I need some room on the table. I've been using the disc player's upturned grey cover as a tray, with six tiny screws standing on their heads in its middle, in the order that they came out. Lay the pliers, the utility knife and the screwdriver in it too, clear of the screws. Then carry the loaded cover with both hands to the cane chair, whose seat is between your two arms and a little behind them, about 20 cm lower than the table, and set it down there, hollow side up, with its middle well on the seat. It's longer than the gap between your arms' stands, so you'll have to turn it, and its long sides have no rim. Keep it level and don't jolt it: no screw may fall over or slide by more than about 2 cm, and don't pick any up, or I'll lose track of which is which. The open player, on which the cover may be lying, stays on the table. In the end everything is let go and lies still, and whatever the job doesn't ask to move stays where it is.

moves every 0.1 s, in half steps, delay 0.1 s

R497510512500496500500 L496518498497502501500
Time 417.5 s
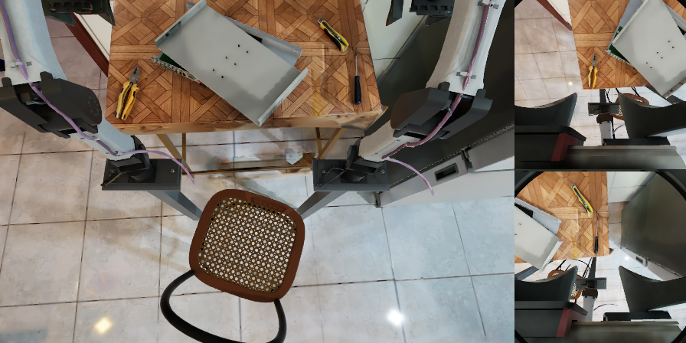C574 R590634381502587550600498500087 L412637380502589545600498501087

R492520521498492499500 L495536497496504500500
R483546548496484500486 L488572492490510502500
R474568567493474501486 L485592486489514504500
R465592590490466502478 L479614479485518504495
R457604601488458503485 L477628478485520504495
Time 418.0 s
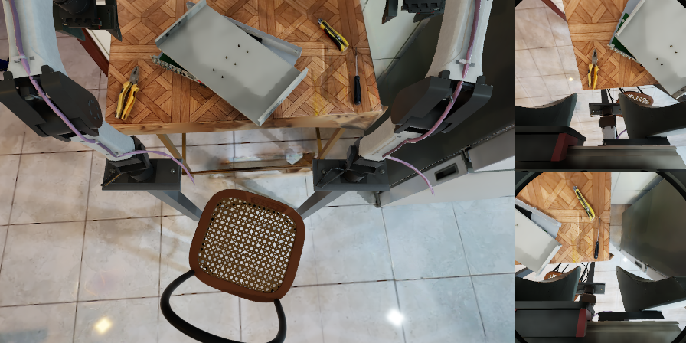C574 R588643391498588548600497509068 L410655379503593535600498496086

R450614611488452501492 L476630477485522504500
R448620615488448501500 L478626476485522504500
R446620614488448501500 L482600482488520503500
R446616614490448502500 L485582486489518504500
R450592616497450501500 L487550494495512502500
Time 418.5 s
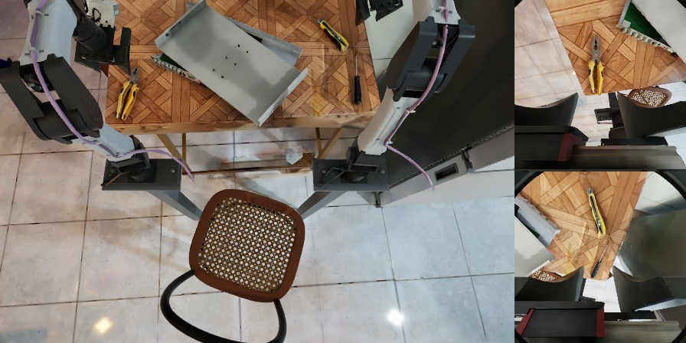C574 R580671415485593534593501537060 L406680376505597524599499486083

R453574610502452501500 L491526496495508502500
R461552594506460501500 L492508498
R465542576504466502500 L493504501
R474522548504476502500 L493502501
R481506531505484503500 L493502501
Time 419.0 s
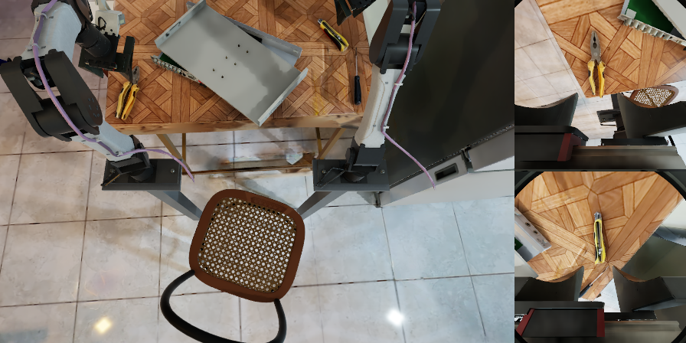C574 R574686432479594527582502557060 L406683375505597522598499483083

R485494517505490503500 L493502501
R487490514507492504500 L495502502
R486494511505492504500 L497502501
R487496509503494504500
R487496509503494504500
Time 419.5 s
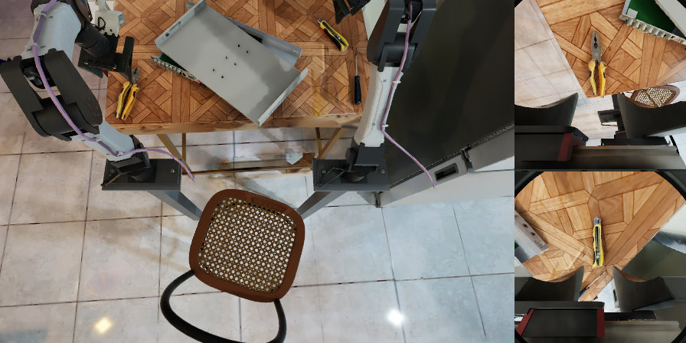C574 R574685433479594528581501559060 L405684375505597522598499482083

R490498506503496504500
R492500503
R496502503
R499502502
hold
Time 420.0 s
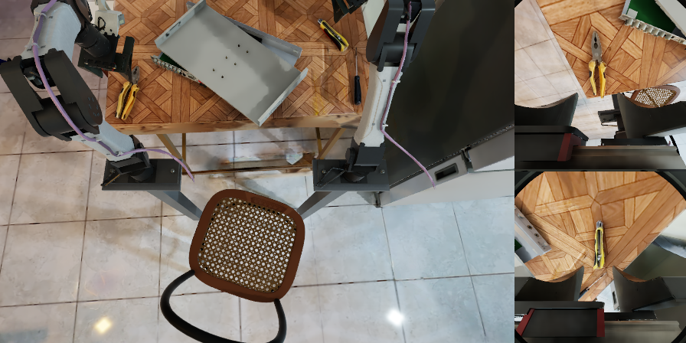C574 R573685434477593528580502561060 L405684375505597522598499482083

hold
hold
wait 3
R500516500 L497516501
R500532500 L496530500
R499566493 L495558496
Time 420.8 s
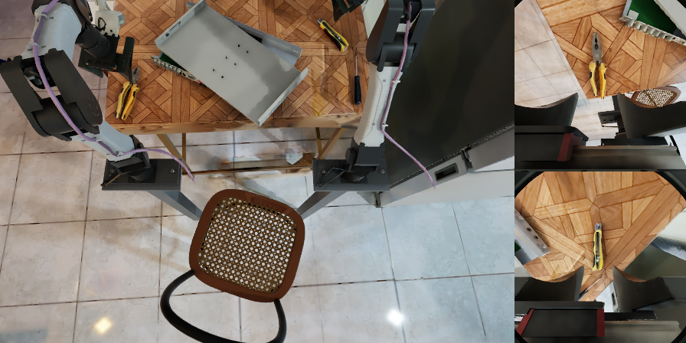C574 R573686436476592531580500561060 L405686375505597523598500482083

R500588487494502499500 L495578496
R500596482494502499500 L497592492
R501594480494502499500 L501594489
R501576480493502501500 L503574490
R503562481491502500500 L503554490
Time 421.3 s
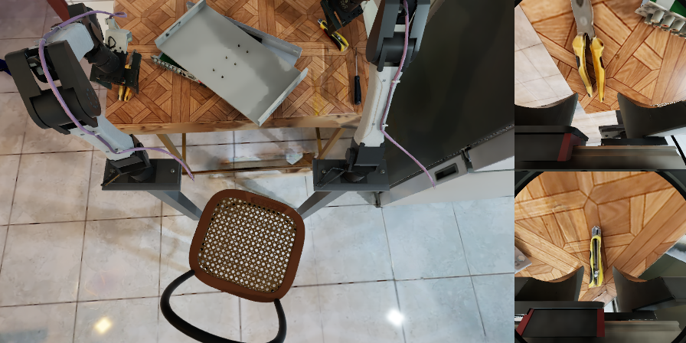C574 R572704436476592531579500561060 L404704375504597523598499483083

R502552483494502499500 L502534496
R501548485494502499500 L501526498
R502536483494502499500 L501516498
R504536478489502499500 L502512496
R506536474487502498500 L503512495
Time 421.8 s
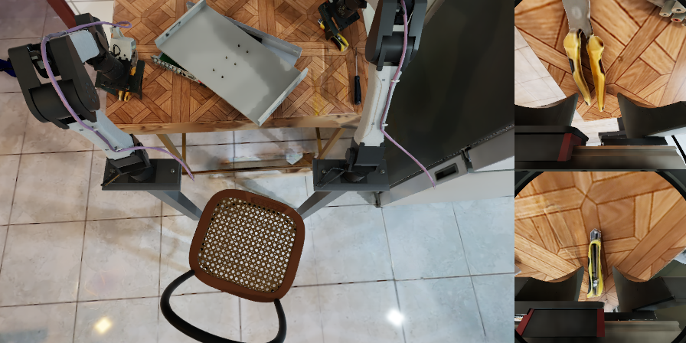C574 R572708437475591533579499561060 L404708375504597523598500483083

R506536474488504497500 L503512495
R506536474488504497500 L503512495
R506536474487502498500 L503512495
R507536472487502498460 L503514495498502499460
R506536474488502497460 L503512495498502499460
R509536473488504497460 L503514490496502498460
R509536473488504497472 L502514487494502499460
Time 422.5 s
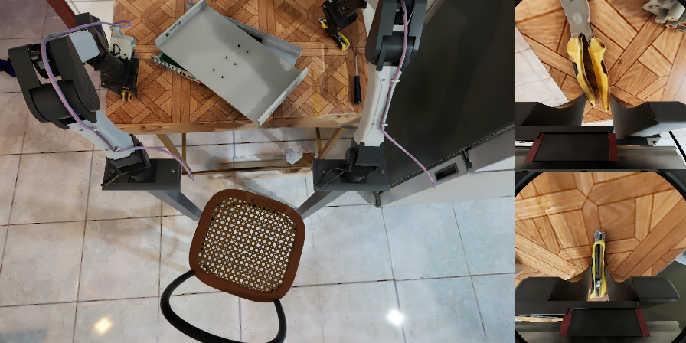C574 R571708437475591533579500561029 L404708376505597525598500482049

R509534473488504497472 L502514487494500499460
R509534473487504496472 L502514487494500499460
R509504473487504496490 L502484487494500499490
R509474473487504496490 L502454487494500499490
R510416480491504496490 L502402492
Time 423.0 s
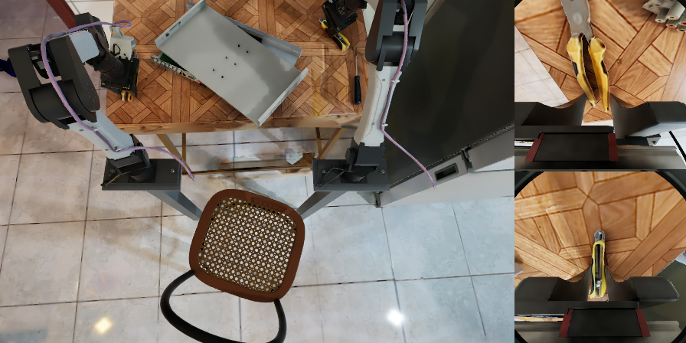C574 R572708434475593528579503561029 L405707373506598520598498482048

R509362500 L497350516508502502490
R506342525512502497490 L488336543522502506490
R505350531519502498490 L484344559531502509490
R504416520514502498490 L489402546526500506490
R505472513510502498490 L494452530520500505490
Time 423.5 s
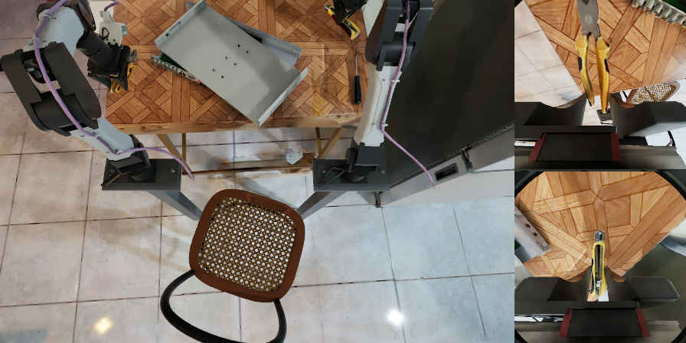C574 R572686433476593527579503561029 L405688372506599515598496482046

R505496504 L496470522516500503490
R504496500 L497470521516500503490
R504490497 L499470515514500503490
R504488500 L499470515513500502490
R504488500 L499470515513500502490
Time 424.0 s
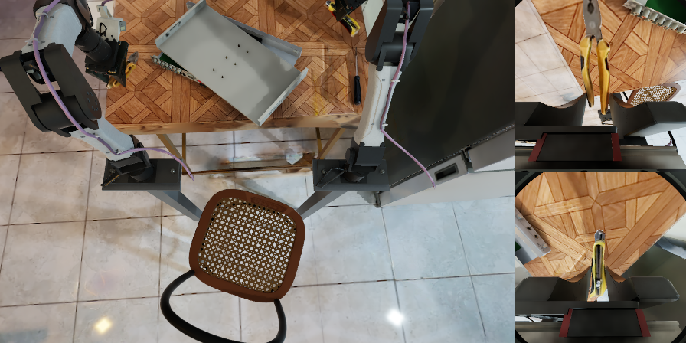C574 R572687434476593528579502561029 L404688373506598517598497482046

R504488500 L499470515513500502490
R504488500 L499472515513500502490
R503488499 L499474515513500502490
R503488499 L498480513509500500490
R501488498 L499486511506500501490
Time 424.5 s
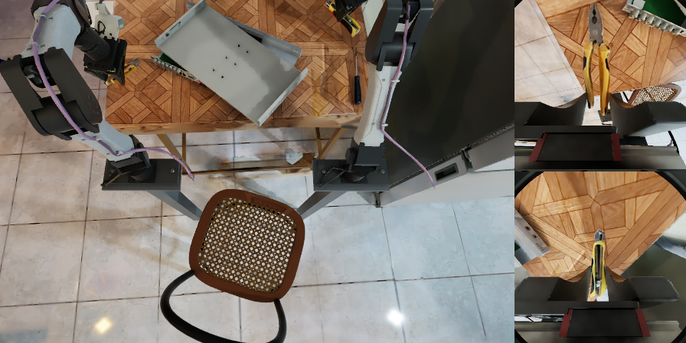C574 R572687434477593528580502561029 L404685374505598520598499482046

R500488500 L500492509
R500488500 L502496505
R500486500 L503498504
R500486500
R500486500
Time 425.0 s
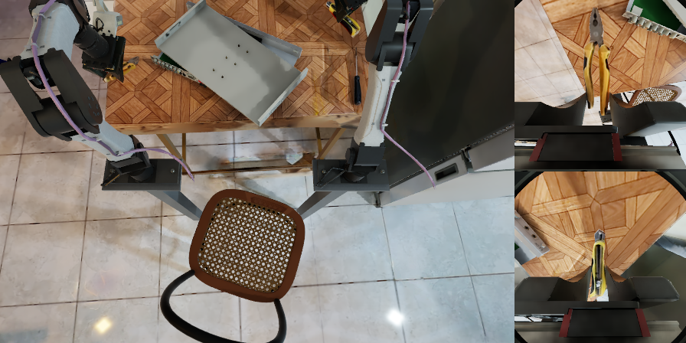C574 R572687434477593528580502561029 L404684374504597522598499482046

R500488500
R500492500
hold
hold
hold
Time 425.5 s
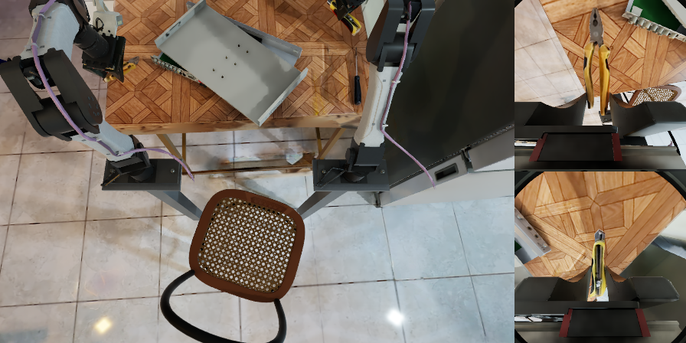C574 R572685434477593529580501560029 L404684374505597522598499482046

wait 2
L499510493
L497520488
L497544470
L500572446493500496490
L499594430487502496490
L497602429487502496490
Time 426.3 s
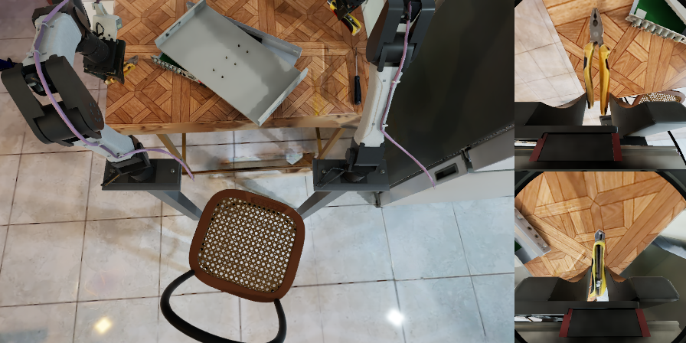C574 R572685434477593529580501560029 L403690373503596527599501484046

L498598437488504497490
L501602434484504497490
L504588442481504497490
L507574450481502497490
L506556456479502497490
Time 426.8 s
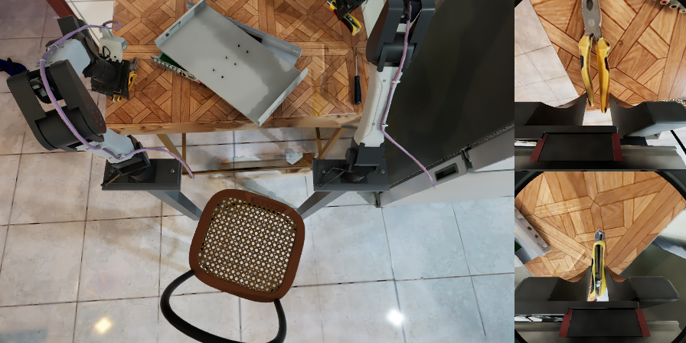C574 R572685434477593529580501560029 L402701370504595531598502482045

L507550454479500497490
L506544456479500497507
L506542456479500497500
L506542456479500497500
L506542456479500497500
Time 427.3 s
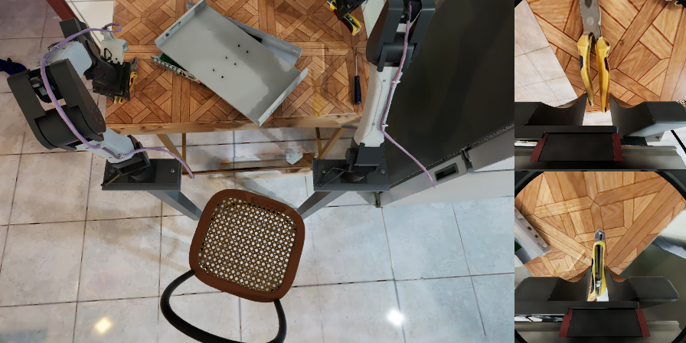C574 R572685434477593529580501560029 L402703369504595530598501482045

L503534462483502498500
L502524472487502498540
L502524472487500498540
L502520477489500499523
L501512485493500501500
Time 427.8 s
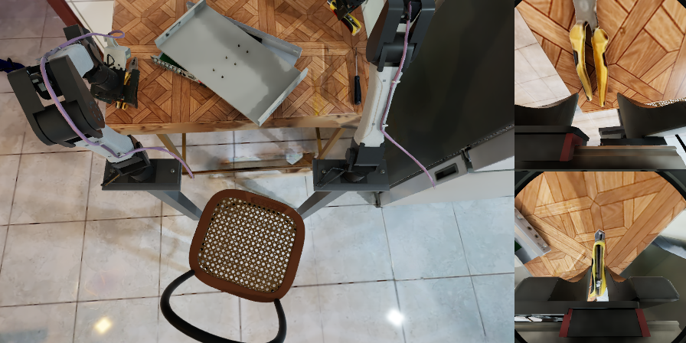C574 R572685434477593529580501560029 L402707365505597524598499482082

L500504491
L500502496
hold
L501488498
L501476498
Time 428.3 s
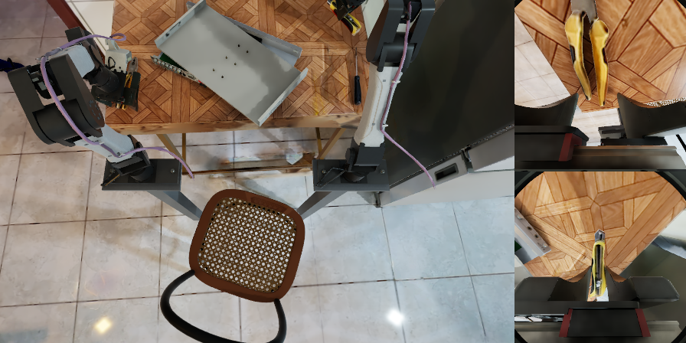C574 R572685434477593529580501560029 L403707364505598522598499482082

L502454523
L499430553508500502500
L499424593513500504500
L505434612513498504500
L512460597508496502500
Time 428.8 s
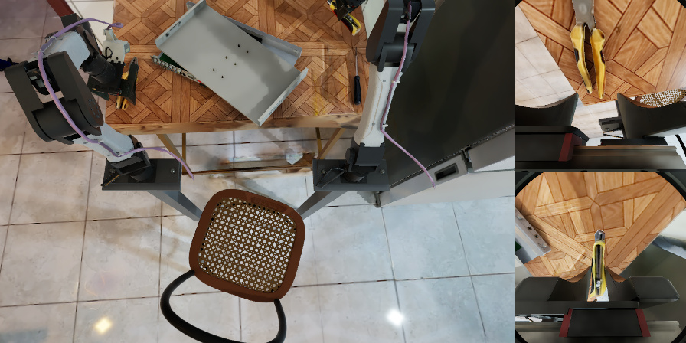C574 R572685434477593529580501560029 L403699370506598520598498480082

L512476580506494501500
L508482553506494501500
L504482533506494501500
L501482525508496502500
L501480525508496502500
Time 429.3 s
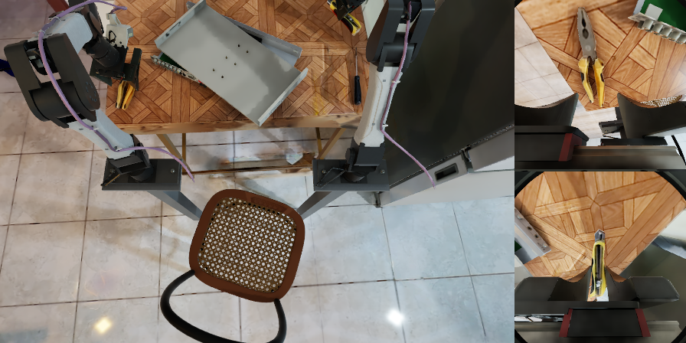C574 R572685434477593529580501560029 L405698377506598519598498481082

L501480525508498502500
L501480525508498502500
L502486519506498501500
L502492510
L502496505
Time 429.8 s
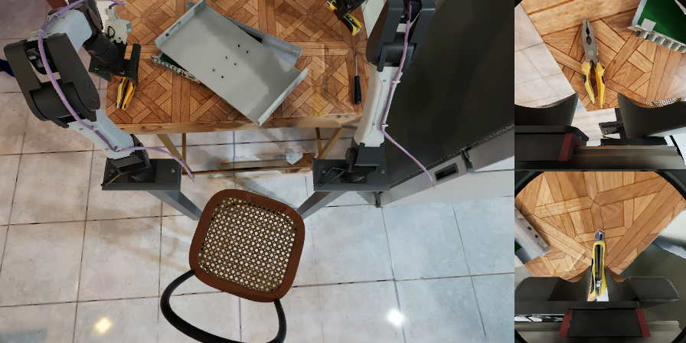C574 R572685434477593529580501560029 L405696380505597522598499482082

L500496504
hold
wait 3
L496512507
L491524513500498500500
L488546516500496500500
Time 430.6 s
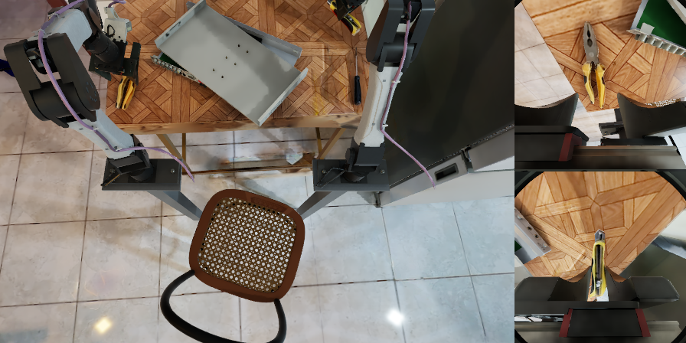C574 R572685434477593529580501560029 L404697382505597523598499483082

L487562514498494499500
L493562501495494497500
L501564480490496497500
L502552472490496497500
L501540471490498497500
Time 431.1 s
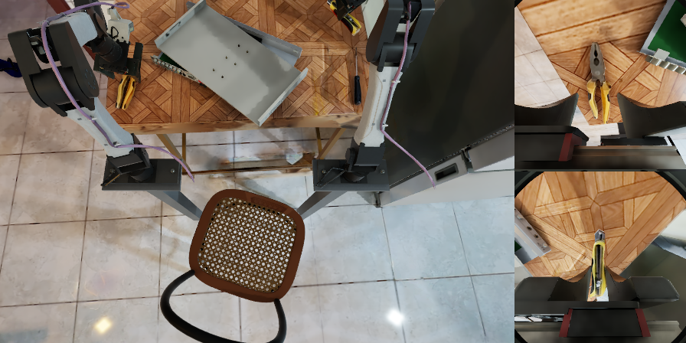C574 R572685434477593529580501560029 L403705387504596526599500484082

L502528474492498498500
L502524474492498498500
L502524474492498498500
L502522474492498498500
L502522474492498498500
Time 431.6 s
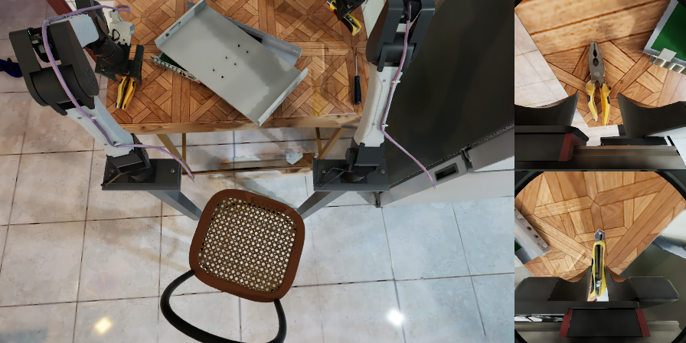C574 R572685434477593529580501560029 L403706386504597525599500484082

L501518480493498496500
L499510488
L498506495
L496506494
L496504494498498499472
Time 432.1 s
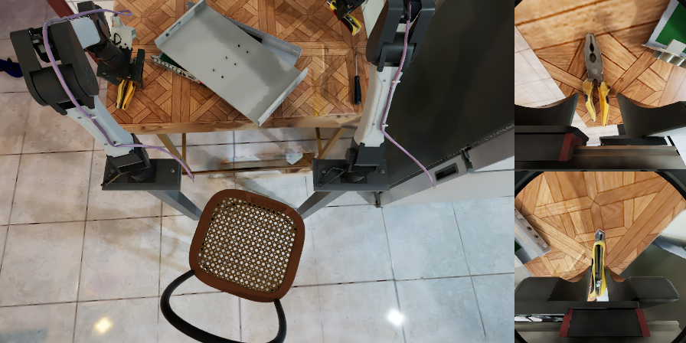C574 R572685434477593529580501560029 L404708384504597523599499484082

L496504494498498499472
L498504495498498499460
L501504494498500499460
L501504494498500499460
L503504495498500499460
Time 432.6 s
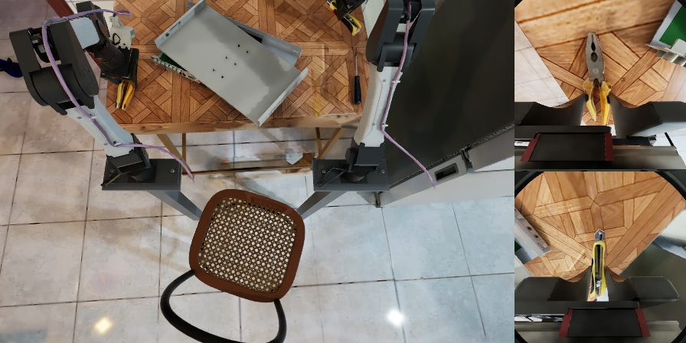C574 R572685434477593529580501560029 L403708384504597523599500485051

L503504495498500499460
L501476494
L503448495
L499396502
L494346526512500503490
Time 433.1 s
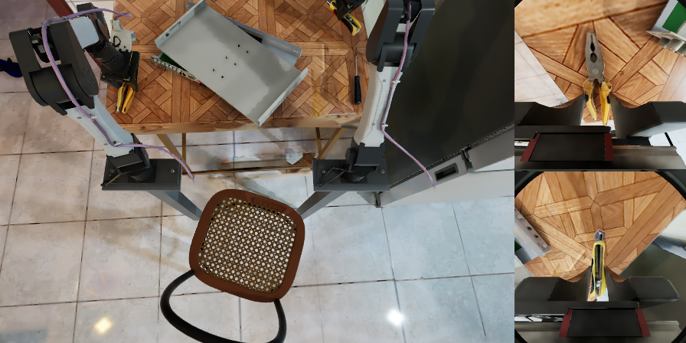C574 R572685434477593529580501560029 L405706376507599510599494486051

L486330556528500507490
L483338563535500510490
L489396546530500508490
L491448531522500506490
L495466524518502504490
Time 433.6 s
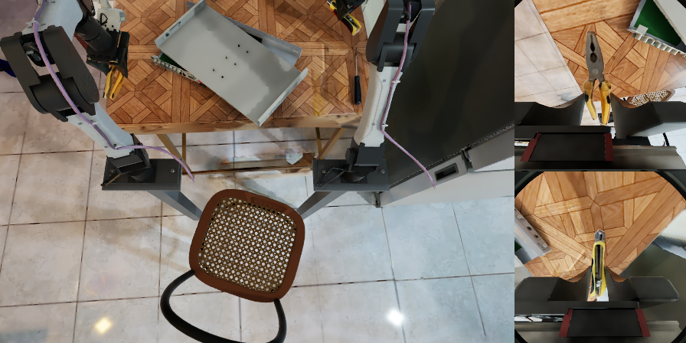C574 R572685434477593529580501560029 L404688381506599515599496486051

L496466522516500503490
L497466519513502504490
L497466519513502504490
L496466518513502504490
L497466519513502504490
L496466518513500504490
L496468518513500504490
L497472516512500503490
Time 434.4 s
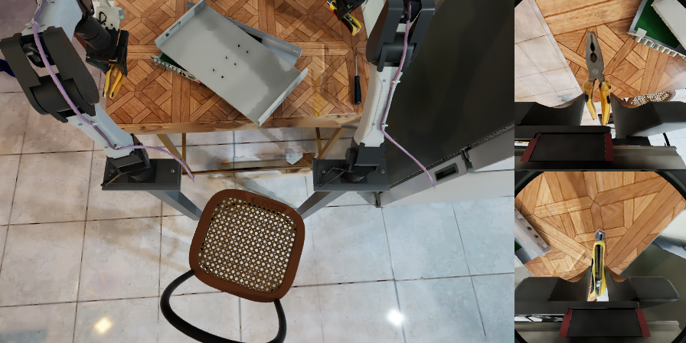C574 R572685434477593529580501560029 L403686382505598519599498486051

L499482511508500502490
L499494506
hold
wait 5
R488498492500506500490 L511498505500504500490
R477494484500514500490 L521494512500506500490
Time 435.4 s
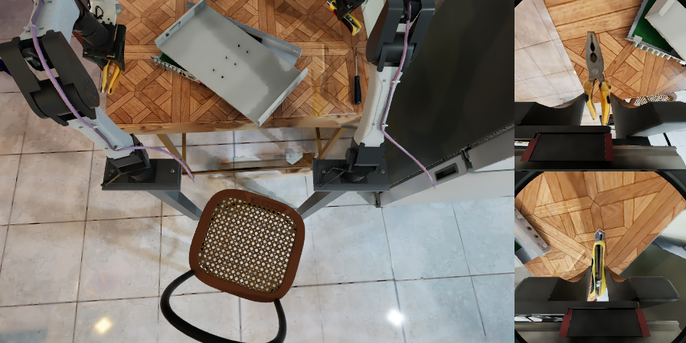C574 R572685434477593529580501560029 L403684384504597523599499485051

R447488463498528499490 L541488525498512499490
R424474441498542499490 L562486533498516499490
R397448423503560499490 L586492542494522499490
R386436415507574499490 L598502546489522499490
R376446404508588497490 L608510553489526499490
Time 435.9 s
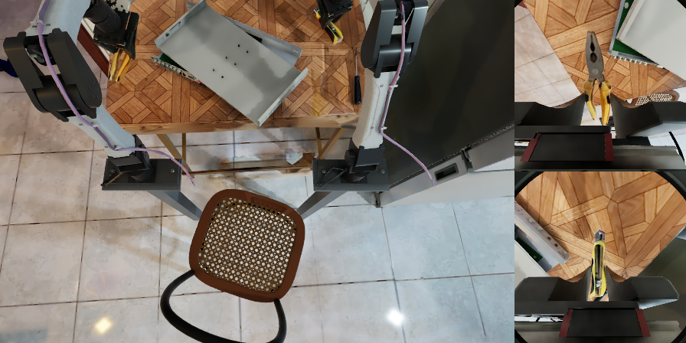C574 R554685424484594530591502542029 L417678393508596525596500471051

R372464397506600496490 L612514557491526500490
R373480396504608495490 L615516561492528503490
R377486397506612496490 L617520562490528502490
R386486406511612496490 L611522559491528505490
R388482420517612497490 L606524556491526505490
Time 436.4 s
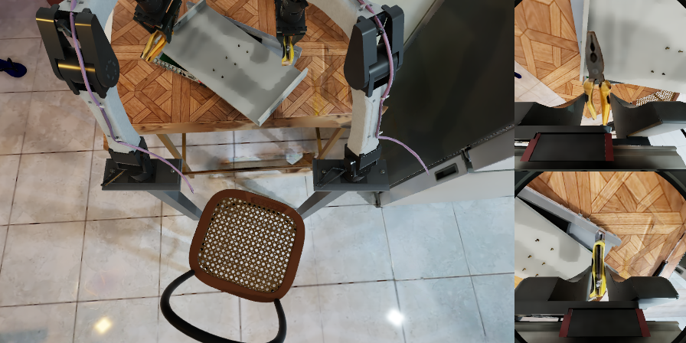C574 R523682398506596528600497492029 L442677407514596523586499449051

R392484447522604500490 L593526548491524505490
R400500458521594499490 L583528545494522504490
R426518473518578500490 L562542533494516504490
R444528486520564501490 L546554525493514505490
R473538500518544500490 L522570509491510505490
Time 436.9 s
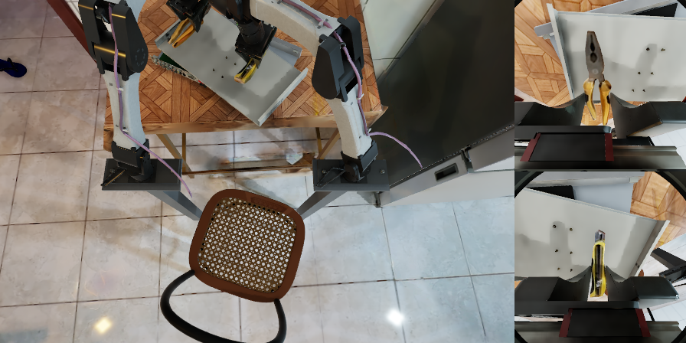C574 R501683385521594525584496446029 L460679417517596520578499438051

R493544510514528498490 L508580502493506505490
R508552511512516495490 L499586493490504506490
R518560504507510490490 L491594478485504508490
R520554501505506489490 L492586476486504506490
R520542501504502491490 L492580476486504506490
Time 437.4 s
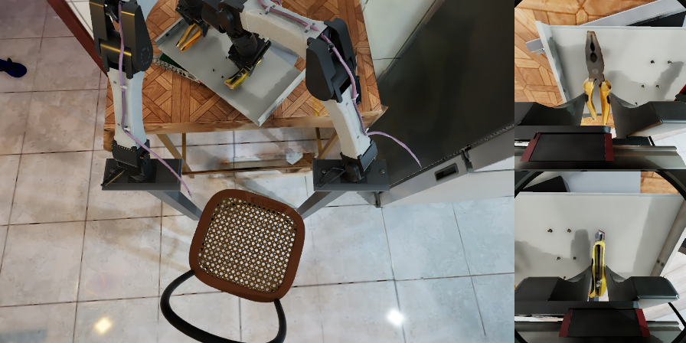C574 R498692386522594526577500436029 L462689420518596522577500437051

R520528501504502491490 L492562476486504506490
R520518501505500489490 L493548479488502507490
R517510502504500491490 L493544479488502505490
R517508502504500491490 L493544479488502507490
R517508502504500491490 L493542479488502507490
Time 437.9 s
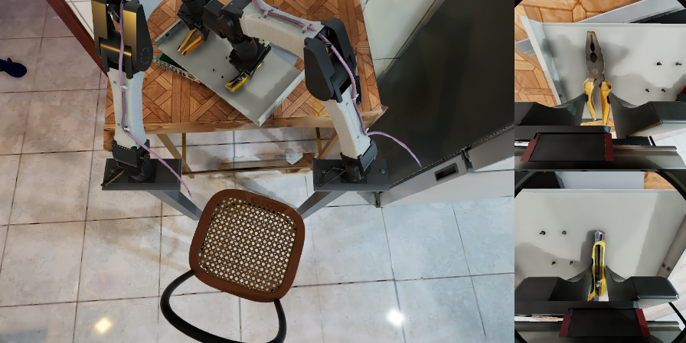C574 R499695385522594526577499436029 L462692420518596522577500436051

R517508502506500492490 L493540479488502507490
R514508503505500494490 L494538479488502505490
R512502499 L496530485491502505490
R510502498 L497516492
R509502500 L498510495
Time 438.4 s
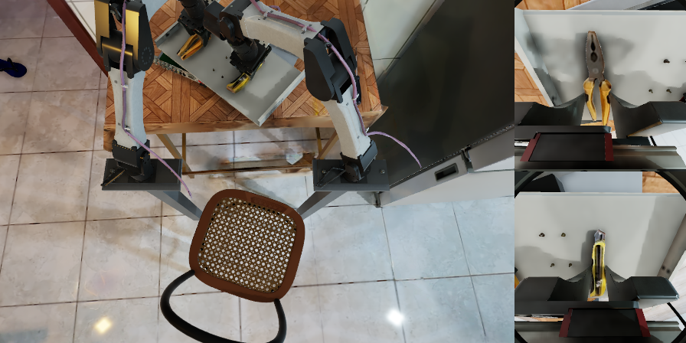C574 R500696386524593528577500436029 L461696418516597518577500436051

R509502500 L497510496
R509502500 L497510496
R509502500 L497510496
R507502499 L497510496
R505502498 L497508496
R505502498 L497508496
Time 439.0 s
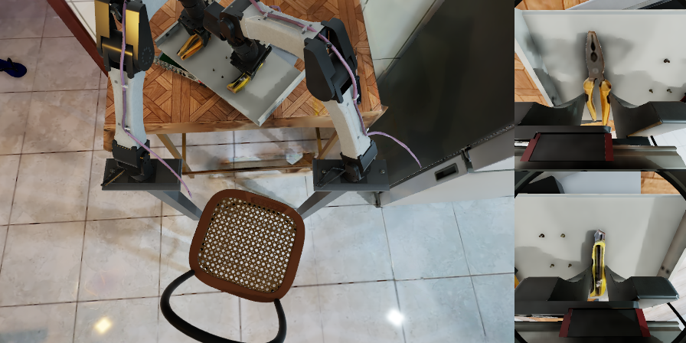C574 R500696386525593529577499436029 L461696418516597518576500436051

R505502498 L497508496
R505502498 L497508496
R504502500 L499508497
R503502499 L500508496
L500508496
R503502499499500497514 L499508497497500501514
R502502501499500497514 L497508496497500501514
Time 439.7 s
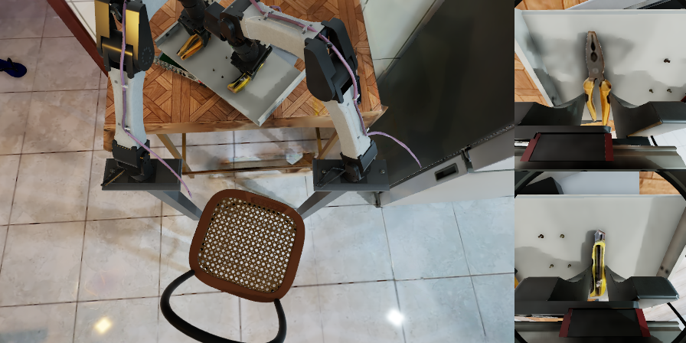C574 R500696386525592529577499436029 L461696418516597518576500435052

R499502502500500500512 L497508496497500501512
R495504502 L499508497
R496504500 L499508497
R496504500 L499508497
R496504500 L499508497
R496484500 L499486497
R496464500 L499466497
R492428503 L501428503
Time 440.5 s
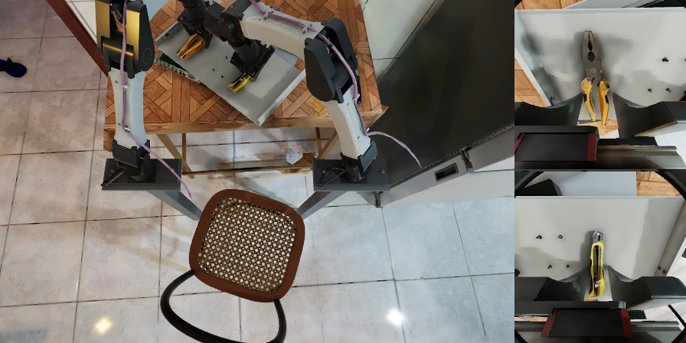C574 R502695385528592527577496436041 L461696415514598514576498435064

R485396508504500506500 L507392517506500496500
R494398513505498509500 L499376544518500491500
R510416512504494511500 L487380563527500486500
R548448506500486509507 L459420575528498485487
R582456505499480511507 L436456585524498483487
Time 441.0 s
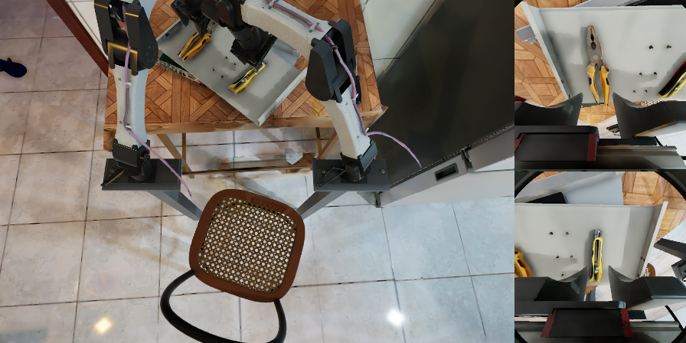C574 R505683385528592527578494438044 L458681419515598514576498435059

R621452499498472513510 L430484584521500484479
R641450493498466513507 L440494582523502485486
R659456489495458511500 L467488558521506488492
R667466486491452509500 L490478538519506489500
R671476483489446508500 L505470522515506492500
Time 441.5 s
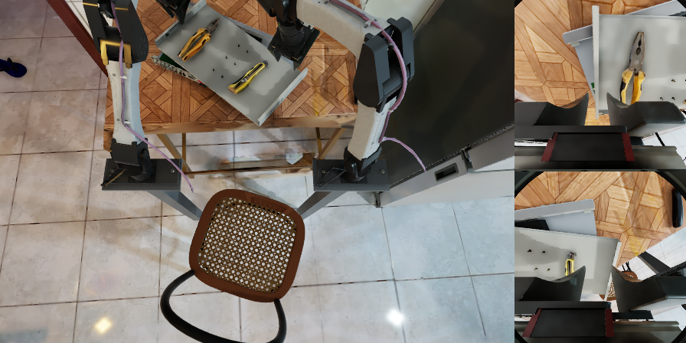C574 R536680386519594527586497449053 L445686431519596521577499437038

R669484482489440508500 L508470511511504492500
R659492484491438509500 L506468510510502494500
R651496487494438508500 L506468510510502494500
R630500488496440509500 L505466512512500495500
R615502492498442508500 L505466512512500495500
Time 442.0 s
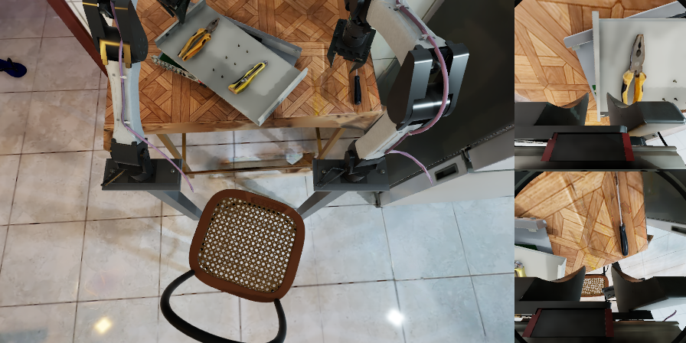C574 R574683383511597521595496470053 L445687431521596521576498435038

R584500497500450509500 L505466509509500495500
R562498501503456508500 L502468505509500495500
R528496507505468507500 L501468507508500497500
R505496507505476507500 L499470506508500497500
R493494505505484507500 L497470505507500499500
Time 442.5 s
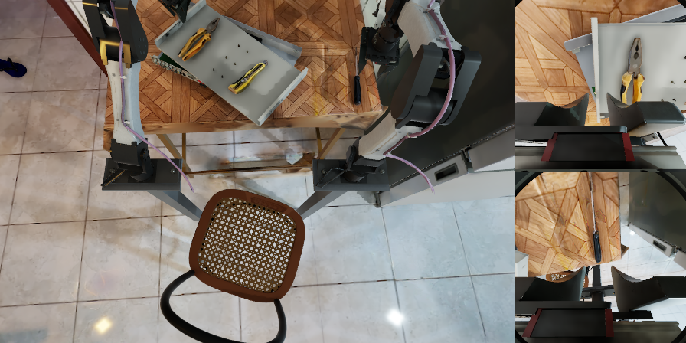C574 R589685382505598520599497490053 L446686432523595522576497435038

R492492507505492507500 L497474505507500499500
R494490508505496507500 L497480505
R494490508505496507500 L499490502
R493490510505498507500
R494490508506498505500
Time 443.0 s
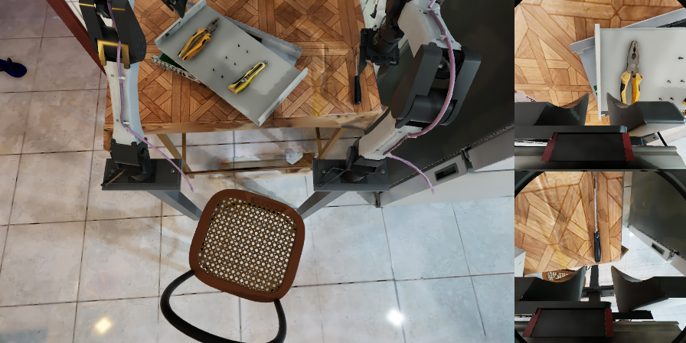C574 R588685381503598520600498493053 L446683433523594525576499435038

R496490509505498504500
R497490505
R499490506
R499490506
R502490505
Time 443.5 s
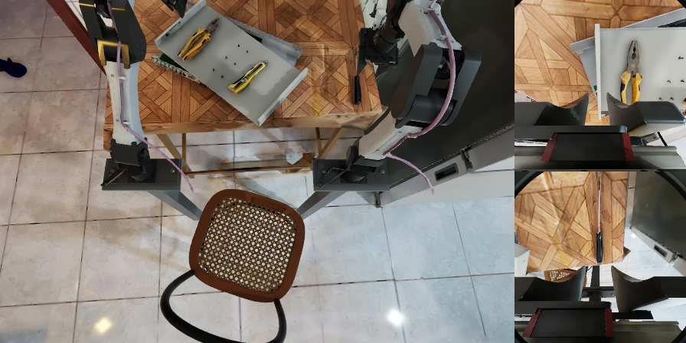C574 R587685382501598521600501494053 L446683433523594525576499435038

R502492505
R501494503
hold
hold
hold
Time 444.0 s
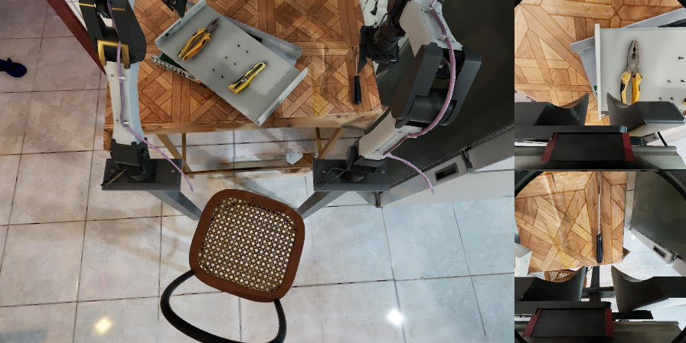C574 R588684383501598522600501494053 L446683433523594525576499435038

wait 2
R501514498
R501528498
R502560496
R501592485
R500608478491500500500
R499616475488500501500
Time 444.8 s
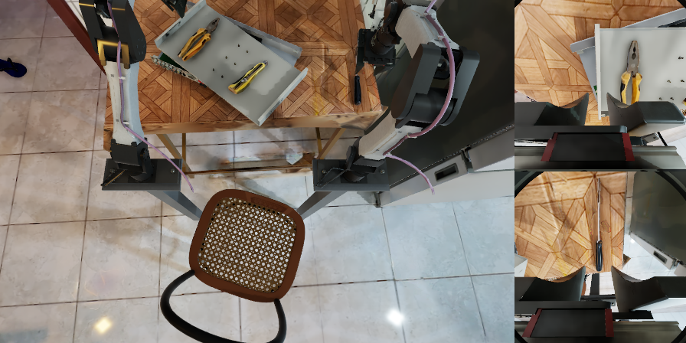C574 R588693386502596528600500494053 L446683433523594525576499435038

R498602472487500500500
R497586470486500502500
R499564475488500501500
R498556477488500501500
R498546477488500501500
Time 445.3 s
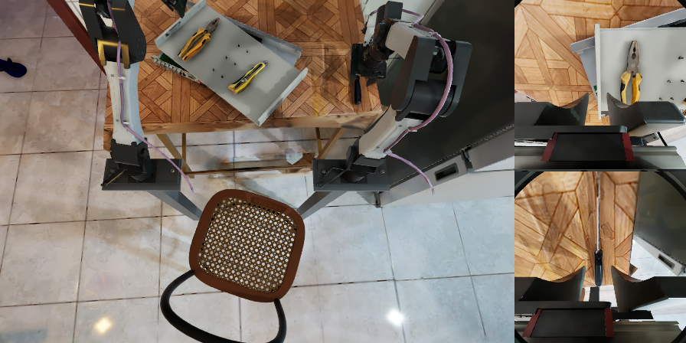C574 R588705385501596527600500494053 L446683433523594525576499435038

R499538475488500501500
R498530477491500500500
R498528477491500500500
R498528477491500500460
R498528477491500500460
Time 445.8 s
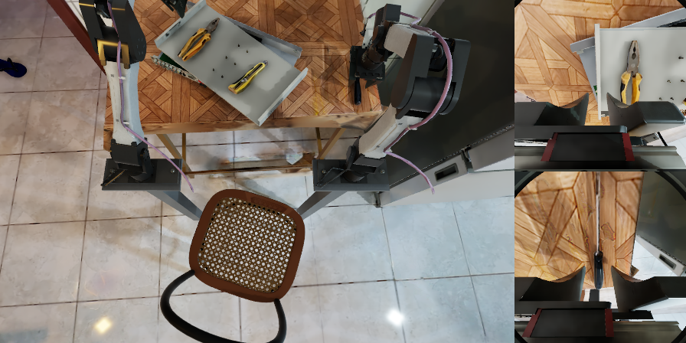C574 R588706384501597526600500494037 L446683432523594525576499435038

R498524481493500501464
R499520484493500501477
R499520484493500501477
R499520484493500501477
R499490484493500501490
R499462484493500501490
R499406488
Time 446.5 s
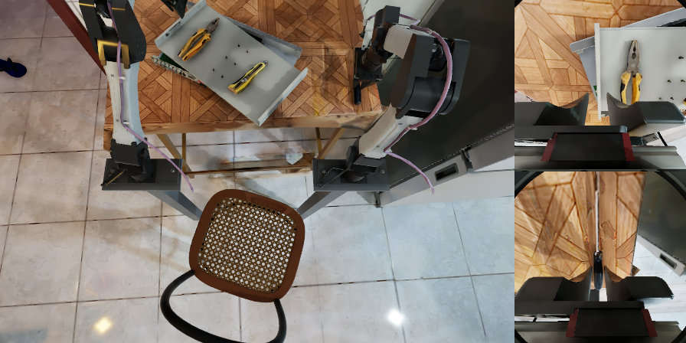C574 R587707380500598519600501494024 L446683432523594525576499435038

R503352517508500497490
R507340541521500497490
R508356544524500496490
R504422524517500497490
R504470515512500499490
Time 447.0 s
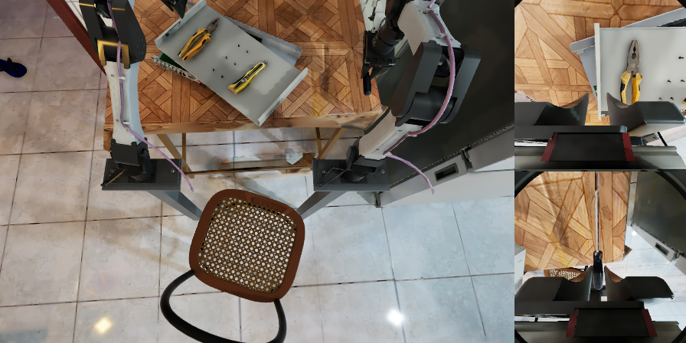C574 R588685381500598519600501494024 L446683432523594525576499435038

R502486510510500498490
R503486508507500499490
R501488503
R501486503
R501486503
R501486503
R501488503
R501488503
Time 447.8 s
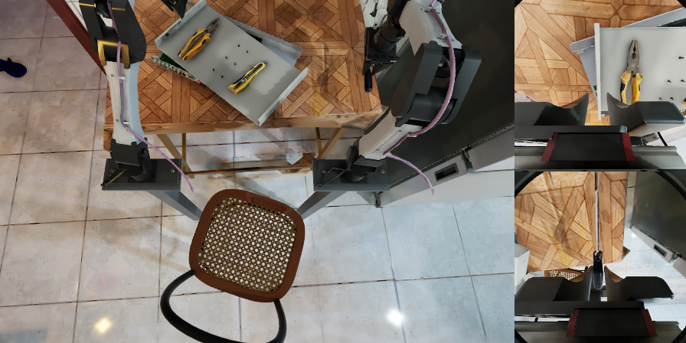C574 R588685382501598520600501494024 L446683432523594525576499435038

R501490503
R501492503
R501496503
R499496502
R499496502
R499496502
R498496504
R499498502
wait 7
R485496499500504500490
R471494495500506500490
R436488489501516498490
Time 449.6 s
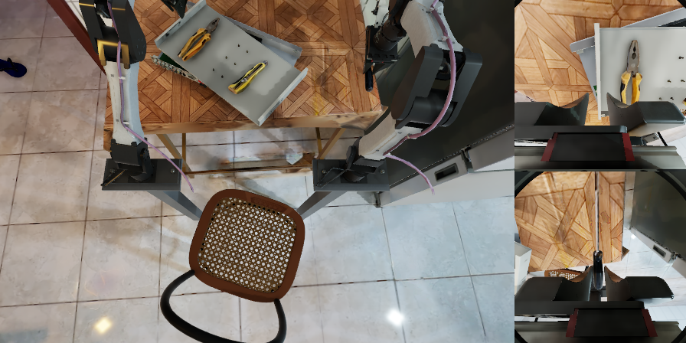C574 R587683382501598522600501494024 L446683432523594525576499435038

R410486483501524498490
R381488475500534500490
R368492469498546499490
R351498467499554497490
R342500472502562496490
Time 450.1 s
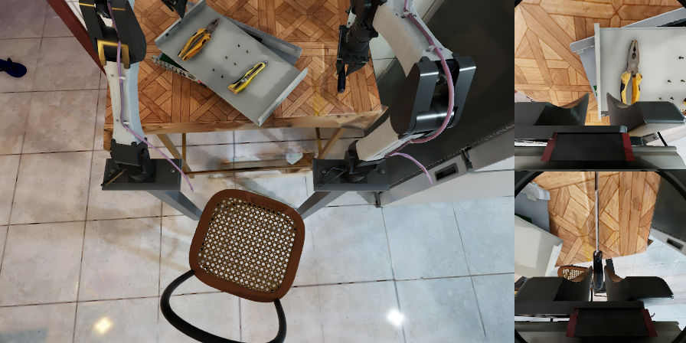C574 R560679376502598521599501485024 L446683432523594525576499435038

R337504478504566497490
R337516478500570496490
R345520480500570496490
R351520485503568495490
R373524491505560494490
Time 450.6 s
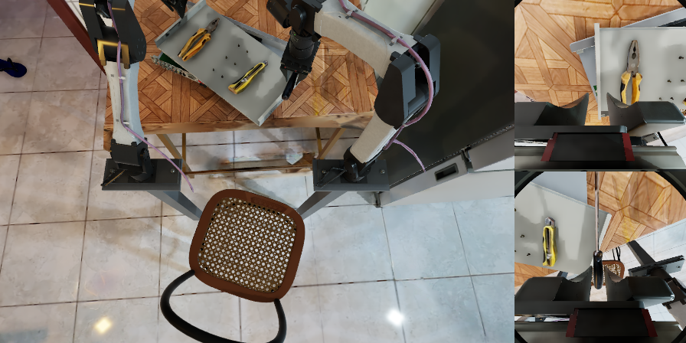C574 R524677368509598518590499457024 L446683432523594525576499435038

R389532495507554495490
R427548500505542494490
R452560503504532493490
R482572505502522492490
R492578507504514493490
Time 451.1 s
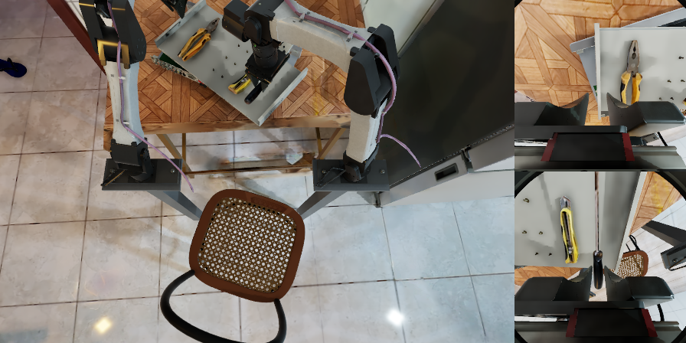C574 R506682367511598518579502439024 L446683432523594525576499435038

R508584502501508489490
R519588494497506483490
R519576494497504483490
R519568494496502485490
R517554493498502486490
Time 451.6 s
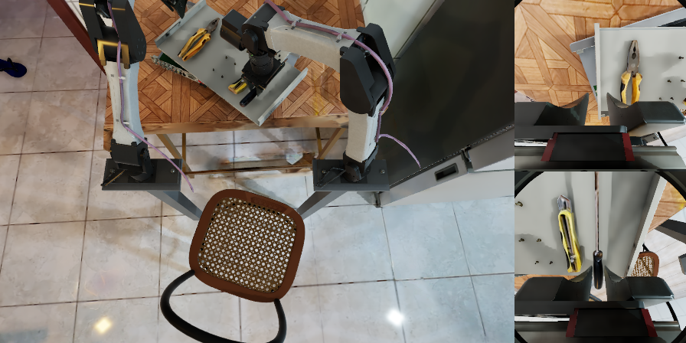C574 R505690368511598519577504436024 L446683432523594525576499435038

R517546493498502486490
R517542493498502486490
R519542494498502486490
R519542494498502486490
R516534494497502488490
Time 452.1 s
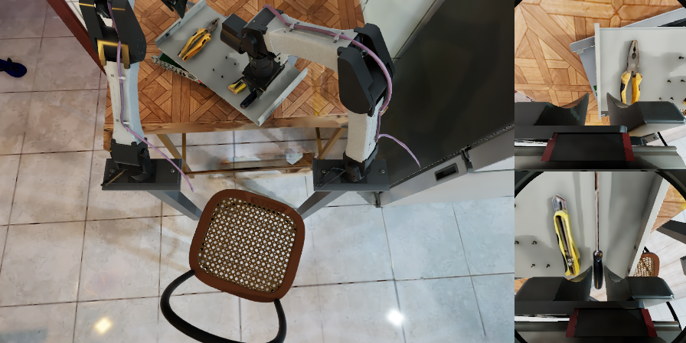C574 R507694367514597518577501436024 L446683432523594525576499435038

R508518497499500493490
R504510500
R504510500
R504510500500500496514
R504510500500500496514
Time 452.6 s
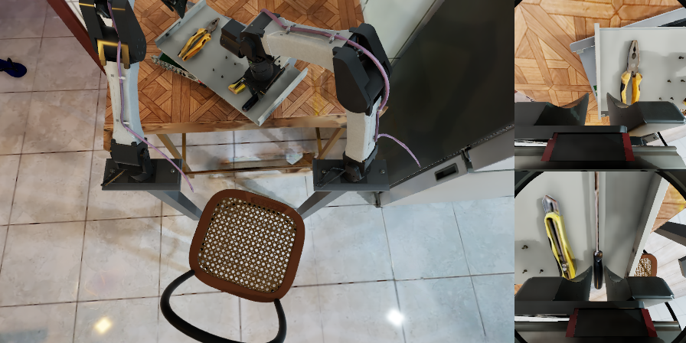C574 R507695367515597518577500436025 L446683432523594525576499435038

R504510500499500497512
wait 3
R501480498
R501460498
R497424501
R487390509504500506500
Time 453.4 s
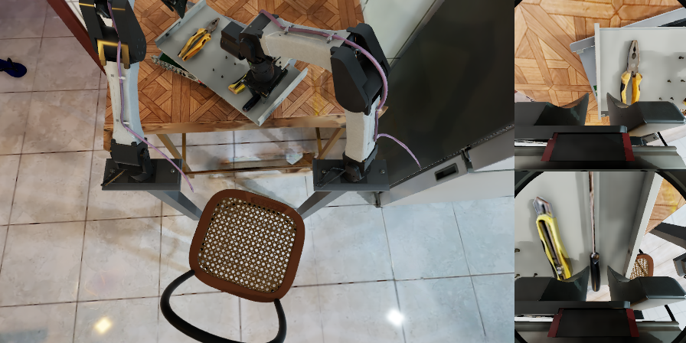C574 R510694365521597515576493436036 L446683432523594525576499435038

R480388514508494511500
R482402514507490512500
R492434507505474509500
R497454505505460509500
R504464502505442507500
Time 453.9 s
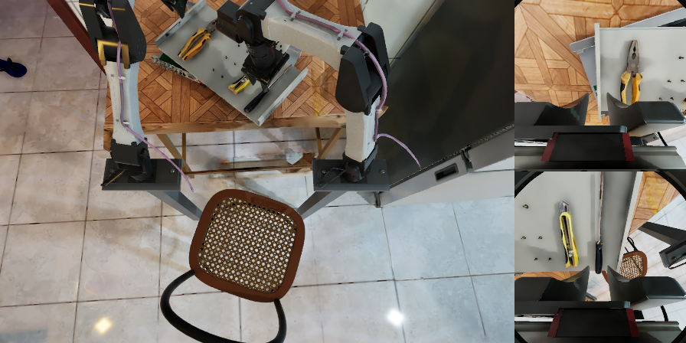C574 R508681367519597517581495442037 L446683432523594525576499435038

R512466499506428505500
R521462494507414504500
R525460494507402504500
R528460494507390504500
R529464492505380503500
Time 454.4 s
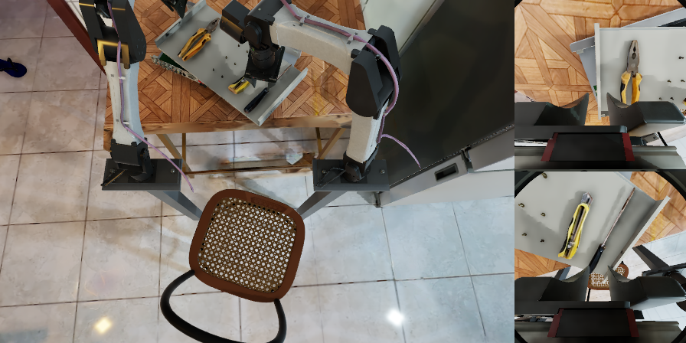C574 R510681367506596527599497488037 L446683432523594525576499435038

R528466489503372504500
R529468490503366504500
R526468488503362508500
R524468487504356511500
R520470487505354513500
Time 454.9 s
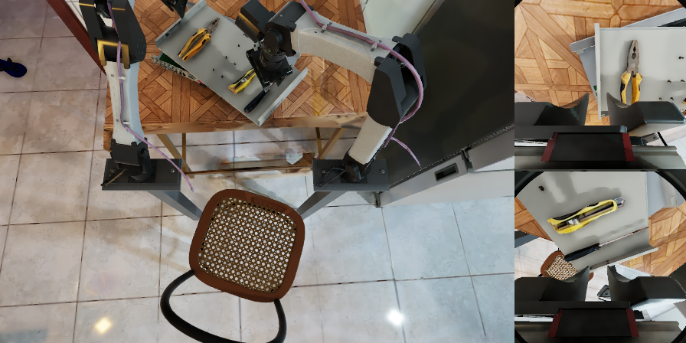C574 R517681366486596523580497560037 L446683432523594525576499435038

R515474487503352517500
R511476487502354519500
R509478487500356522500
R508480484499360524500
R503482486500364527500
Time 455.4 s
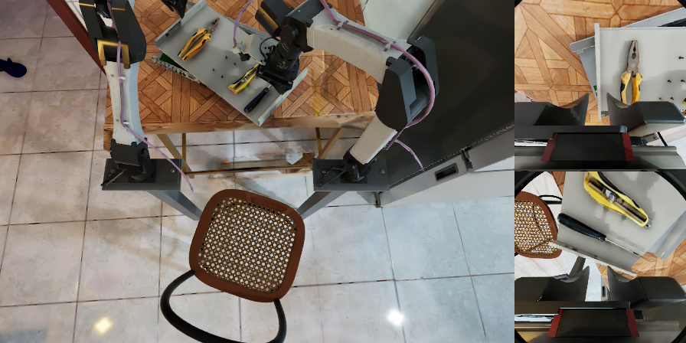C574 R524682365474597499510504599037 L446683432523594525576499435038

R496484489499374529500
R489486495499382529500
R484486501498396530500
R480480508502408532500
R480478508503424530500
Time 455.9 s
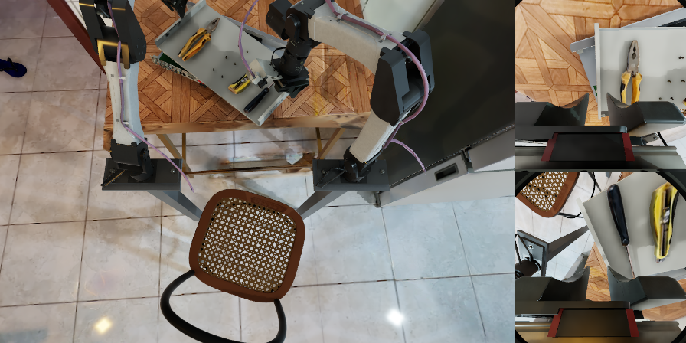C574 R528685363479594474445511583037 L446683432523594525576499435038

R478478509504438529500
R476478508503456526500
R477478506502472523500
R479476506501484521500
R480474504500492518500
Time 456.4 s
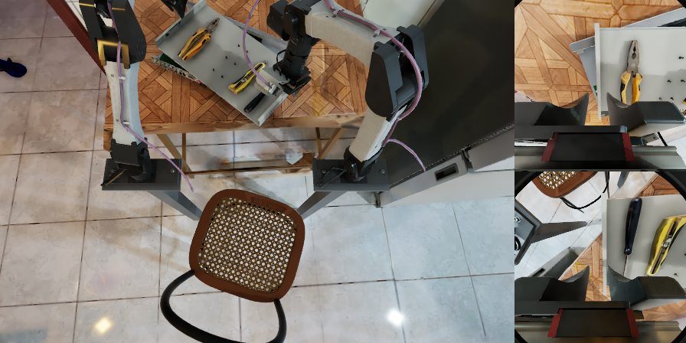C574 R528685364482593469425507565037 L446683432523594525576499435038

R480474504498496517500
R480474504498498517500
R480474504498498517500
R484478501499498515500
R487484498500500509500
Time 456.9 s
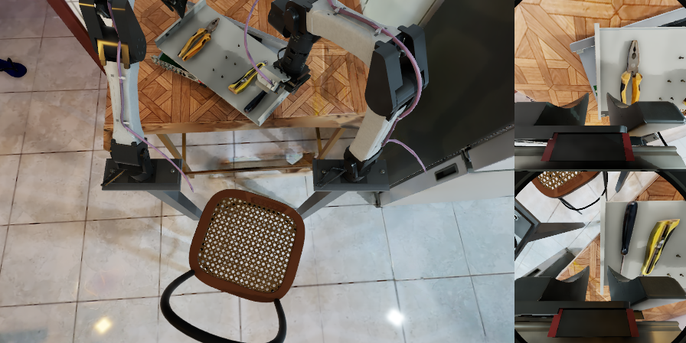C574 R526684364478592467423504564037 L446683432523594525576499435038

R494488499
R496490500
R500492500
R500494500
R502494501
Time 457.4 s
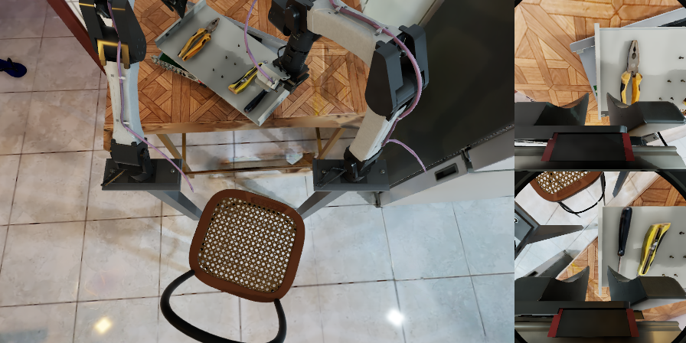C574 R525683364476591467423503564037 L446683432523594525576499435038

R500494500
R500496500
hold
hold
hold
hold
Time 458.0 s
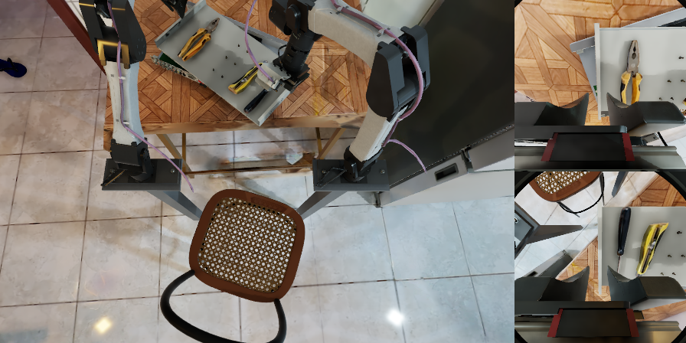C574 R525682364475591468423502564037 L446683432523594525576499435038

R502514501 L499512502
R501526503 L499524502
R503548499 L498544499
R508568493 L497552496
R511570487494498495500 L497542492
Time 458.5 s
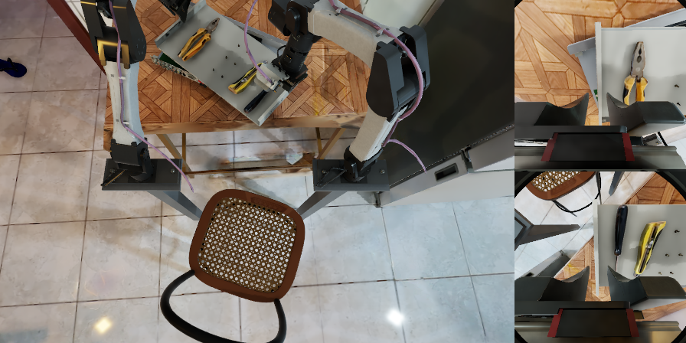C574 R524686366473592470423498564037 L446692433523594524576498435038

R512562486492498494500 L496524494
R511548487492498494500
R511538487492498494500 L499494497
R510532489492498494500 L497494496
R510532489492498494500 L497494496
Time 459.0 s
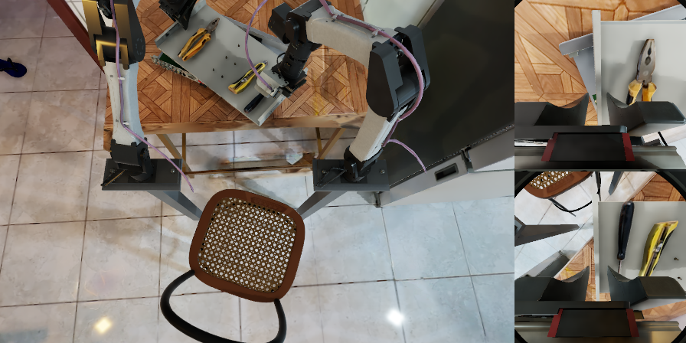C574 R524690365473592470423498564037 L446695433523594525576498435038

R510530489492498494500 L497494496
R508530488492498494500 L497494496
R507526490494498495474 L497494496500500500474
R504516495497498496474 L497496496500500500474
R503506499498500499485 L498496499500500500485
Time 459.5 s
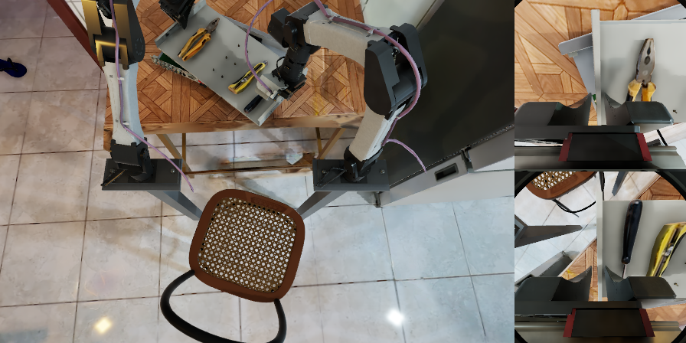C574 R525694364475591467423502564012 L446695432523594525576498435012

L497496501
L497496501
L497496501
R500500500500500500489 L497496501502500501489
R500500500500500500489 L497496501502500501489
hold
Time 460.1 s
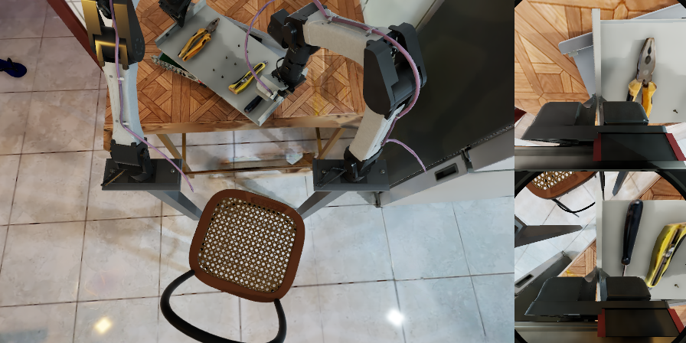C574 R525694364475591467423502563003 L446695432523594525576499435004

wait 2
R501492498 L500488500
R500484500 L500480500
R500468500 L500464500
R500454500 L500448504
R498448504 L503440512505500498498
R497450512506506501498 L506436528512502497498
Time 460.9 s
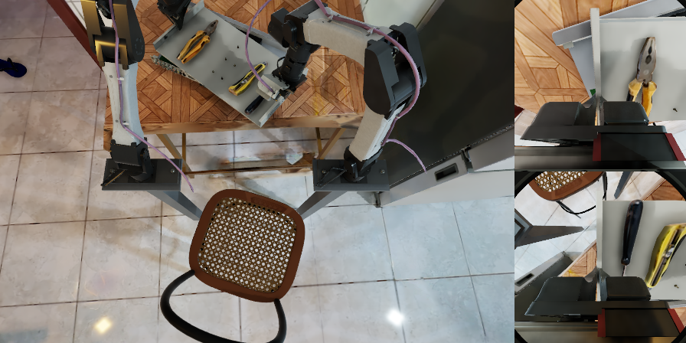C574 R525691362475590464421503562003 L444693429520596519577497436004

R500470513507506499498 L512456530514502494498
R502488510508506497498 L515478528514502494498
R503490508506506496498 L515482523512502495498
R504490506505506498498 L514482520510502494498
R504488502503506499498 L513482515507502495498
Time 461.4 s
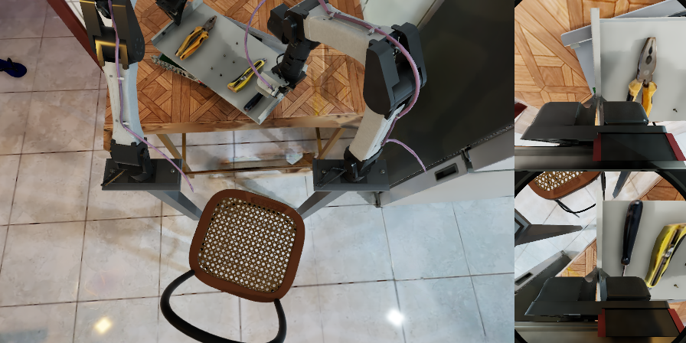C574 R525690364475591466421502562003 L444692431520595522577498436004

R504488502503506499498 L513482515507502495498
R504488502503506499498 L513480515507502495498
R504488502503506499498 L513480515507502495498
R504488502503506499498 L513482515507502495498
R504488502 L513482515507502495498
R503488499 L512482512507502495498
R503488499 L510484512506502496498
R501492498 L507488508
R501494498 L505492504
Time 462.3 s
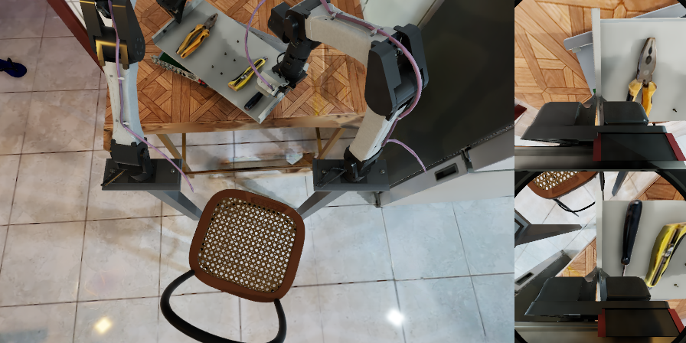C574 R525689364475591468423501563003 L445690432523594524576498435004

hold
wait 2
R499498493 L502498496
R499496488 L501498494
R498492472498504499498 L504492482500504500498
R497490456 L506490470
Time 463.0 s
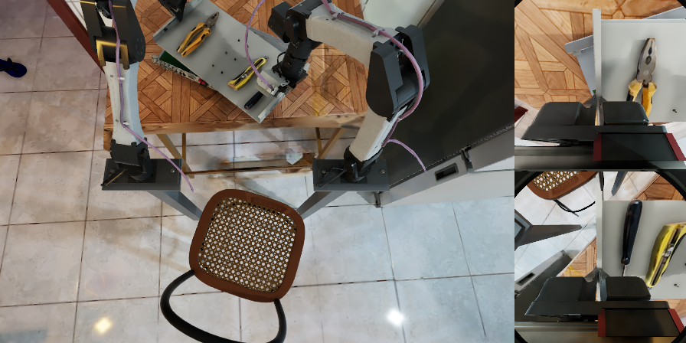C574 R525688364475592469424501565003 L447690433524594525575498434004

R497488434497506501498 L509482449499508502498
R492482420499508502498 L506466434503508504498
R489476403503508504498 L507448423505508504498
R489474395503510504498 L507440417506510505498
R491474386502512505498 L513446410505510504498
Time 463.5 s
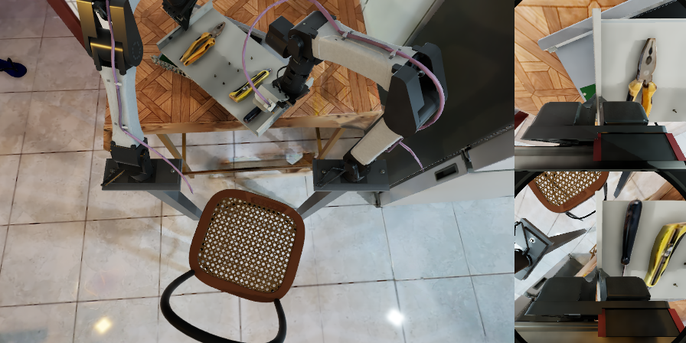C574 R525684346474592470429503570003 L452687421527594521570496429004

R493478383501512503498 L517456406505510504498
R492482380499512502498 L518466404503510504498
R492484380497512501498 L519470402503510504498
R496486380497512501498 L519474402503510504498
R497488378497512501498 L520476401502510505498
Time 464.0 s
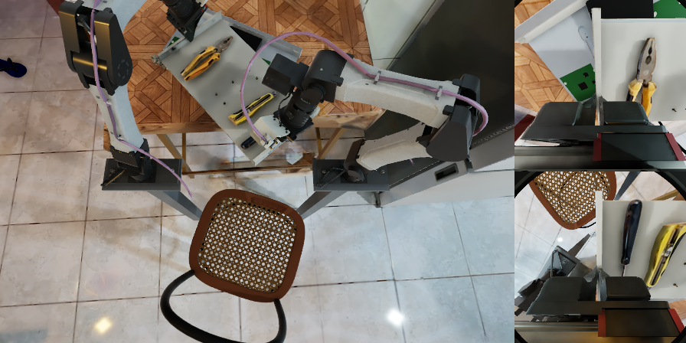C574 R525678321471592475436501577003 L459680403529594519563497422004

R500490377497512501498 L521480397502510505498
R501492376497512501498 L522484395502510505498
R502498374496512500498 L523492393500508504498
R502500374496514500498 L525496394500508504498
R505504376496514500498 L526504392500508504498
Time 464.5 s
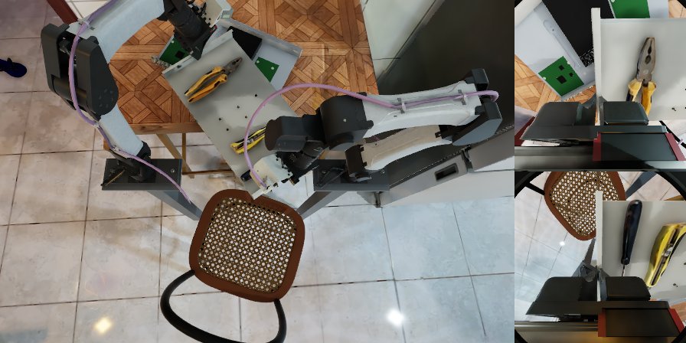C574 R526676296468592479442499582003 L467676383530594518556498417004

R506508374496512500498 L527510391500506504498
R504514373496514500498 L527516391500506504498
R502518369496514500498 L528522389500508504498
R503522370496514500498 L527532386498506504498
R503524366493512501498 L526542384496506503498
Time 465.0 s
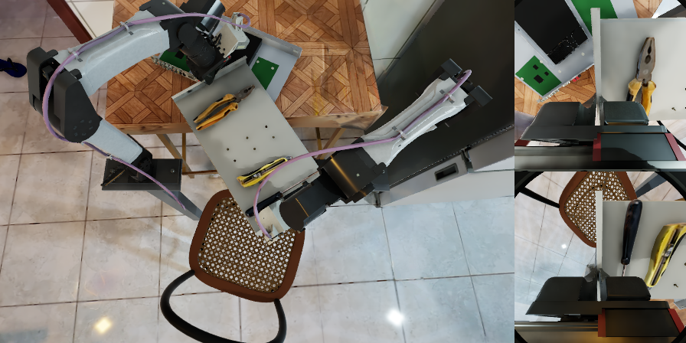C574 R529680272467593483447497585003 L477677362531593519550501413004

R503534370493512501498 L523556384494504504498
R504542373492510503498 L521564385494504504498
R503554381492510503498 L516578390494502504498
R502564387494508504498 L512586394494502504498
R498576399494508504498 L506598405493500505498
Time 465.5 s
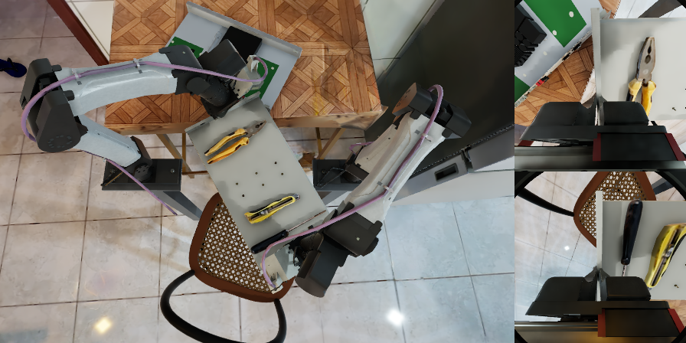C574 R533692250467593484451498587003 L485689342532593518546501411004

R499584406494506504498 L500606413495500506498
R497594420494504504498 L493616423495498506498
R497606434496504503498 L487628431491498509498
R495616451 L474638443492494512498
R496626467 L467638453494494513498
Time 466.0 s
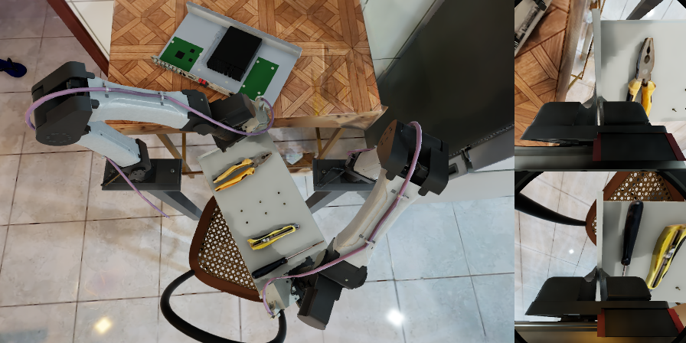C574 R533711234466592482455501589003 L489709329536592516542500409004

R494626479 L459636462494492513498
R494624486 L453632468494490513498
R491618491504496502498 L449626473496490513498
R491612496504494502498 L445620475496490513498
R490602502504494502498 L443608481496490513498
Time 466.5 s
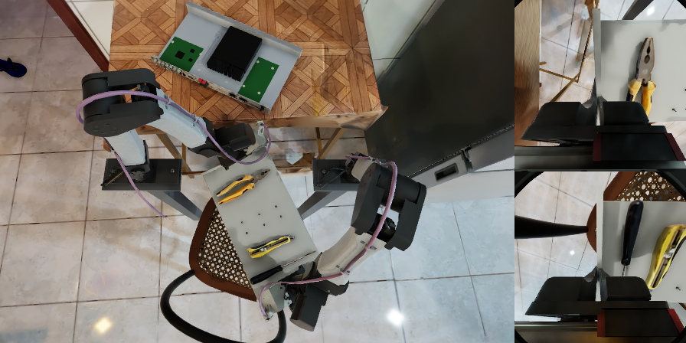C574 R532735229466592482456501590003 L489733325536592516541500409004

R488594505505494503498 L439600484496490513498
R487584509505494503498 L437588487496490513498
R485576508505494504498 L434580485496490513498
R481562506502494505498 L435568484495490515498
R482554505502494505498 L436562484493490514498
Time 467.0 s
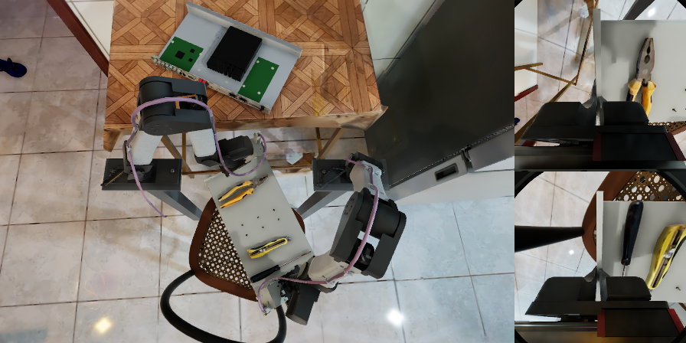C574 R532750230467593482455501589003 L488748325537591517542500409004

R482544505502496505498 L441550484493492514498
R487540505505496504498 L443544485493492514498
R485534504505496504498 L447536485494492513498
R487532505503496504498 L449532486494494513498
R487530505502496505498 L449530486494494513498
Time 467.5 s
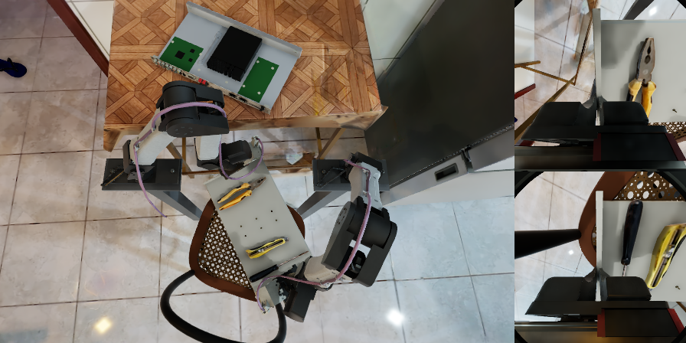C574 R532755230467593482455501589003 L486754325536592517543500410004

R487528505502496505498 L451528487494494513498
R489524504502496505498 L453524486494494513498
R488522505503496504498 L452518488495494511498
R490522506503496504498 L454516489495494511498
R490522506505496504498 L452516488495494511498
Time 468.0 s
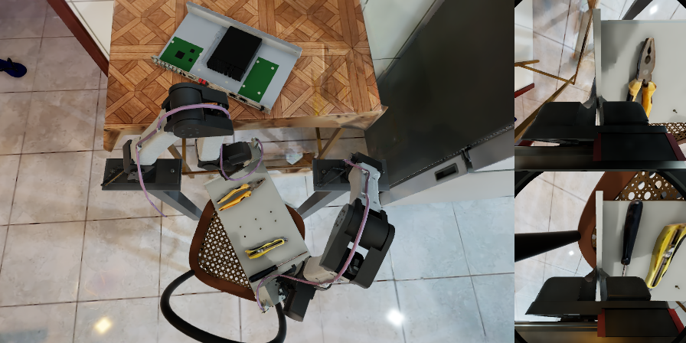C574 R531756230466592482455501589003 L486756324535592517543500410004

R490522506505496504498 L453514486495494511498
R490522506503496504498 L455512487497496512498
R495518506 L464508491497496510498
R501514507 L476504495499498506498
R508510506 L487502496
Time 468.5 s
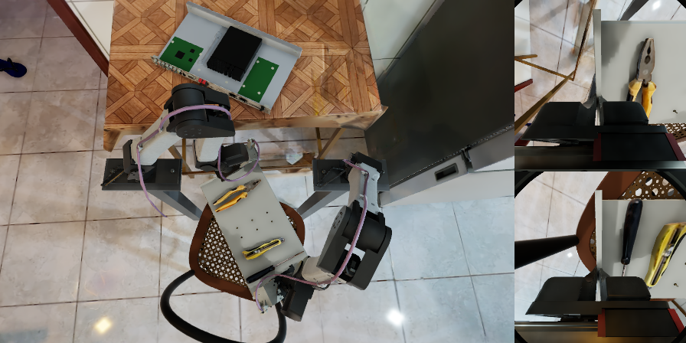C574 R529757229464591482454500589003 L482757323531594516545500411004

R508510506 L488502497
R508510506 L492502498
R507510508 L494502499
R507510508 L496502500
R507510508 L496502500
R507510508 L496504500
R507508508 L496506500
R507510508 L496506500
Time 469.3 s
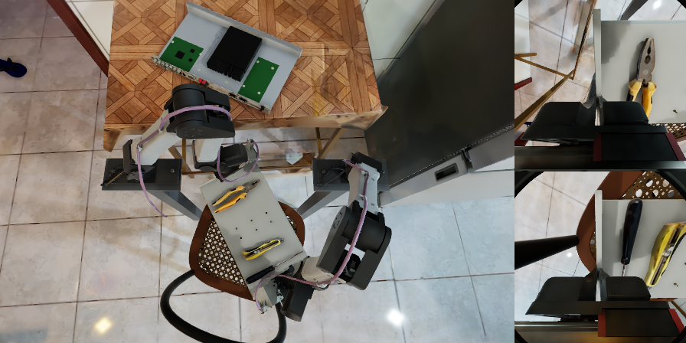C574 R529757229464591482453499588003 L481758323531594516546500411004

R507510508 L499506502
R507508508 L498504504
R507510508 L500504504
R507508508 L500504504
R507508508 L501502503
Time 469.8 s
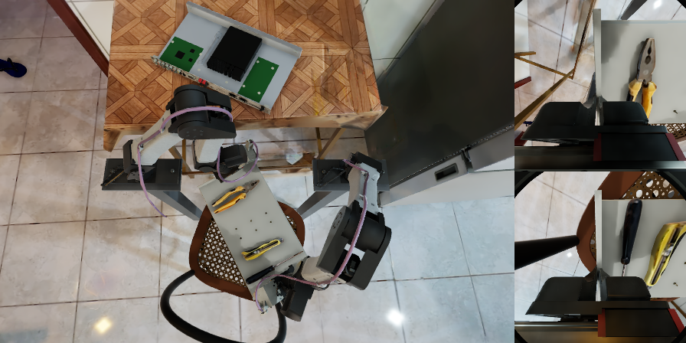C574 R529757229464591481453500588003 L480758323530594516546500411003

R507508508
R507508508 L500502504
R507508508 L501502503
R507510508
R507508508
R507508508
R507508508 L501502503
R507508508 L501504503
R507510508 L501506503
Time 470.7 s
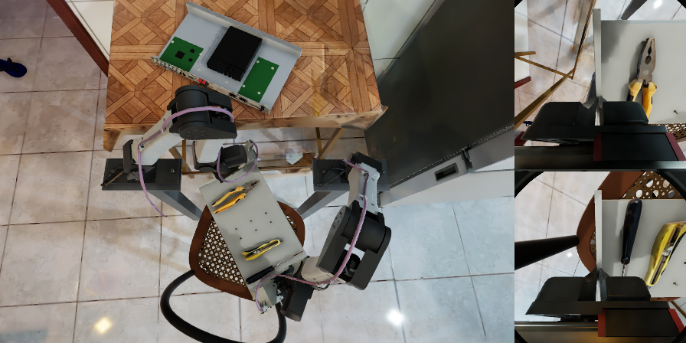C574 R529757229464591481453500588003 L480759323530594516546500411003

R507510508 L501506503
R509510509 L501504503
R509510509 L501504503
R509510509 L501504503
R509510509 L501504503
R509510509 L501504503
R509510509 L501504503
R509510509 L501504503
R509510509 L501504503
R509510509504500497530 L501504503500502500530
R509508509504500497530 L501504503500502500530
R506504505503498499520 L502502501500500500520
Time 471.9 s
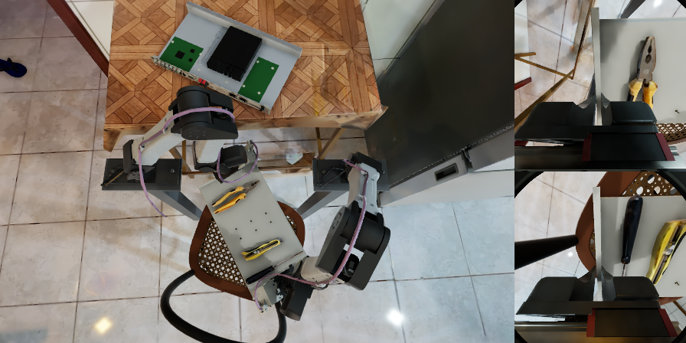C574 R530759230466592482455501589030 L480759323530594515544500410031

R501496503
R501496503504496502500
R501496503504496502500
R501474503503496504500 L504480502
R501454503503496504500 L504458502
R500414500503494504500 L508420502
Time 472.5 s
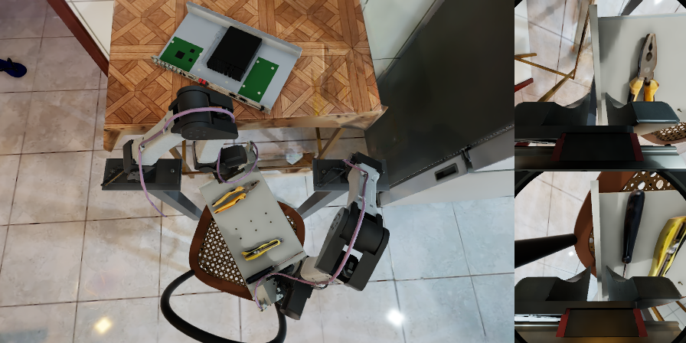C574 R531759232467593485456499590031 L478759322526595514543501410032

R494376490497494505500 L522386504501496489500
R484364470490494511500 L524390505502494487500
R483378467488494512500 L522410504502494487500
R489432481493494510500 L508460502500494491500
R491472487494492508500 L505494503501494494500
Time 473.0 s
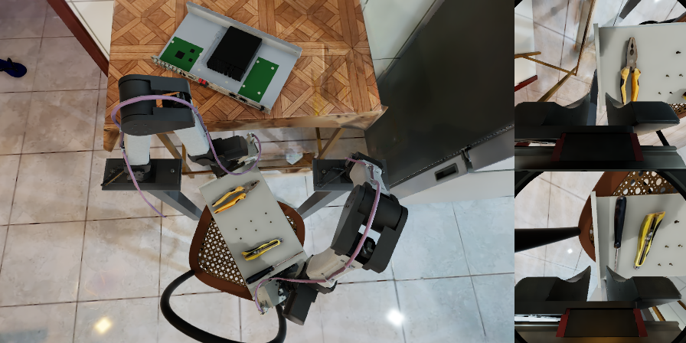C574 R531743231468593485456499590031 L481741322530594515543500410032

R494482490496492507500 L497504501499494497500
R495482496499492506500 L491506500
R498484499500492504500 L492502498
R498484499500492504500 L492502498
R498484499502492505500 L494500499
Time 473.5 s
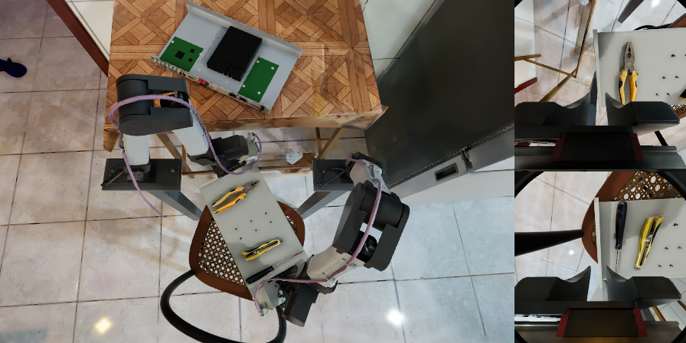C574 R530743230467593483456501590031 L482741323531594515543500410032

R497484501502492505500 L494500499
R497484501502494505500 L494500499
R496484498500494504500 L496500498
R495484496499496506500
R494486495
R495490497
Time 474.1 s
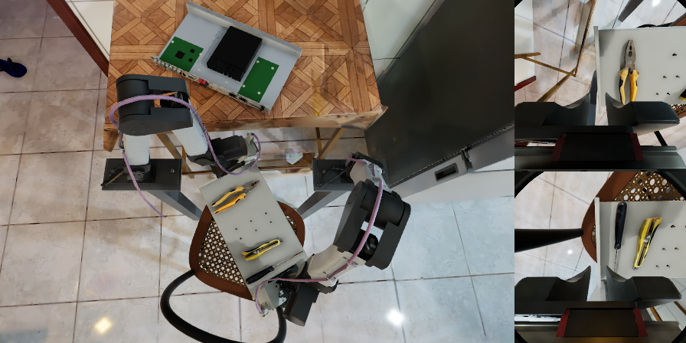C574 R530741230466592483454499589031 L481742322530594515544500410032

R498496499
hold
hold
hold
hold
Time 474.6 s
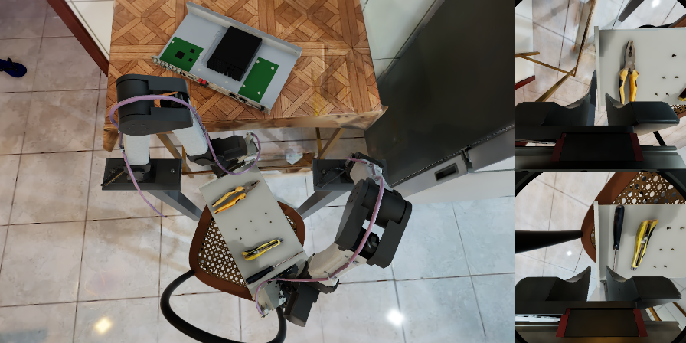C574 R529741231465592483454499589031 L481742322530594515545499411032

hold
hold
hold
hold
hold
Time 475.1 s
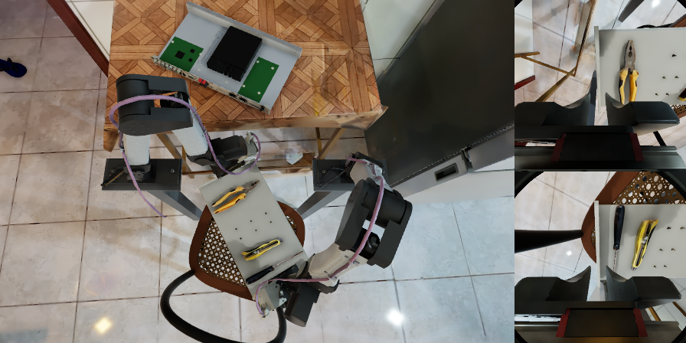C574 R529741231465592483454499589031 L481742322530594515545499411032

hold
hold
hold
hold
hold
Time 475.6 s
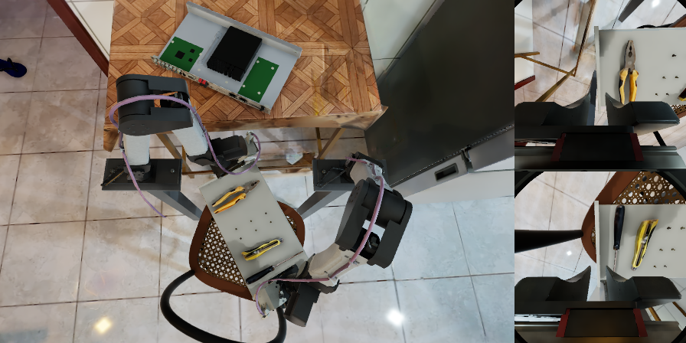C574 R529741231465592483454499589031 L481742322530594515545499411032

done
